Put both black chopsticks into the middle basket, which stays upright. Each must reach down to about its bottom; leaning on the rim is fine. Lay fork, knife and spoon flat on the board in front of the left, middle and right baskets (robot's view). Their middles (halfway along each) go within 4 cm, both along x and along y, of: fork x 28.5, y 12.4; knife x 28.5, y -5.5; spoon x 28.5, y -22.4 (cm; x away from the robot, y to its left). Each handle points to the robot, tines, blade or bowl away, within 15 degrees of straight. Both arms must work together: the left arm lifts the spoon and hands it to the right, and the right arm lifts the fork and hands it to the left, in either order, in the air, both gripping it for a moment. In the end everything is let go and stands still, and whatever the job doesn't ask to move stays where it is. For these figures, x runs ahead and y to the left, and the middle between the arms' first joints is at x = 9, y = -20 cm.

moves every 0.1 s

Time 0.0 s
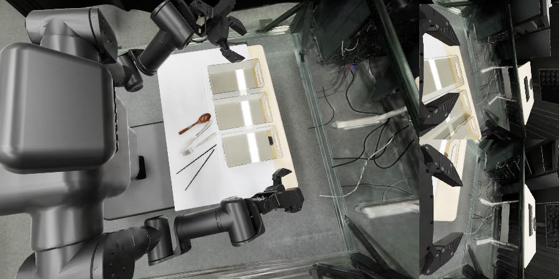C579 R595697242577556529534502406108e462660202 L541668374581558495492503400108e426664342

R500496503499499499500e501500497
R499487512498497497500e502498490
R495475526497493494500e504496480
R487468540495488491500e506493471
R473470551494485491500e507490463
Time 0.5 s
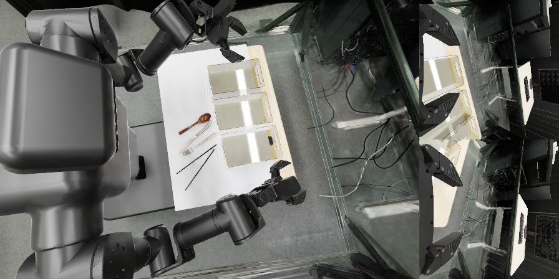C579 R591687253579550535544494410108e464657193 L541668374581558495492503400108e426664342

R452482558493483494500e507485457
R431497558493480498500e507481453
R410514550492479502500e506476451
R394530533491481507500e505472451
R381542515490483513500e503468453
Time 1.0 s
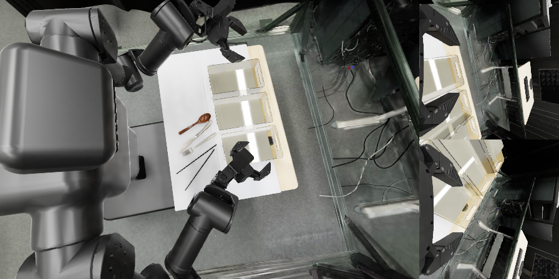C579 R550692275563558551569487429108e467647170 L541668374581558495492503400108e426664342

R378545493489486516500e502466456
R381542476488489517500e500465460
R391536464488492518500e499466466
R408526461489494516500e499470473
R432516466491497512500e498476480
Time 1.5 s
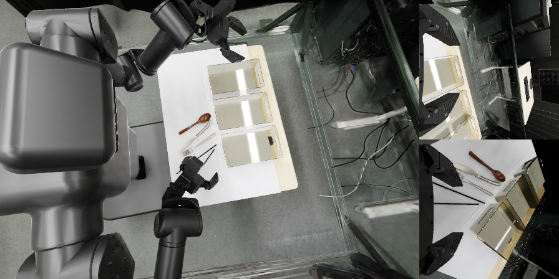C579 R497710261536582544581496442108e467631153 L541668374581558495492503400108e426664342

R459507479495498508500e499485489
R484502492499499503500e500493495
R497500498
hold
hold
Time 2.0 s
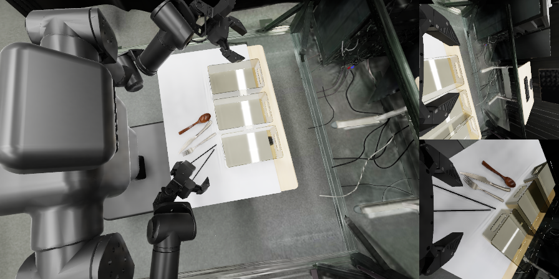C579 R490711257532585542582498443108e467628151 L541668374581558495492503400108e426664342

hold
R502502501500500500479
R504504502500500501479
R504503502500500500482
R505503502500500500464
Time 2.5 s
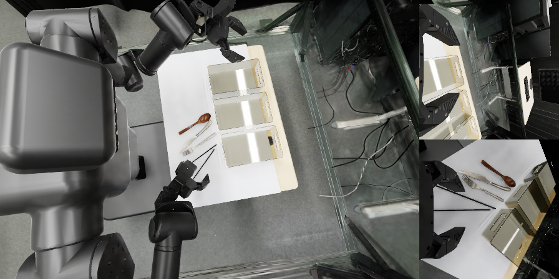C579 R491712257531585542582498443088e467629151 L541668374581558495492503400108e426664342

R505504502500500500471
R505505502500500500478
R504505502500500500472
R504506502500501501478
R503505502500501501484
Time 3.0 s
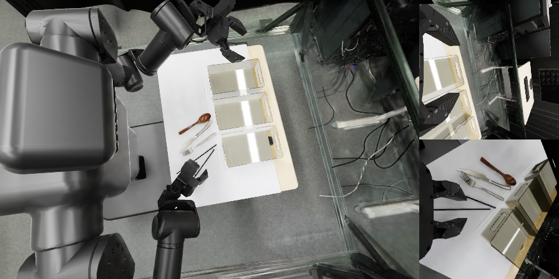C579 R493714258531585542582499442046e467630153 L541668374581558495492503400108e426664342

R503505501500500500491
R502506500
R501506500
R499507500
R499508501
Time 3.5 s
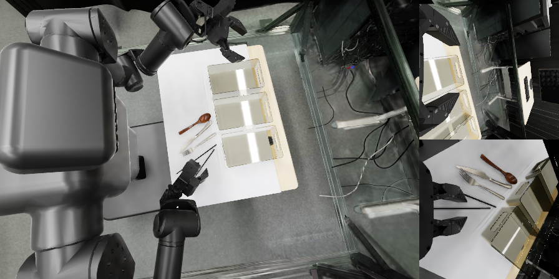C579 R494717258531585542582499442038e467631153 L541668374581558495492503400108e426664342

R498508500
R499507500500500500494
R499508500500500500494
R498507500500500501495
R498507500500500501495
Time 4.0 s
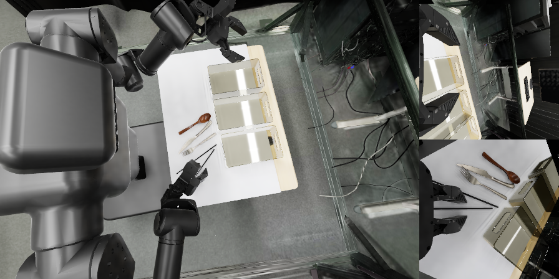C579 R494720258531585542582499443033e467632154 L541668374581558495492503400108e426664342

R499508500
R499507500
R498507500
R499508500
R498507500
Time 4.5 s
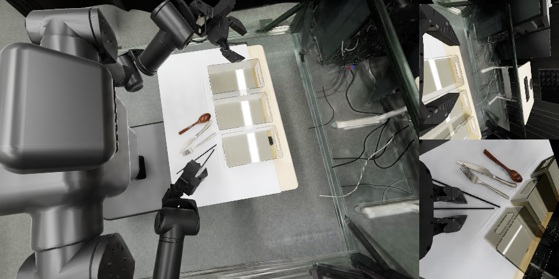C579 R494724258531585542582499443030e466633155 L541668374581558495492503400108e426664342

R499507500500500500495
R499508500500500500495
R498506500
R497506498
R497508496
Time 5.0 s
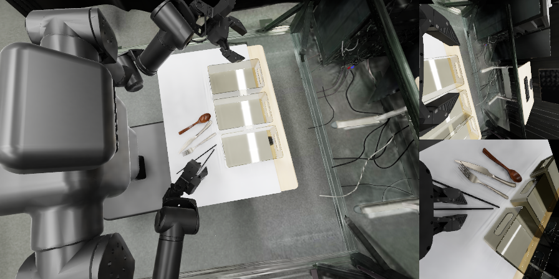C579 R494724260532584544582499442026e466634155 L541668374581558495492503400108e426664342

R500500500500500500500
R500500500
hold
hold
hold
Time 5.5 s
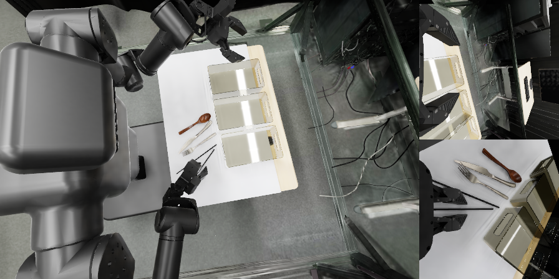C579 R494724260532584544582499442026e466634155 L541668374581558495492503400108e426664342

R500501499500500500475
R500501499500500500475
R500501499500500500483
hold
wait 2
R500492499
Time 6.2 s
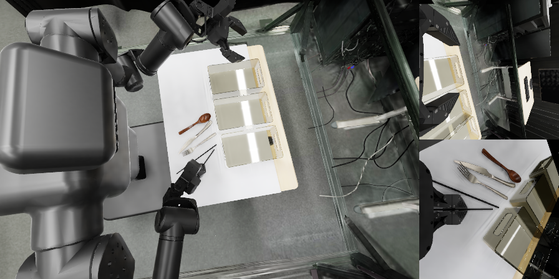C579 R494724260531584544582499442004e466634155 L541668374581558495492503400108e426664342

R500483499
R501470502
R503464503
R503476503
R503490503
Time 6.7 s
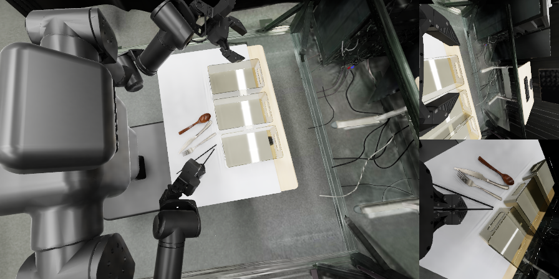C579 R494714259531584543582499442004e468630153 L541668374581558495492503400108e426664342

R500497502
R500497502
R500497502
R501498502
R501498502
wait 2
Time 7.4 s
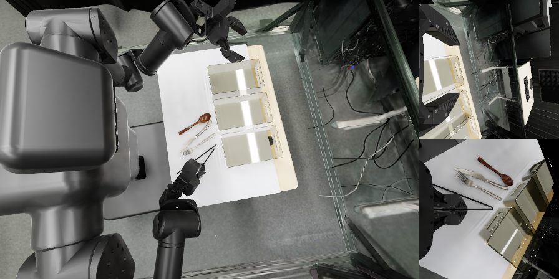C579 R494713260532584544582499442004e468630153 L541668374581558495492503400108e426664342

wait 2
R503493503
R505486506
R511476512501502500497
R513470515 Le495498508
R514470516502501499497 Le494498510
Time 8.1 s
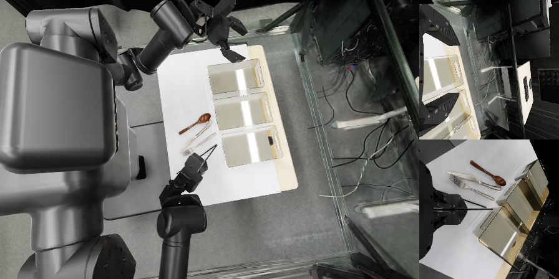C579 R497704264531585543581500441004e471632156 L541668374581558495492503400108e425664343

R516472518502502499497 L498501501
R518475520502503500497
R518477521502502499497
R521486522502502499497
R523493527502503500497 Le495497510
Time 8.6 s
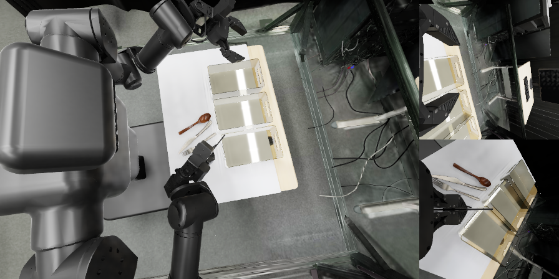C579 R505694274533583544578502438004e478638165 L541668374581558495491503400108e424663344

R524496527502504500497 Le494497510
R523498528502504501497
R524500528502503501497
R525499529502503500497
R524499529502504500497
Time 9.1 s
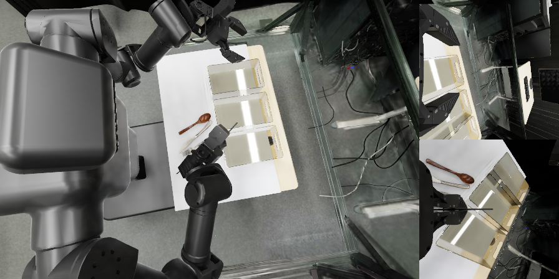C579 R516693287535582545574505433004e484644178 L541668374581558495491503400108e423663346

R522500530502504501497
R522501529502503501497 Le496498508
R523501529502503501497 Le496497508
R523500529502504500497
R523500529502504500497
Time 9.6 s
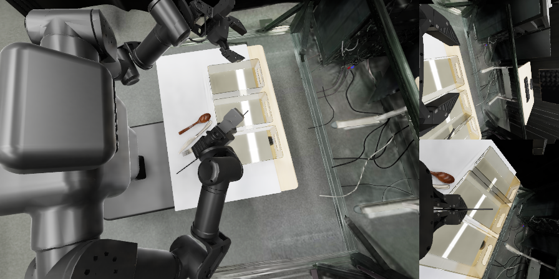C579 R528693303537581546570509429004e489646195 L541668375581558495492504400108e422662348

R522501529502504501497
R523502529502504501497
R522502529502503500497
R522505528502503500497
R522509528502504500497 Le497498507
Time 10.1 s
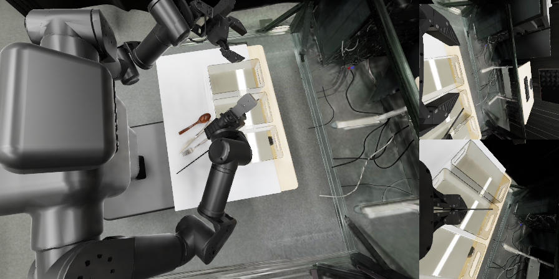C579 R539695317539579547565512425004e493645208 L541668374581558495491503400108e422662348

R520511526502504500497 Le497498507
R515519522e508493519 L499500502
R514527518501502501497e507493516
R510521509
R503520503
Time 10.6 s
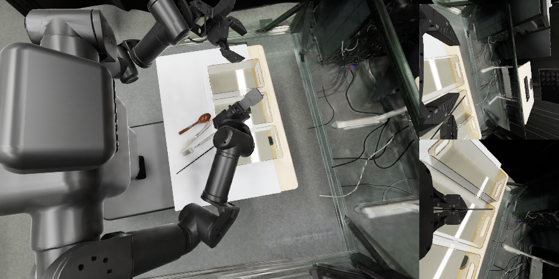C579 R546703327540578547562515423004e495644217 L541668374581558495491503400108e421662350

R501521501
R499525498
R498521499
R498516499e503497500 Le497498506
R498513500e505496500 Le497498506
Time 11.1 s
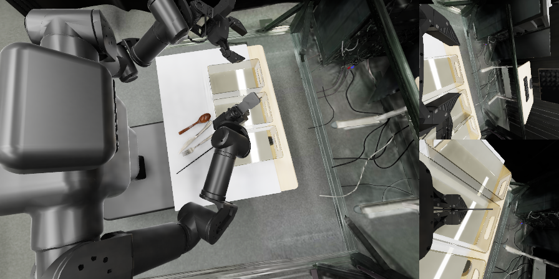C579 R545712327540578547561515423004e495644218 L541668374581558495491503400108e420661350

R501511498
R501509498
R500508499
R499509500
R499509500
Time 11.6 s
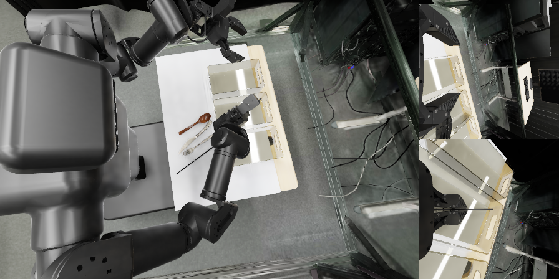C579 R546715327540578547562515423004e495644219 L541668374581558495492503400108e420661351

R499508499
R499505499e504497499
R498503499e504497499
R501502498
R501501499
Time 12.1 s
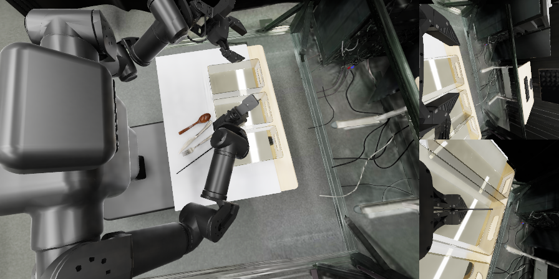C579 R546717327540579547562515423004e496643219 L541668374581558495492503400108e420661351

hold
hold
R500505499 L499502496500503501500
R500510499 L497504492501505502500
R500510500 L493509483501510504487
R498508500 L490512474501515506487
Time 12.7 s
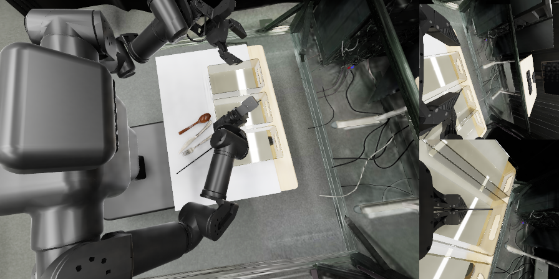C579 R546720327541579547562514423004e495643219 L539670370578561487481504402104e418659355

R498503500500500500514 L488514472503517507479
R498502500500500500513 L487515471504518507484
R499500500500500500511 L486517470503519507481
R499500500500500500505e505496499 L486517471503518507487
R499493500e507494497 L487517471504518506486
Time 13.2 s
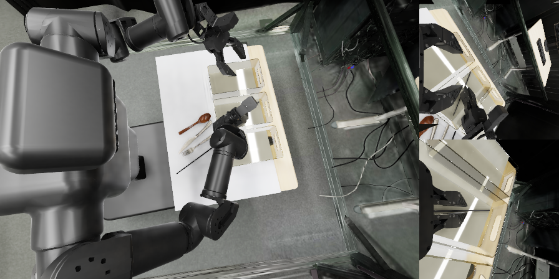C579 R545720327540579547561515422015e496643219 L533676357565570471454506411079e415653366

R501486499 L487516469505518506491
R501473500 L486516471505517506489
R500466500 L487513472504516505492
R502471502 L492509481503511503495
R500472498500498500500 L492510480504512503493
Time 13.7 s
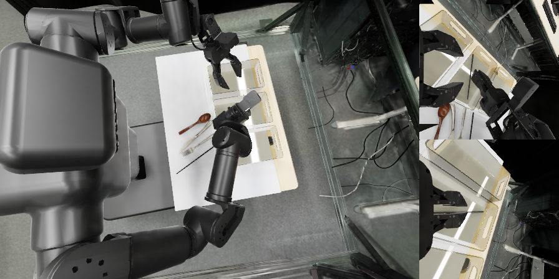C579 R545708326540579547562514423016e500639216 L527682343548578460430507429065e416646375

R497469493500495500500 L489512475505516503494
R496471487500490499507 L486514470506518503490
R493482480500486499507 L486515470506518504492
R490491474499483499510e514481464 L486514470506519503490
R488495472499481499507e512479463 L487513471507518502493
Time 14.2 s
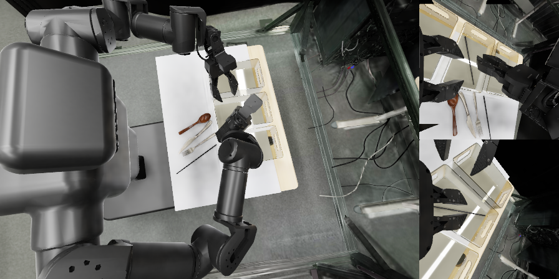C579 R541698320530579554575514436023e505634205 L521688331533584456413509452055e421642380

R488497471499481498507 L485514471507518502490
R489499470499482498505 L485513469507518502492
R487500471498481499506 L485514470507518502491
R488500471498481498500 L485513470507518501494
R488500471499481498505 L485514471507518500493
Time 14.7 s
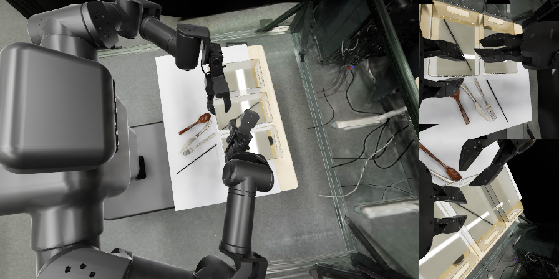C579 R533697305510579561594512469032e508623188 L513696316516590461402511485042e431640382

R487501470499481499500 L485514471507518500495
R488501470499482499505 L484514470507518500493
R488500471499482498500 L485513470506518499495
R486501471499482498505 L484514471506518499494
R486500471500481499500 L484514472507518498495
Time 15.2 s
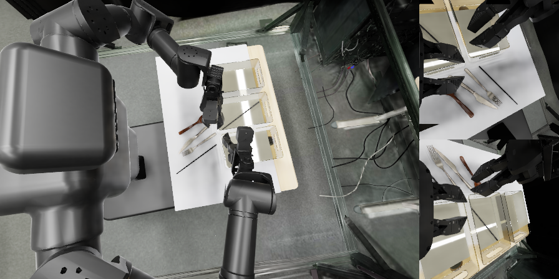C579 R526697291490579560599510503037e507615176 L506702302507595469402513517034e440643377

R487501471500481499500 L484514471507518498494
R488501470499482499500 L484514471506518498495
R486501471499482499500 L484514472506518497495
R487501471500482499500 L484514473506518497500
R487503471500482499500 L484515473506518496500
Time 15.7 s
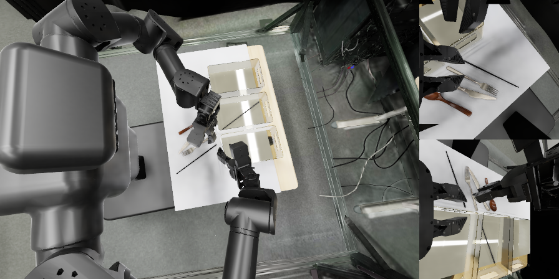C579 R519697277471579554593509537039e505610169 L499709287504597477413515548028e448647370

R488505470499482499500 L485515475506518496500
R493504482499490499500 L489509485503511498500
R495503484500491499500 L493508487503510497500
R492502482500488499500 L495510487504511496500
R494504482499490500500 L492509486503511498500
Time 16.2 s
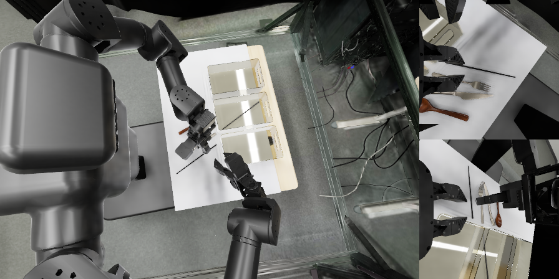C579 R514699267461580546582508557039e503608166 L494714279505598482427516566028e452649364

R496502489500494500500 L495508490503509498500
R498502493500496499500 L497507491503508497500
R499502494 L495506491502507498500e510498495
R499501496500498500500 L496505493502506498500e510497497
R499501496 L499504495502505498500
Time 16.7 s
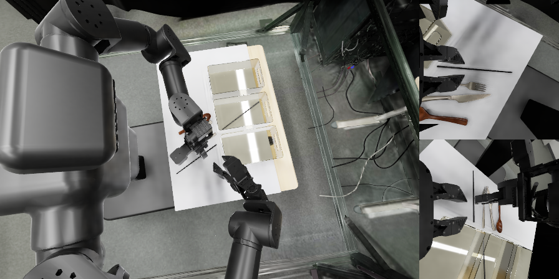C579 R513699264459580544578507562039e503608165 L492717274507599485436516575028e456649361

R499501497499499500500 L499503496501504499500
R499501497 L499503496501503499500
L499503495501504498500
L498503495501505498500
L499503497501503499500
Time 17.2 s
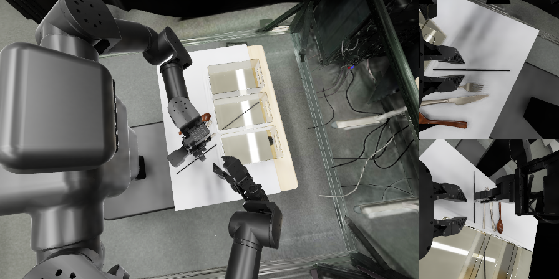C579 R513699264458580543578507562039e503608165 L491718272508599486440516579028e457650360

L500501499
L501501500
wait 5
L500502499
L499504497500499500500
L499503497
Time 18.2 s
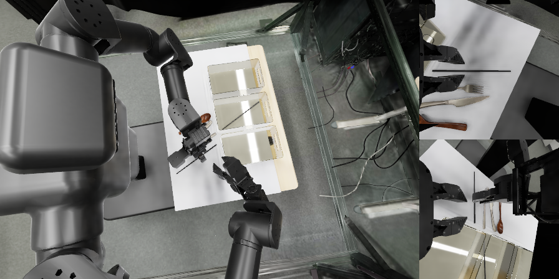C579 R513699263458580543578507562039e503608165 L492719272509599486441516579028e458650359

L497505498
L498507500
L498508500
L498507500
L497507499
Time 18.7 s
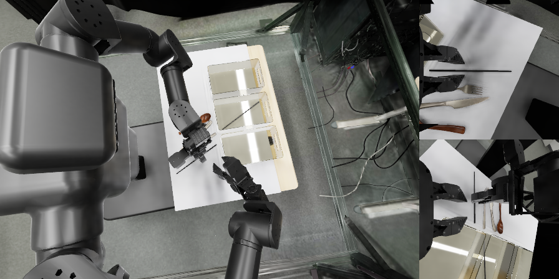C579 R513699263458580543578507562039e503608165 L492722271509599486440516579028e457650358

L497507499
L498507500
L498508500
L497506500
L497505499
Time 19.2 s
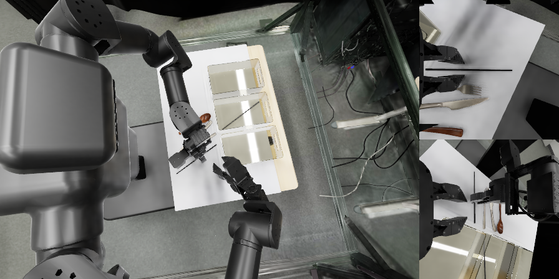C579 R513699263458580543578507562039e503608165 L492724271509599486440516579028e457651358

L498504499
L498504500
L497504500
L498505500
L498505500
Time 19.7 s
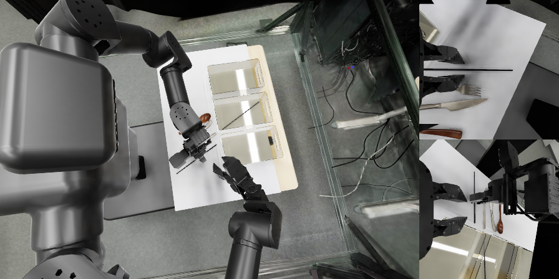C579 R513699263458580543578507562039e503608165 L492726271509599486441517579028e457651357

L500500500
L500500500
L500499500
hold
hold
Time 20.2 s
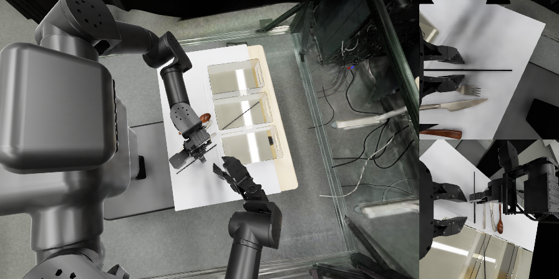C579 R513699263458580543578507562039e503608165 L492726271509599486441516579028e457651357

hold
L500500500500500500473
L500501500500500499473
L501501500500500499481
hold
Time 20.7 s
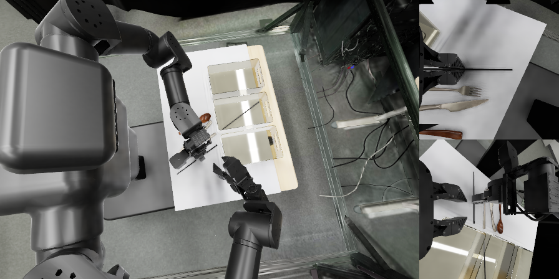C579 R513699263458580543578507562039e503608165 L492726271509599486441517579004e457651357

L498492500
L497483500
L499472499
L501466499
L503478499
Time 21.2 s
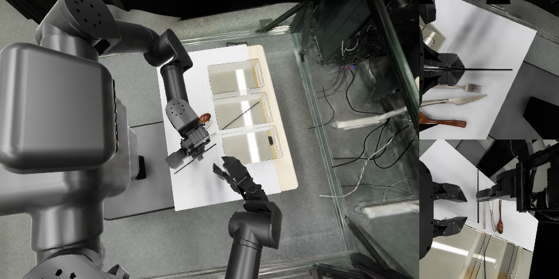C579 R513699263458580543578507562039e503608165 L491715271509599486441516579004e458650358

L503492499
hold
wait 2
L502492502
L503484503
L507472506
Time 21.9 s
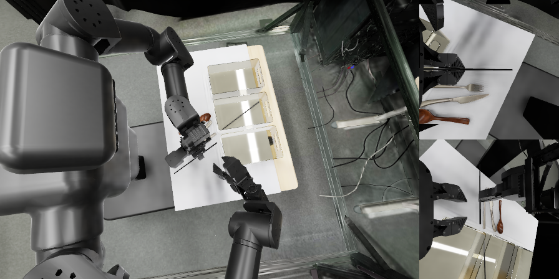C579 R513699263458580543578507562039e503608165 L491710272509599487441516579004e459648360

L511464509
L520471516e515480516
L525482521e513477520
L522491521
L522495520500501499497
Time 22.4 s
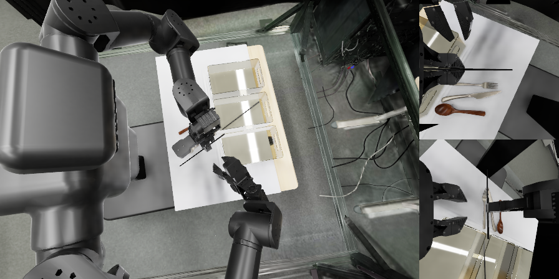C579 R513699263458580543578507562039e503608165 L500700280509599486441516579004e464640367

L525499523
L529500527
L528500526
L528499527500500500497e505482513
L528499527e506482512
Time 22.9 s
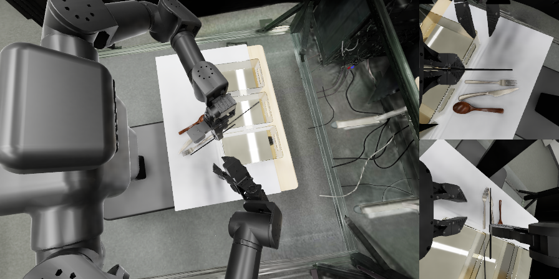C579 R513699263458580543578507562039e503608165 L511700291508599485442517580004e464634373

L528500528501500499497
L526501527
L528500527
L528499527501500499497
L528500527
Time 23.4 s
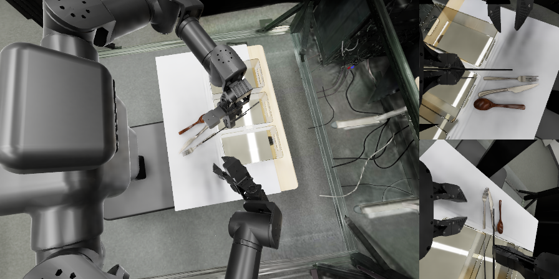C579 R513699263458580543578507562039e503608165 L525700305509599486443516581004e467627377

L527500526
L527500527500500500497
L528499528
L528499527
L527501526
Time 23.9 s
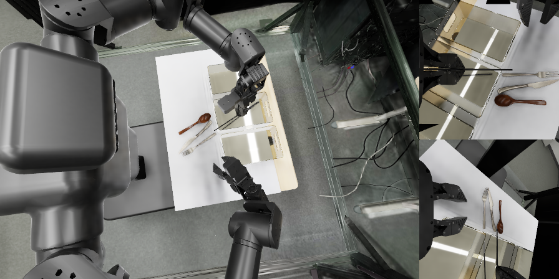C579 R513699263458580543578507562039e503608165 L538700319509599486444516581004e470623376

L527504526500500500497
L522504521
L514514515
L509526510
L503534507e504513487
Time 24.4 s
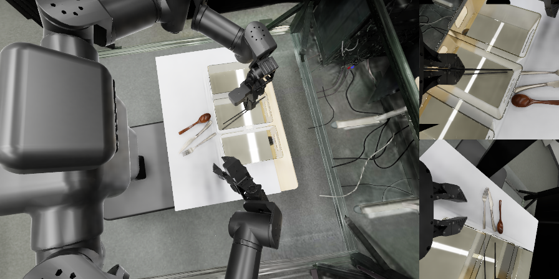C579 R513699263458580543578507562039e503608165 L547707327510599486444517581004e475623372

L499533503
L496528499
L498522500
L496519500
L496517500
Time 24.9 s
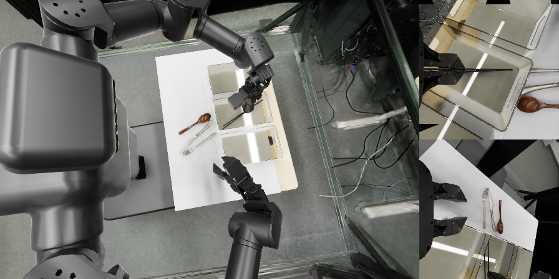C579 R513699263458580543578507562039e503608165 L547717327510599486444517581004e476627368

L496514500
L496511500
L496510500
L497510500
L496510500
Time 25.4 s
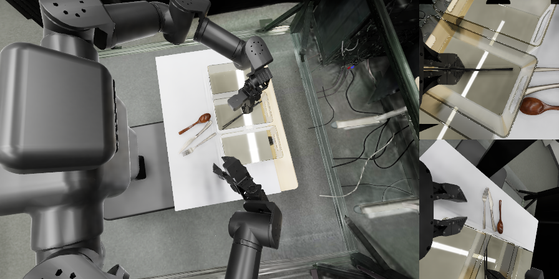C579 R513699263458580543578507562039e503608165 L547721327510599486444517581004e477628366

L496508499
L496508499
L497507499
L496506500501501501514
L497504500500501500513
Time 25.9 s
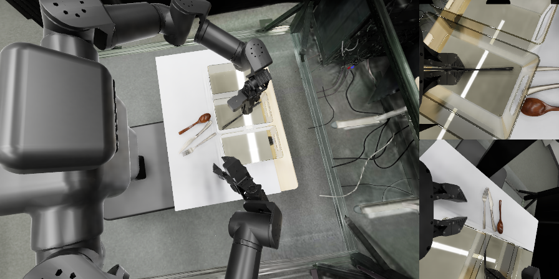C579 R513699263458580543578507562039e503608165 L547723327509599486444517581008e477628365

L497503500500501500511
L497503501
L496503500
L497502500
L498501500
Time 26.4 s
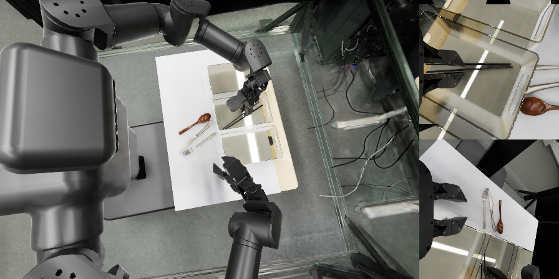C579 R513699263458580543578507562039e503608165 L546723327509599486445517582016e477628366

hold
hold
hold
L500499500
L500492500
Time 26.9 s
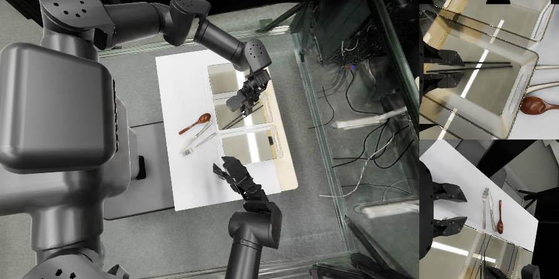C579 R513699263458580543578507562039e503608165 L546723327509599486445516582016e476628366

L500485500
L502471499
L505459498
L504454497
L500455495500500498500
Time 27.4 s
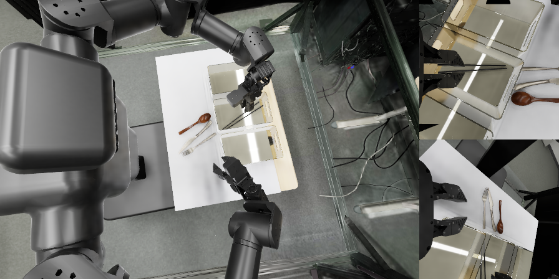C579 R513699263458580543578507562039e503608165 L544708327508599487444515582016e474625372

L488467490502501496507
L478477485503501495507
L480490488502502497505
L478495488501502498507
L473497489502500497506
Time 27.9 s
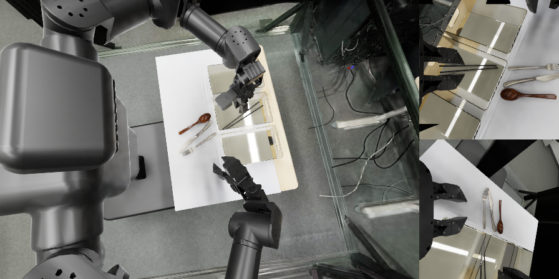C579 R513699263458580543578507562039e503608165 L535701323513599492446514583024e466624379

L469498487502501498500e480510508
L468498487502502498500e481510507
L468498487
L468498488501501498500
L468498489
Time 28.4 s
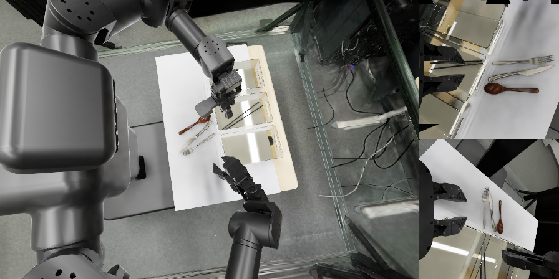C579 R513699263458580543578507562039e503608165 L519700318517598496447513584026e457628383

L464499489501501499500
L465500490
L464501489501501499505
L464501489502501499505
L462501488
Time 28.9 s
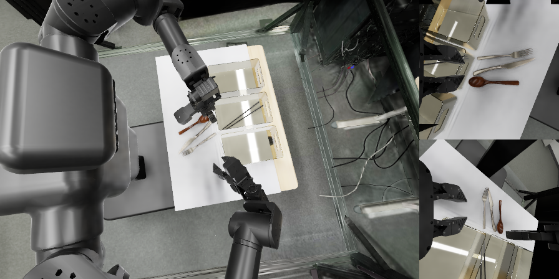C579 R513699263458580543578507562039e503608165 L502700313519598499448511585030e449630385

L464506489500501499500
L465511490
L464512489501501500500
L468515491
L467519490
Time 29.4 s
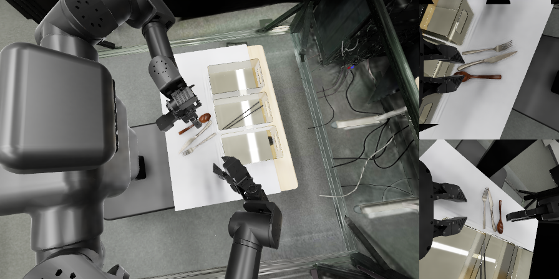C579 R513699263458580543578507562039e503608165 L487706309522598501449511585031e442634385

L468520491500501501500
L471518491501501500500
L476515492
L479513493
L485510496
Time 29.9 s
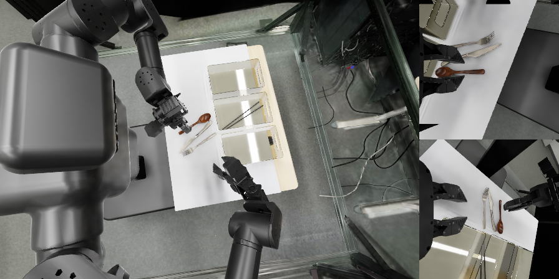C579 R513699263458580543578507562039e503608165 L476713305522597502449510586031e436638383

L488508496
L491506498
L493505498
L494505498
L494505498
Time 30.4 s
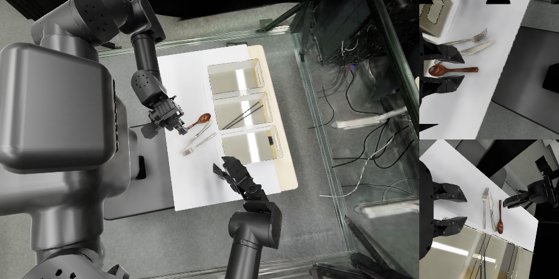C579 R513699263458580543578507562039e503608165 L472716305522597502449510586031e434639382

L494505498501500500500
L495504498
L495504498
L497502499
L499501500
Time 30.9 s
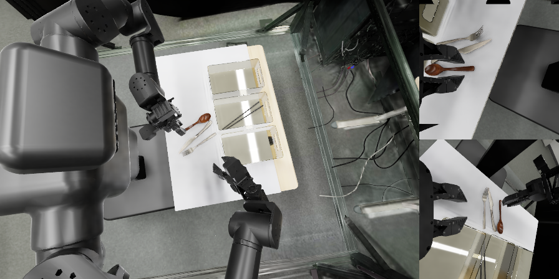C579 R513699263458580543578507562039e503608165 L470717304522597502449509586031e433640381

hold
hold
L500502498500498499500
L500504496500496499500
L498505496500497501500
L499505499
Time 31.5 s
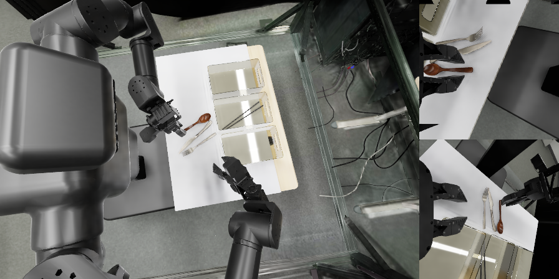C579 R513699263458580543578507562039e503608165 L470719303523597503446510584031e433642380

L500506500
L501506499500499500500
L500507499
L500507500
L500507500
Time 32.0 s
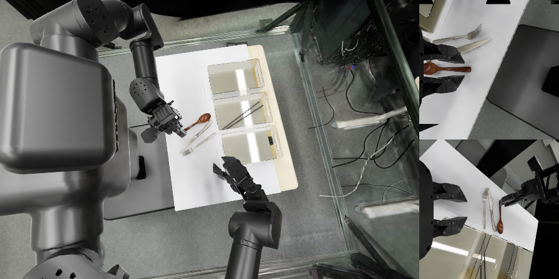C579 R513699263458580543578507562039e503608165 L470722303522597504446509583031e433643379

L500507499
L500507499
L500505500
L500504500
L500504500
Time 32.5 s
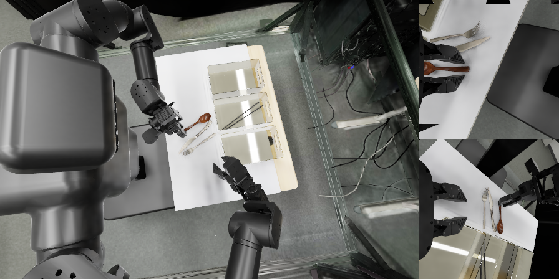C579 R513699263458580543578507562039e503608165 L470724303523597504446510583031e433643379

L500504500
L499504499
L499504499
L499505499
L500505500
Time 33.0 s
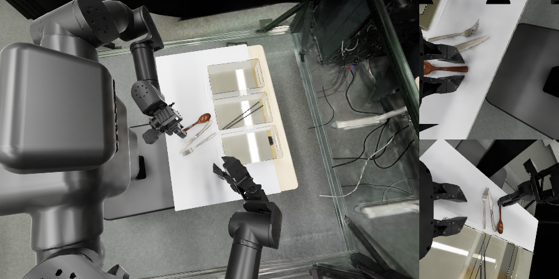C579 R513699263458580543578507562039e503608165 L470725303523597503446510583032e433644378

L500500500
L500500500
L500499500
hold
hold
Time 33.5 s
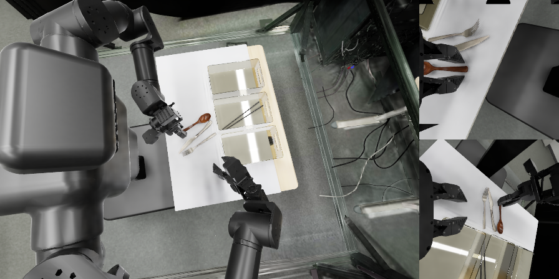C579 R513699263458580543578507562039e503608165 L470725303522597504446509583032e433644378

hold
L501500500500500500468
L501500500500500500468
L501501500500500500477
L501501500500500499486
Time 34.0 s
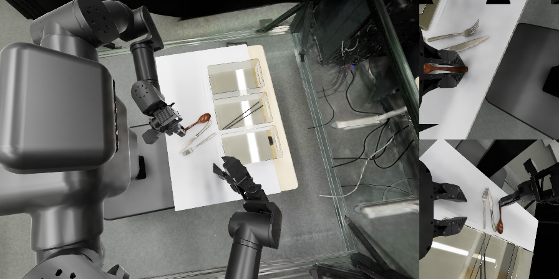C579 R513699263458580543578507562039e503608165 L470725303522597504446509583015e433644378

L501491500500500499486
L499482500500500500486
L500472499
L503467500
L504478500
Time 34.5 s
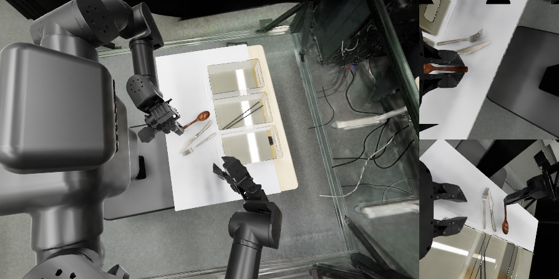C579 R513699263458580543578507562039e503608165 L468715302522598504446509584015e433642380

L504492500
L503499501
L503499501
L503499501
L503499501
L503499501
hold
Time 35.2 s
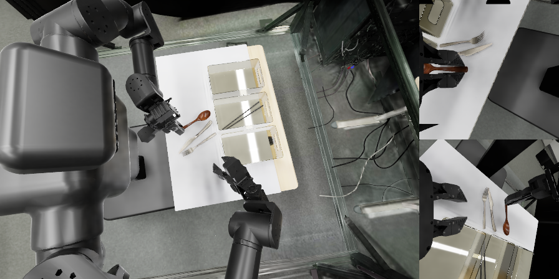C579 R513699263458580543578507562039e503608166 L469714302523597504446510583015e433642380

hold
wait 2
R497500505501496500500 L499498500500503500490
R493500510501493500500 L499497499500506500490
R486501520500488500500 L497497498500512500490
R480501527500484499500 L496497498501517501490
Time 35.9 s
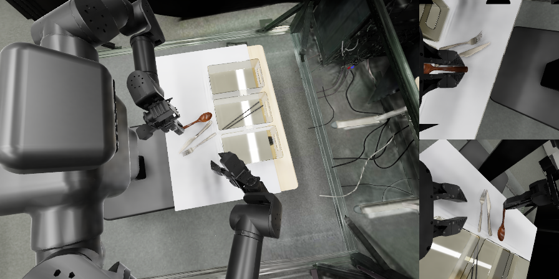C579 R509699268453580538570507571039e506609170 L469713302523597501456509590015e435640382

R487499520501489499500 L496498499501511501490
R487499519501489500500 L498498498500511500490
R483501523500485499500 L494499498500515501490
R484500522501487499500 L497499500501512500490
R484500521500488500500 L497498499501512500490
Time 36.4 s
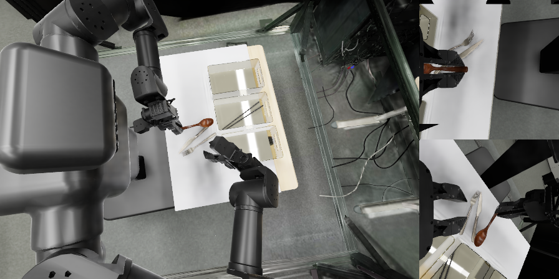C579 R501699279447580527552506585039e512612183 L468712302522597498477507597015e438636384

R481501523500485500500 L494498497500516501490
R482499522501487499500 L496498498500512500490
R483501520501488499500 L496498499501512500490
R480501523500485499500 L494498498501515501490
R481500521500487500500 L496498498500511500490
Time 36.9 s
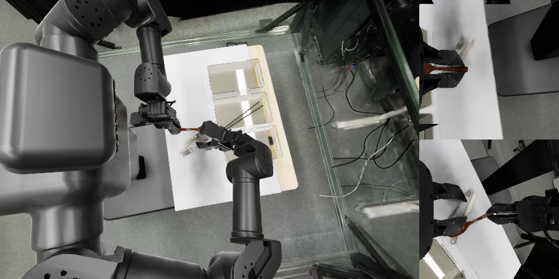C579 R492699288443580516532505594039e515614197 L466711301521598494498506600015e441634385

R482501521501487500500 L497499498500507500490
R480503522501485499500 L495500499500507501490
R480502519501488500500 L497500499500505500490
R483508513500492500500 L498500499
R485513510499494500500 L497501499
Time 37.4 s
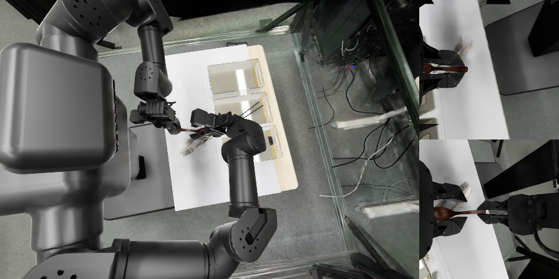C579 R483701298441581504512504599039e515617213 L466710301521597493507506600015e442633385

R484511508500494500500e493514516 L497501499
R489512504e493514507 L497501499
R491512503 L497501499
R493511502 L498501500
R494509501
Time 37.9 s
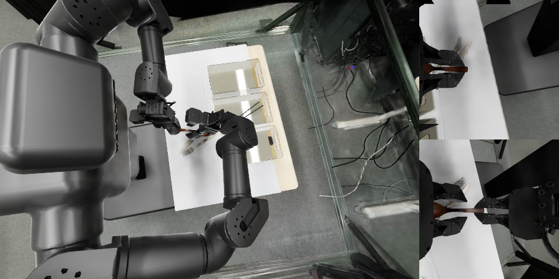C579 R478706300441581502508503600039e513622217 L466710301521598492508506600015e442633385

R495508500
R496505500
R496505501
R496506501e495509500
R495507500e494510500
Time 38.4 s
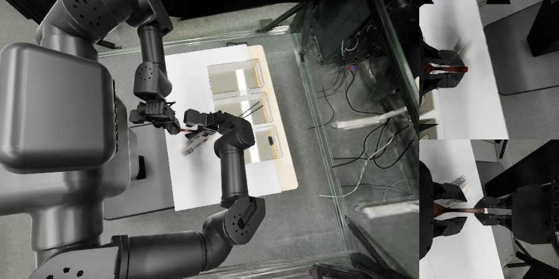C579 R477709300441581502507503600039e512624217 L466710301521598492508506600015e442633385

R496505501
R499503501
hold
hold
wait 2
R499500502500500501495
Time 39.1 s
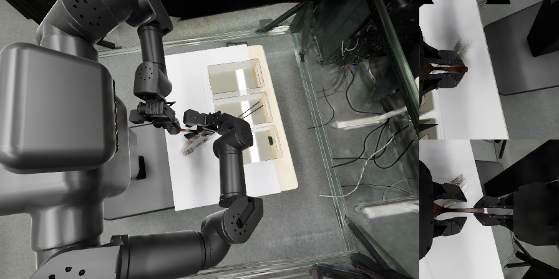C579 R476710300441581502508504600039e511625217 L466710301521598492508506600015e442633385

R500500503500500500495
R500499502500500500462
R500499501500500500464
R500499500500500500475
R500500500500500500485
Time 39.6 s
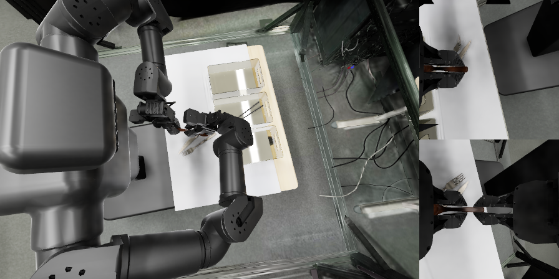C579 R476710300441581502508504600017e510625218 L465710301521598492508506600015e442633385

R500500500500500500485
R500499500500500500485
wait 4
L500499500500500500524
L500499500500500500524
L500499500500500500521
L500498500500500500509
L498493500
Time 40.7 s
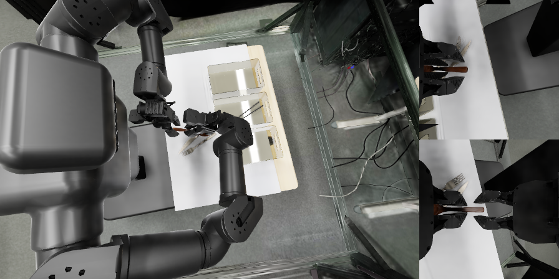C579 R476710300441581502508504600017e511625218 L465710301520598492508506600037e442633385

L496489500
R502502492500499500490 L493482500
R504503484500497501490e498505489 L490477501500499501500
R507503472500495501490e499504482 L496483500500498502500
R507503467501494501490 L505492499500497503500
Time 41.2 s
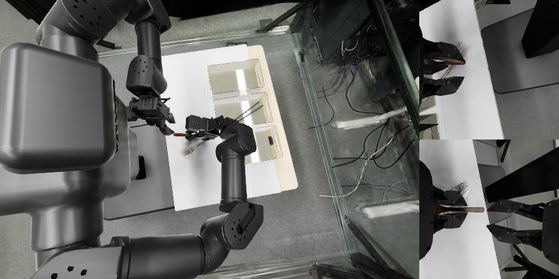C579 R478710293440580499502503600017e510626213 L461702301517598493506506600037e441632386

R507503466501494500490 L510497500500496502500
R506503465500493500490 L511499501500496502500
R506503463500493500490 L509500501500496503500
R507503462501493500490 L511500501501495502500
R506509463500493501490 L511502500501494503500
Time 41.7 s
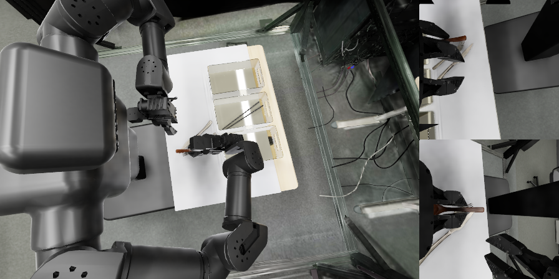C579 R481711277440580494491501600017e511625204 L463702302512599494499506600037e444632386

R505515465500493501490 L511504500500493505500
R503515473500495500490 L511504501500495504500e511496499
R500519482 L512505500500494504496e512496498
R499524489500499500490 L510506499500493506500
R498522492 L510507499499492507500
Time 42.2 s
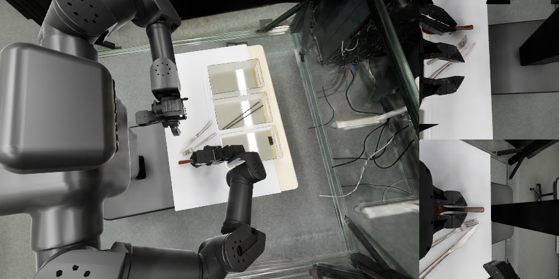C579 R483720266440580490484500599017e509627202 L467705301500600495486505599035e449632384

R498516496 L513506499499491506500
R499510499 L513505499499491506500
R498507499 L512505497499491507500
R498504499499499501514 L514504498499491507500
R498502499499499501514 L515504497498491506500
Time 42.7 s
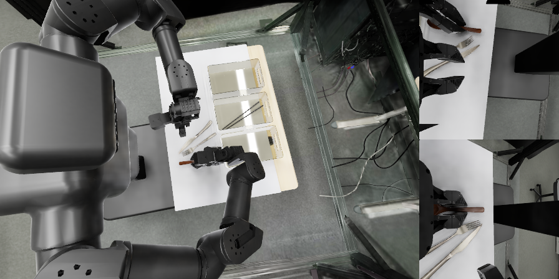C579 R483724265440579490484500599017e508629204 L470708300488599492472505596034e451633382

R498500500500500500512 L517503498498491506500
R498499499500500500506 L517503499498491506500e511496498
R499495499 L518502499498491506500e510495498
R501491499 L516502500498492506500
R501481499 L515501498497492506495
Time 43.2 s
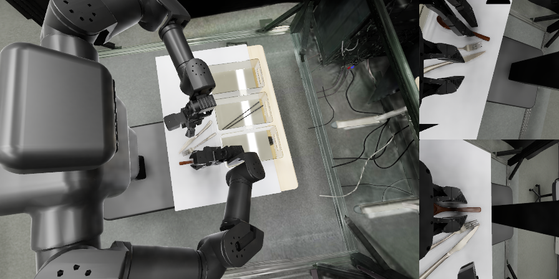C579 R482721265439579490483500599029e509628203 L476710299476596484456504590034e455632381

R501474499500499499500 L517500499497491506495
R502469499501497495500 L516501499497491506500
R503469499502496492500 L516503499497491505500
R503480499502497494500 L511502499498495503500
R503484498502495491500 L510503499498495503500
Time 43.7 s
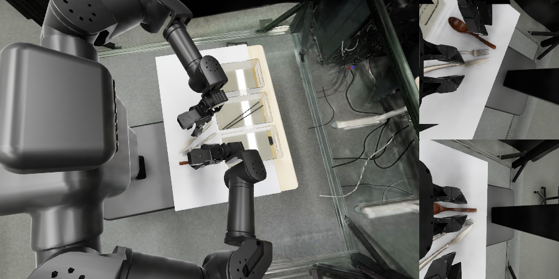C579 R483708265447584489479500598030e512620195 L482711299470592476445503583030e457632380

R504484496502493487500 L510504498496493505500
R502486498502494491500 L509503499497494503500
R503491498503494491495 L508506499498495503500
R504493497503493488495 L508508498497494505500
R501494498503495491500 L507507499498495503500
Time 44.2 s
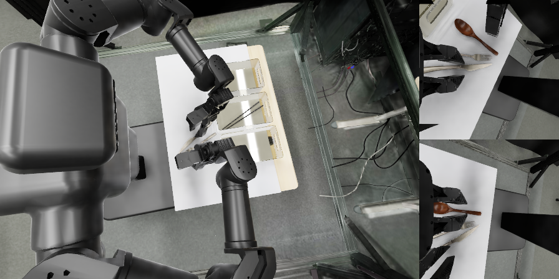C579 R485703264466593488468500595026e514614191 L485714298466588468436503577030e457634378

R502495497503494490500 L506506500498496502500
R504495496504493488500 L505505498497496503500
R501494497503495492500 L505505500498497502500
R502496497503496493500 L505504499499497501500
R504497497504494490500 L504503498499497501500
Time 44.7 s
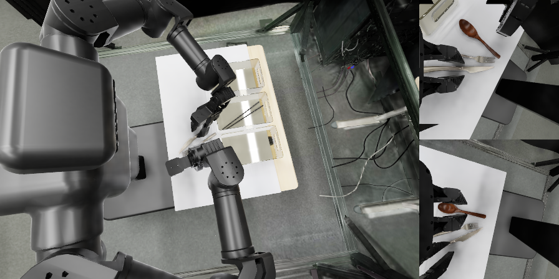C579 R487700263483598492460500591025e513612187 L487716298465586464432503574030e457635377

R501496497503495492500 L504503499
R502497498502496495500 L503502499
R505498499502497495500 L502500499
R503499500502498497500 L501499499
hold
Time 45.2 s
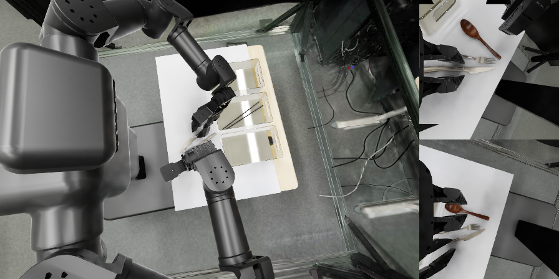C579 R488699263491600496455500589025e513610184 L487717298464586463432503573030e458635377

hold
L501499499
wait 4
L500502498
L500504497
L500504498500501501500
L499506500
L499507500
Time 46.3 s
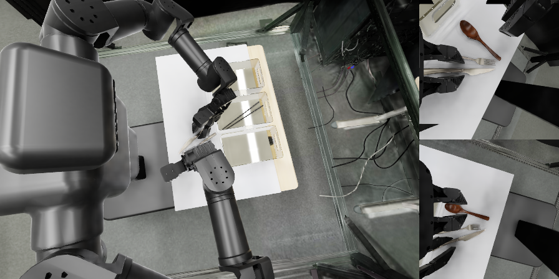C579 R488699263491600496455500589025e513610184 L488718297464586463432503573030e458636376

L499508500
L498508500
L498509501
L498508501
L498508501
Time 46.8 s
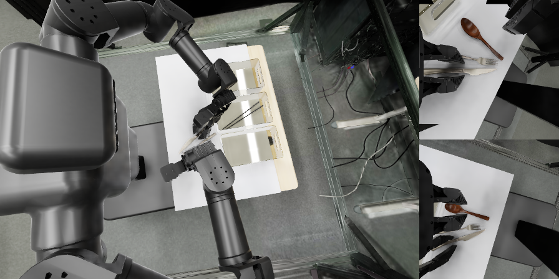C579 R488699263491600496455500589025e513610184 L488721297464586463432503573030e459637375

L497509500
L497507500
L497506500
L498505500
L498506501
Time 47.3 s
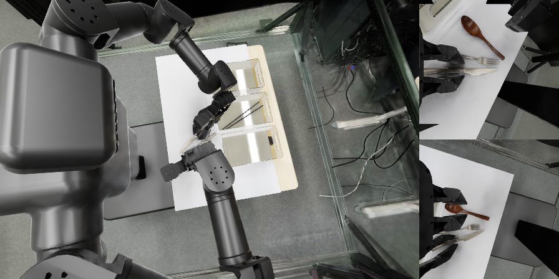C579 R488699263491600496455500589025e513610184 L488723297464586463432503573030e459638374

L498506501
L498506501
L498505500
L498505500
L498507501
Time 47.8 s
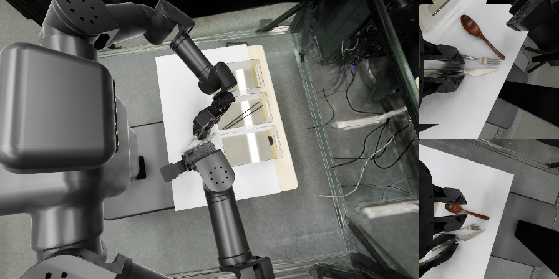C579 R488699263491600496455500589025e513610184 L488724296464585462432504573030e459638373

L500500500500500500500
hold
L499500500
L499500500
hold
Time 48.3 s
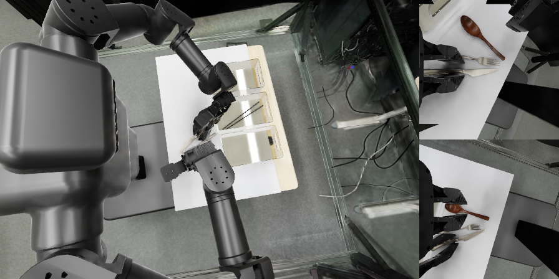C579 R488699263491600496455500589025e513610184 L488724296464585462432504573030e459638373

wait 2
L498500502500501500495
L497500504500501500495
L497500503500500500471
L498501501500500500473
L499501500500500500482
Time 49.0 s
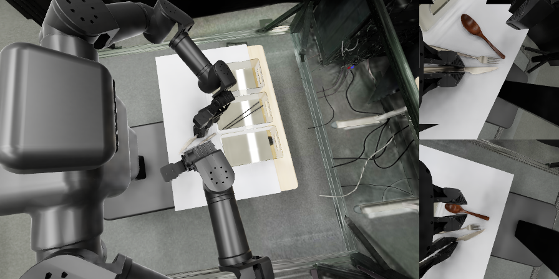C579 R488699263491600496455500589025e513610184 L488724297464585462432504573012e458638374

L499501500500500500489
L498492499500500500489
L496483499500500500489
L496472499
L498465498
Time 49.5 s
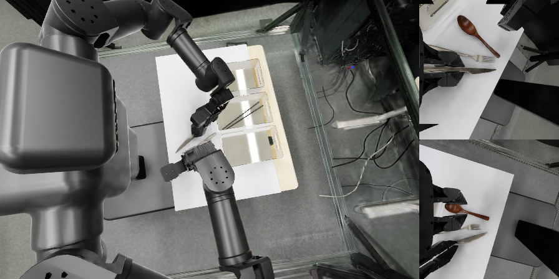C579 R488699263491600496455500589025e513610184 L485717297463585463432503573005e457636377

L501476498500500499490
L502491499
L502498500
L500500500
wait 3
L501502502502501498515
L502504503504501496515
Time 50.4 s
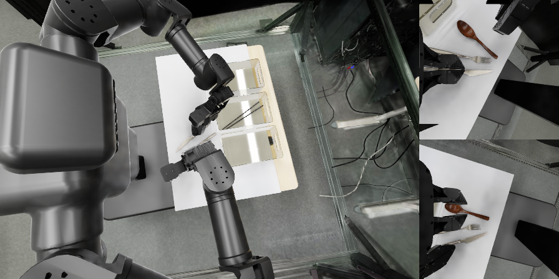C579 R488699263491600496455500589025e513610184 L485714297466587464432503573005e456634379

L500503502503501497513
L500503502503502497522
L502505504504502496518
L501504503504502496514
L500504501502501498506
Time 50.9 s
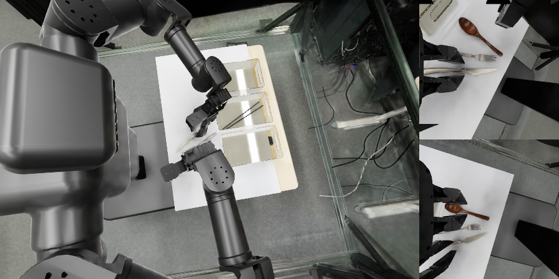C579 R488699263491600496455500589025e513610184 L486716298470591471434503575030e456634379

L500505500
L501507500
L500507500
L499507500
L498507500
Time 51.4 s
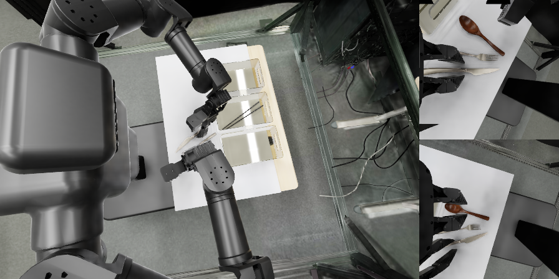C579 R488699263491600496455500589025e513610184 L486719299471591471434503575031e456635378

L498507500
L499508500
L499507500
L499507500
L499508500
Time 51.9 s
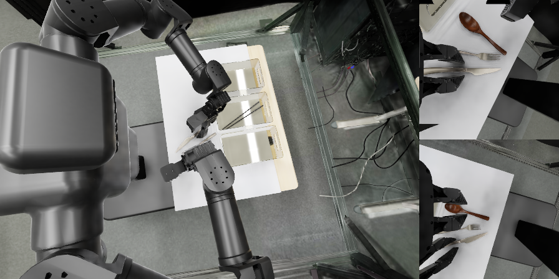C579 R488699263491600496455500589025e513610184 L486722299471591471434503575031e456636377

L499507500
L498505500
L499504500
L499504500
L499505500
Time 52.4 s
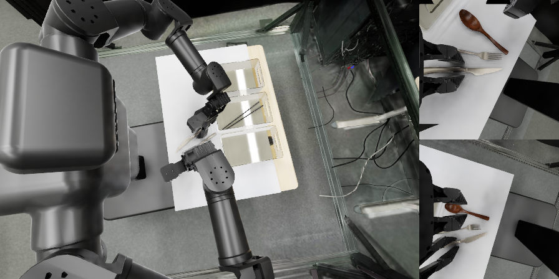C579 R488699263491600496455500589025e513610184 L486724299471591471434503575031e457636376

L498505499
L498504499
L498505500
L500500500
hold
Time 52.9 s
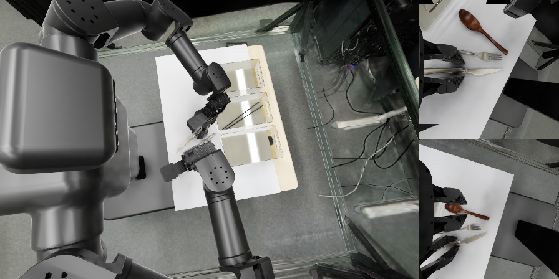C579 R488699263491600496455500589025e513610184 L486725298471591470434503575032e457637376

L500499500
hold
L499499501500501500495
L498499502
L498500502500500500469
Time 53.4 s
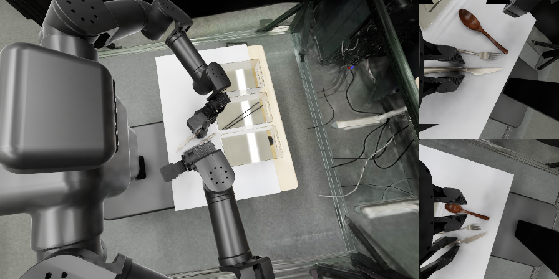C579 R488699263491600496455500589025e513610184 L486725299470591471434503575025e457637376

L499501501500500500471
L499501500500500500480
L499500500500500500489
L499491500500500500489
L499482500500500500489
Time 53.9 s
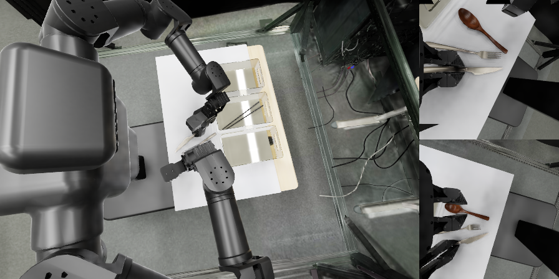C579 R488699263491600496455500589025e513610184 L485723299470591471434502575012e456636377

L501472500
L505465500
L505476499
L504490498
L502498500
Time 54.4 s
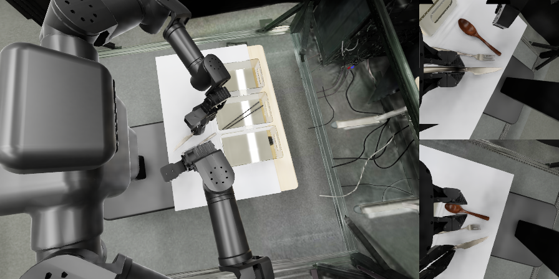C579 R488699263491600496455500589025e513610184 L485714299470591471434503575012e455633380

L502499500
L502499500
L502499500
L502499501
L502499500
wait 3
L499499500500497500490
L499499501500494500490
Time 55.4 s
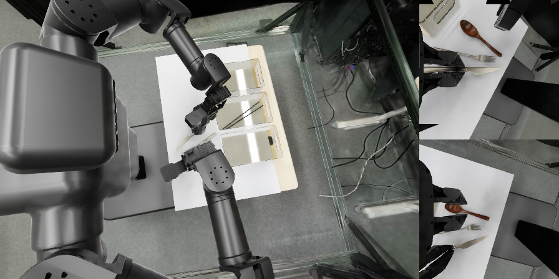C579 R488699263491600496455500589025e513610184 L486713299472591470432503573012e454632381

L496500501500489500490
L493500501499484500490
L491499501499482501490
L491499502500482501490
L492498501500482500490
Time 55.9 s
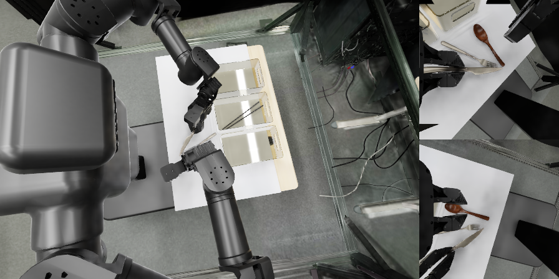C579 R488699263491600496455500589025e513610184 L485713300482591463413503550012e445630386

L492498502499481501490
L492499501499481501490
L492500502500481500490
L491499501500481500490
L491499502500481501490
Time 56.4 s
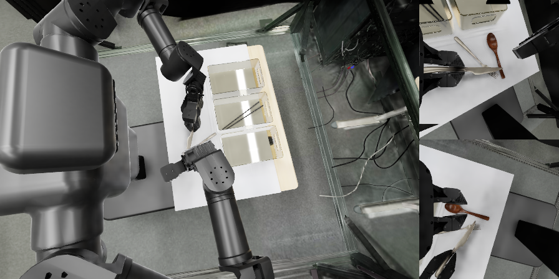C579 R488699263491600496455500589025e513610184 L483713302496591459401503516012e436627391

L492499502499482501490
L492500503499482500490
L493500503500481500490e480500502
L492500503500481501490e480502500
L492499502500481501490
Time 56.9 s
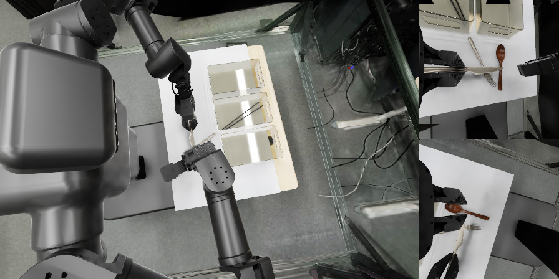C579 R488699263491600496455500589025e513610184 L481712303509591459401503485012e427626392

L492500503500481501490
L493499502499482500490
L493500504500482500490
L493500505500481501490
L493499503500481501490
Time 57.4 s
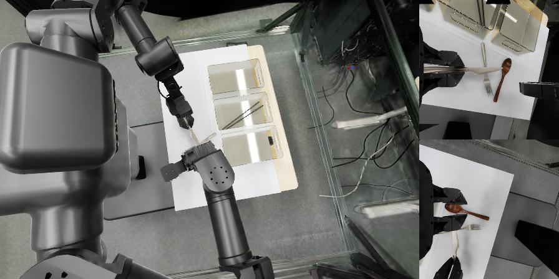C579 R488699263491600496455500589025e513610184 L478712306523591466414503449012e418627391

L494500504500481500490
L494500503499481500490
L493500504499481501490
L493500504500480501490
L493500505500480500490e464512480
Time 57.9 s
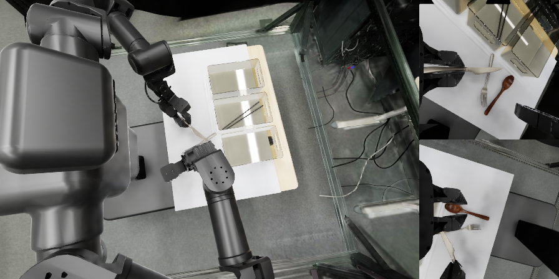C579 R488699263491600496455500589025e513610185 L476712308534591476437503422012e405631385

L492500504499481500490
R502503503500500499500 L491501504500481501490
R503505506501499498500 L492501504500481501490
R503508510501499497500 L492501504499481501490
R502511511502498496500 L491502505499480501490
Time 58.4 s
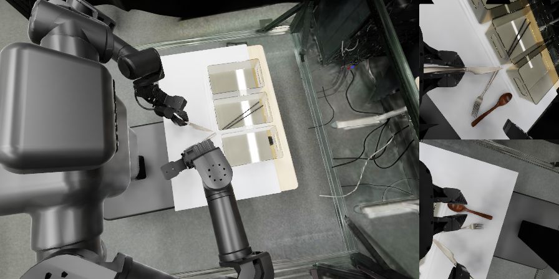C579 R490701266495600497453500588025e513611187 L474713311541591489468503405012e388635373

R502514515503497495500 L491506504499480501490
R502516518503497495500 L491510503499481501490
R501516521503497495500 L491513505500481501490
R501516522503497494500 L489514502500481501490
R500516522504496493500 L489516500499486501490
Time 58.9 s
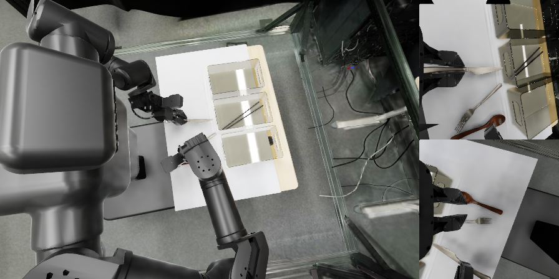C579 R492708274505600503449500586025e514616194 L472716314543590502499503400012e377637360

R498515521504496494500 L490517498499491502490
R497510512502498497500 L493512499500496502490
R496509510502498498500 L496509497
R497510510502498497500 L499508499
R495510509501499498500 L499507498
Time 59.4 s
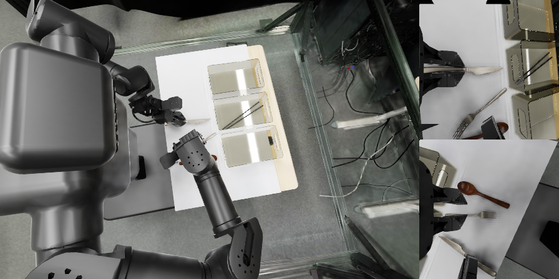C579 R491713282513599509445500583025e513620199 L470723314541591505507502400012e375637356

R495509507501499498500 L499504498
R496508505 L499503497
R496507504501499499500 L499502498
R498505503 L499501498
R497505503501499499500 L499500498500500500514
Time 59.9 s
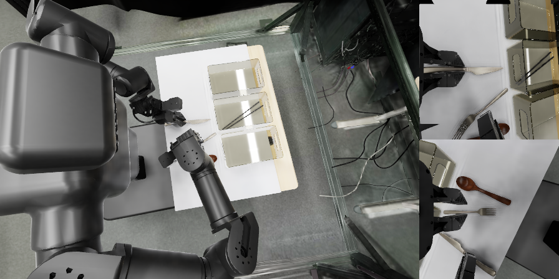C579 R490716285516598511443500582025e512622201 L470724314541591505507502400013e375637356

R497506503 L499500498500500500514
R496506503 L499500498500500500512
R498504502 L499499499500500500506
R499502501 L500498499
L500499499
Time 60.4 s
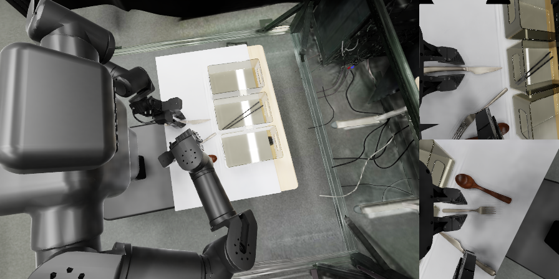C579 R490718285516598511443500582025e512623202 L470724314541591505507502400025e375637355

L499499499
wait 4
L499495500
L500490500
L501486502
L502486503
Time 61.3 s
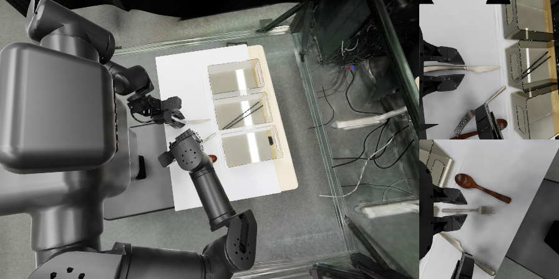C579 R490718285516598511443500582025e512623202 L470719313541591504507502400025e374637355

L501487503
L501490503
L501492502
L501495502
L501495502
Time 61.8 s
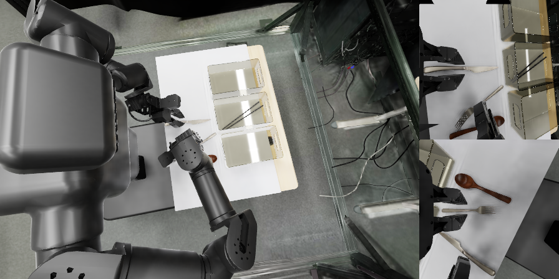C579 R490718285516598511443500582025e512623202 L470715313541591505507502400025e373636356

L501495502
L502493502
L501493502
L501496503
L501499502
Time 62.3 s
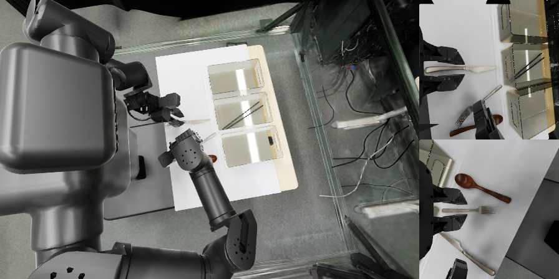C579 R490718285516598511443500582025e512623203 L470713313541591505507502400025e373636355

L501500502
L501500502
L502500502
L501500502
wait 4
R501502502
R501504504
R501503503
R500504501
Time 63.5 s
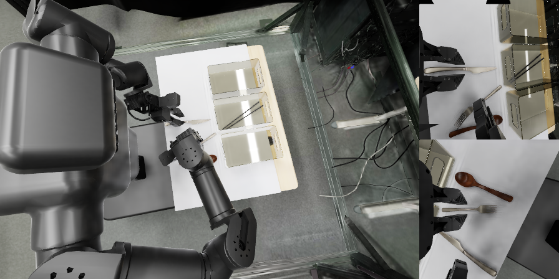C579 R490719287516598511443500582025e512624204 L470713314541591505507502400025e373636355

R500506500
R499506499
R499506499
R499507500
R500507500
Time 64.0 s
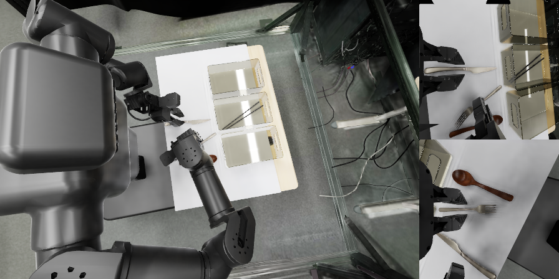C579 R490722287516598511443500582025e511625204 L470713314541591505507502400025e373636355

R500507499
R500507499
R499505499
R499504500
R499504500
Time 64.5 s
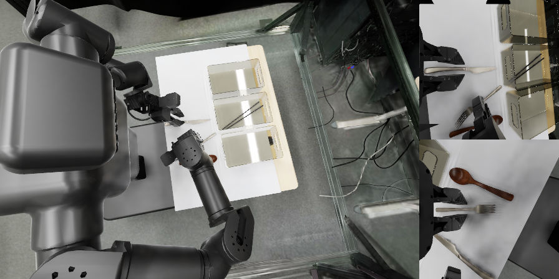C579 R490725287516598511443500582025e510626205 L470713314541591505507502400025e373636355

R499504499
R500504499
R500504500
R500500500
R500500500
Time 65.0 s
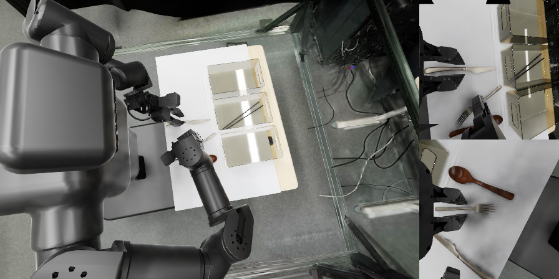C579 R490726287516598512443500582025e510626205 L470713314541591505507502400025e373636355

hold
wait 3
R500500499500500500475
R500500499500500500475
R500501499500500500483
R500500499500500500493
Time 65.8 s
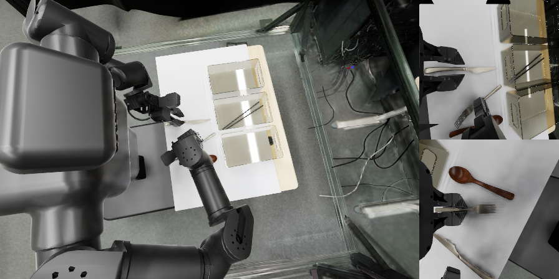C579 R490725287516598512443500582008e510626205 L470713314541591505507502400025e373636355

R500500499500500500493
R500500500500500500493
R496491499
R493481499
R490471500
R491465501
R494477502
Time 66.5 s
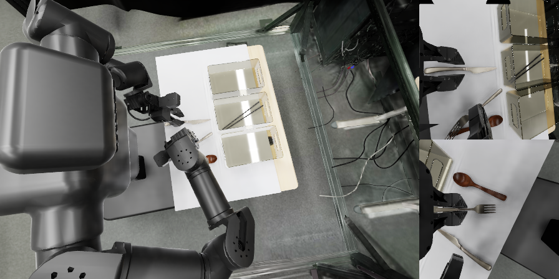C579 R486715286516598511443500582008e511624203 L470713314541591505507502400025e373635355

R499490503
R502498502
R502498502
R502498502
R501498502
R501498501
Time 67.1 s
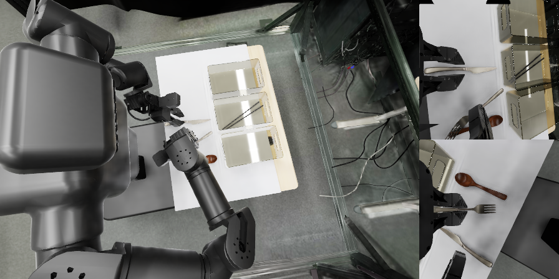C579 R486714286516598511443500582008e512624203 L470713314541591505507502400025e373635355

hold
hold
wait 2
R501499500500497500493 L503498499500503499500
R501499500500494500493 L505495498500505499500
R504498500500489500493 L511490497500511498500
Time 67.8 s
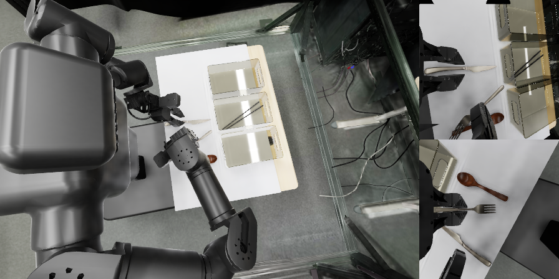C579 R486713286516598512440500580008e512622203 L470713313541591503504502400025e374635357

R505497500500485500493 L516486496499515497500
R507496500500482499493 L520485497500517497507
R505497499500481499493 L519485496500518497507
R504498499500481499493 L518488496500519496508e532498532
R504498499500481499493 L515493496500519496505
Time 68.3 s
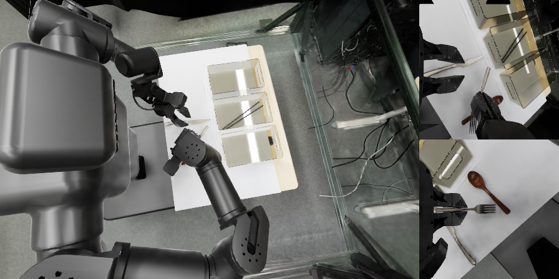C579 R487712286510598518416499554008e517613206 L477706310543589487470501405032e388636372

R503498499500481499493 L511497494499519497506
R503499498499481499493 L509499493499519498500
R501499498499481499493 L507498493499519498505
R501498498500481499493 L506497493499518498500
R499498497500481499493 L501496492499518498500
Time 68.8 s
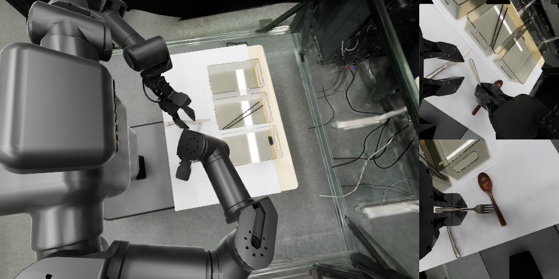C579 R486711286504598520403499523008e519606212 L481705306540587470440500420038e402629386

R498498497500481499493 L498494492499519498500
R497498497500481499493 L496493491499519499500
R496497496500481499493 L496493491499519499500
R495497496499481500493e500498506 L495492490498519498500
R494497496499481500493e500500506 L493492491498519498500
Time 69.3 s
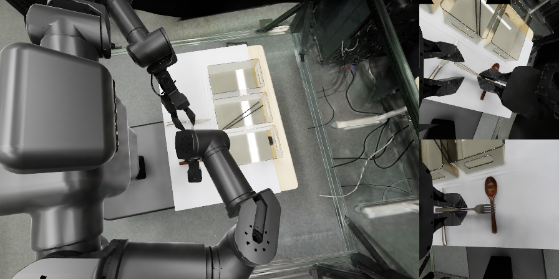C579 R484709284498598520401500489008e520602216 L479701302529585456416500445038e412621393

R493497499500482500493 L492495491498518499500
R492498497500482500493 L492497492498517500500
R495498497500487499493 L495504491499512500500
R497499497500491500493 L499511490500507500500
R498500498500495500493e499505497 L499514489499503501500
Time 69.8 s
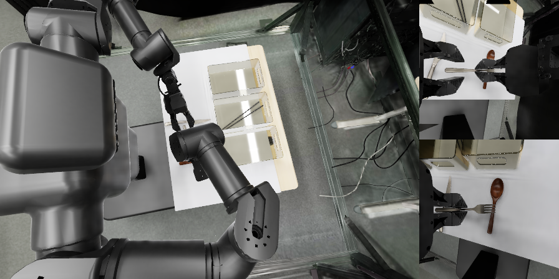C579 R482708283493598519406500466008e520600218 L476703297519584449406500465038e416622393

R501500498e499508496 L501513492
R498501500 L501511494
L501508495
L501507496
L500505497
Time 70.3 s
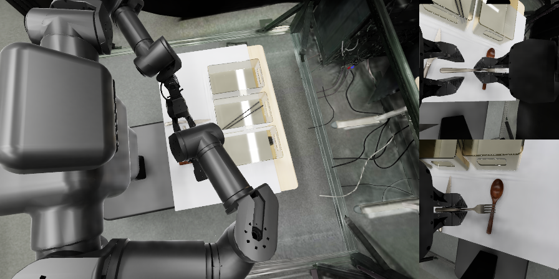C579 R481708283493598519406500465008e520602217 L477707295519584449406500465038e416627391

Re498508496 L500505497
Re498509496 L501506497
L501507496
L500505497
L499502499
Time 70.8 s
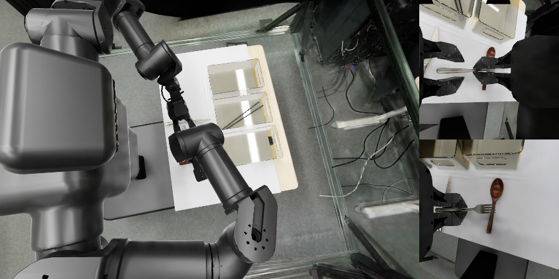C579 R481709283493598519406500465008e519604217 L477709294519584448406500465038e416630389

hold
hold
hold
hold
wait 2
L499500498500500500496
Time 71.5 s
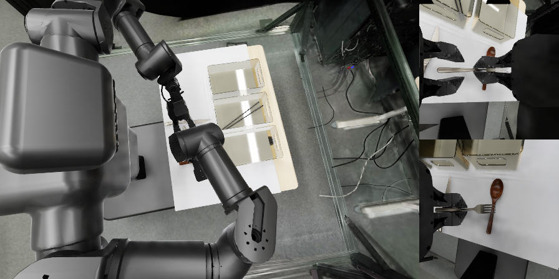C579 R481708283493598519406500465008e519604216 L477709294519584449406500465038e416630389

L499500497
L499500497500500500462
L500499498500500499464
L500499499500500499474
L500499499500500500490
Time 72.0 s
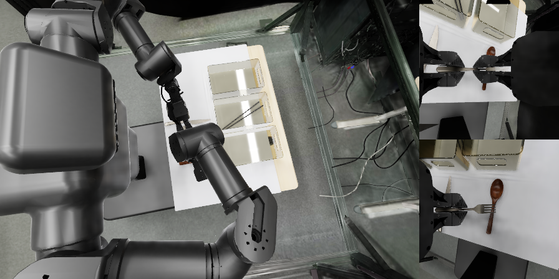C579 R481708283493598519406500465008e519604216 L477710293519584449406500465011e416630389

L499499499500501500490
L499499499500501500490
hold
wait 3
R500500500500500500531
R500499500500500500531
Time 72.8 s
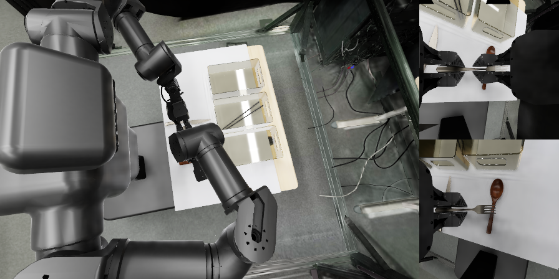C579 R481708283493598519406500465011e519604216 L477709293519584449406500466011e416630389

R500499500500500500527
R500498500500500500511 L502501501
R501493497 L502501501
R502489495e501500491
R504481491e502494486 L499501505500497500490
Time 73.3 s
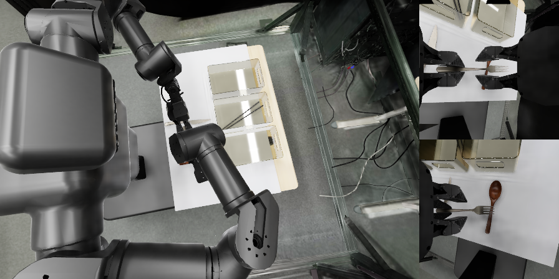C579 R482705281493598519406500465038e520603214 L477709293519584449406500465011e416629389

R503475488 L498502509500494500490
R506470483500500500511 L496503518500489500490
R508469480500500499511 L495502523500485500490
R505481488501500499509 L495503517501490500490
R504488492501500499510 L495502518500490500490
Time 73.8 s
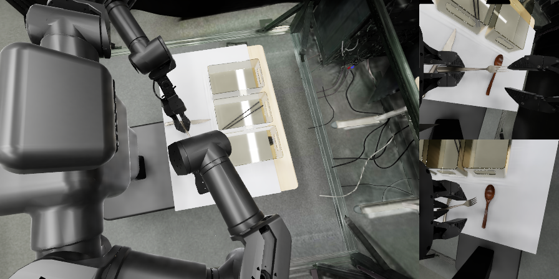C579 R484694273493598519406500466048e521596205 L475710300528583453414500449011e411620393

R502489491500500500508e501485490 L495502523500484500490
R502492494500500500506e501486494 L491505532501482501490
R501497497 L489504530500482501490
L489505532501482501490
L488505531501482502490
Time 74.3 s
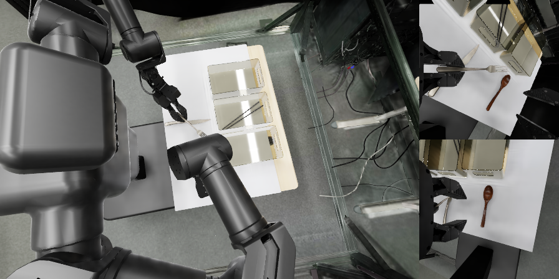C579 R485692271493598519406500466055e521592203 L473711315543583464436500423011e416603399

L488504530501483502490
L486505529501483502490
L485504529500482501490
L485504530500482501490
L484504530500482502490
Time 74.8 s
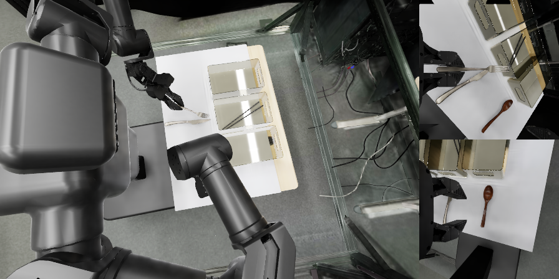C579 R485692271493598519406500466055e521592203 L468711330552583480464500407011e424595401

L486503530500482502490
L486503530500482502490
L486503530501482501490
Re501495501 L486506529501482501490
Re501495501 L486510529500481502490
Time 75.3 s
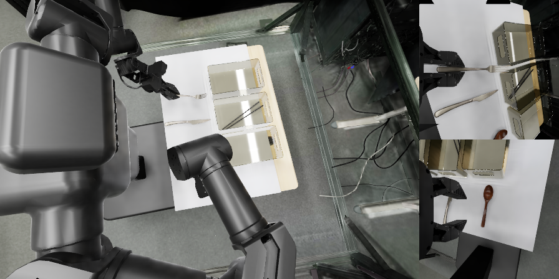C579 R484692271493598519406500466055e521592203 L464712343555584496493500400011e422596401

L488514528500482501490
L489517525500484501490
L491519518500489501490
L494518511500494500490
L498515506
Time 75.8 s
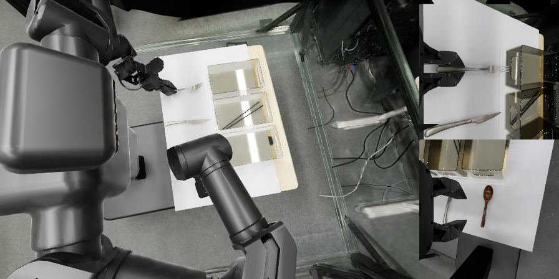C579 R485692271493598519406500466055e521591203 L458721353553585508517499401011e412602399

L502512503
L504507502
L504503501
L504501501501500499514
L503500501500500499514
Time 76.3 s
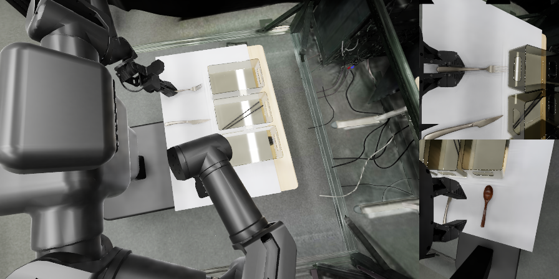C579 R485692271493598519406500466055e521591203 L458724354553584509518499402016e409605398

L503498501500500500512
L502498501500500500505
L502494500
L502490501
L500482500
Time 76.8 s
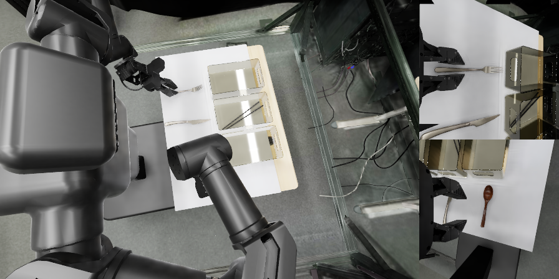C579 R485692271493598519406500466055e521591203 L460721354554584509518499402023e412602399

L498476500
L496471502500500501511
L496472504500500501511
L495481503500501501509
L495485504500501501518
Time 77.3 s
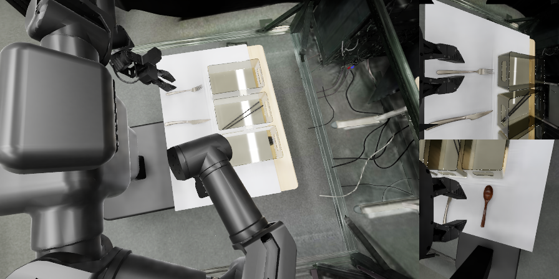C579 R485692271493598519406500466055e521591203 L459709356554584509518500402033e424594401

L496486506500500500516
L497487505500500500512
L496490504500500501505
L497491503
L498494502
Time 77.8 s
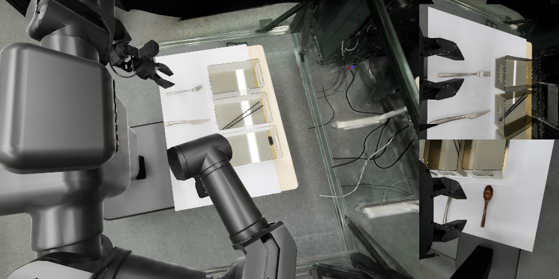C579 R485692271493598519406500466055e521591203 L458703359553584509518500402048e431588401

L498495502500500500507
L499494503500500500507
L499494503500500500506
L500494503
L500495501
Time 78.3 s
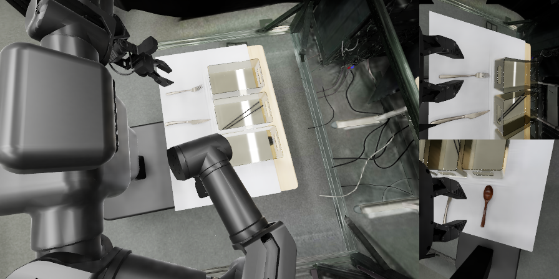C579 R485692271493598519406500466055e521591203 L458700360553584509518500402055e433586401

L500498500
hold
hold
hold
hold
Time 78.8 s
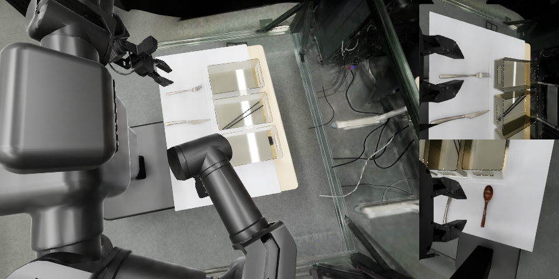C579 R485692271493598519406500466055e521591203 L458700360553584509518500402055e434586401

hold
hold
hold
hold
hold
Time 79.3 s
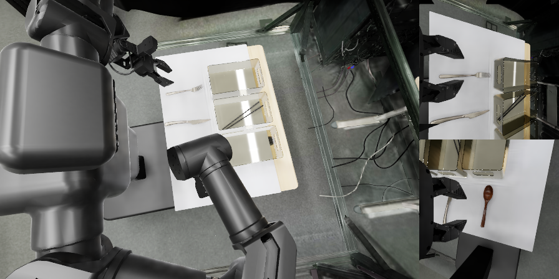C579 R485692271493598519406500466055e521591203 L458700360553584509518500402055e434586401

hold
hold
hold
hold
hold
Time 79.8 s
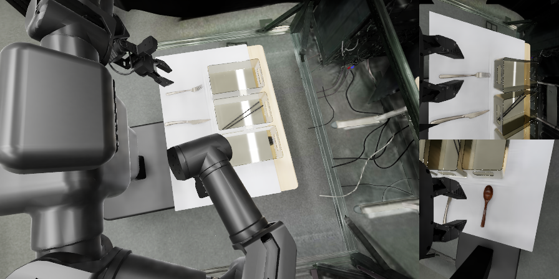C579 R485692271493598519406500466055e521591203 L458700360553584509518500402055e434586401

done
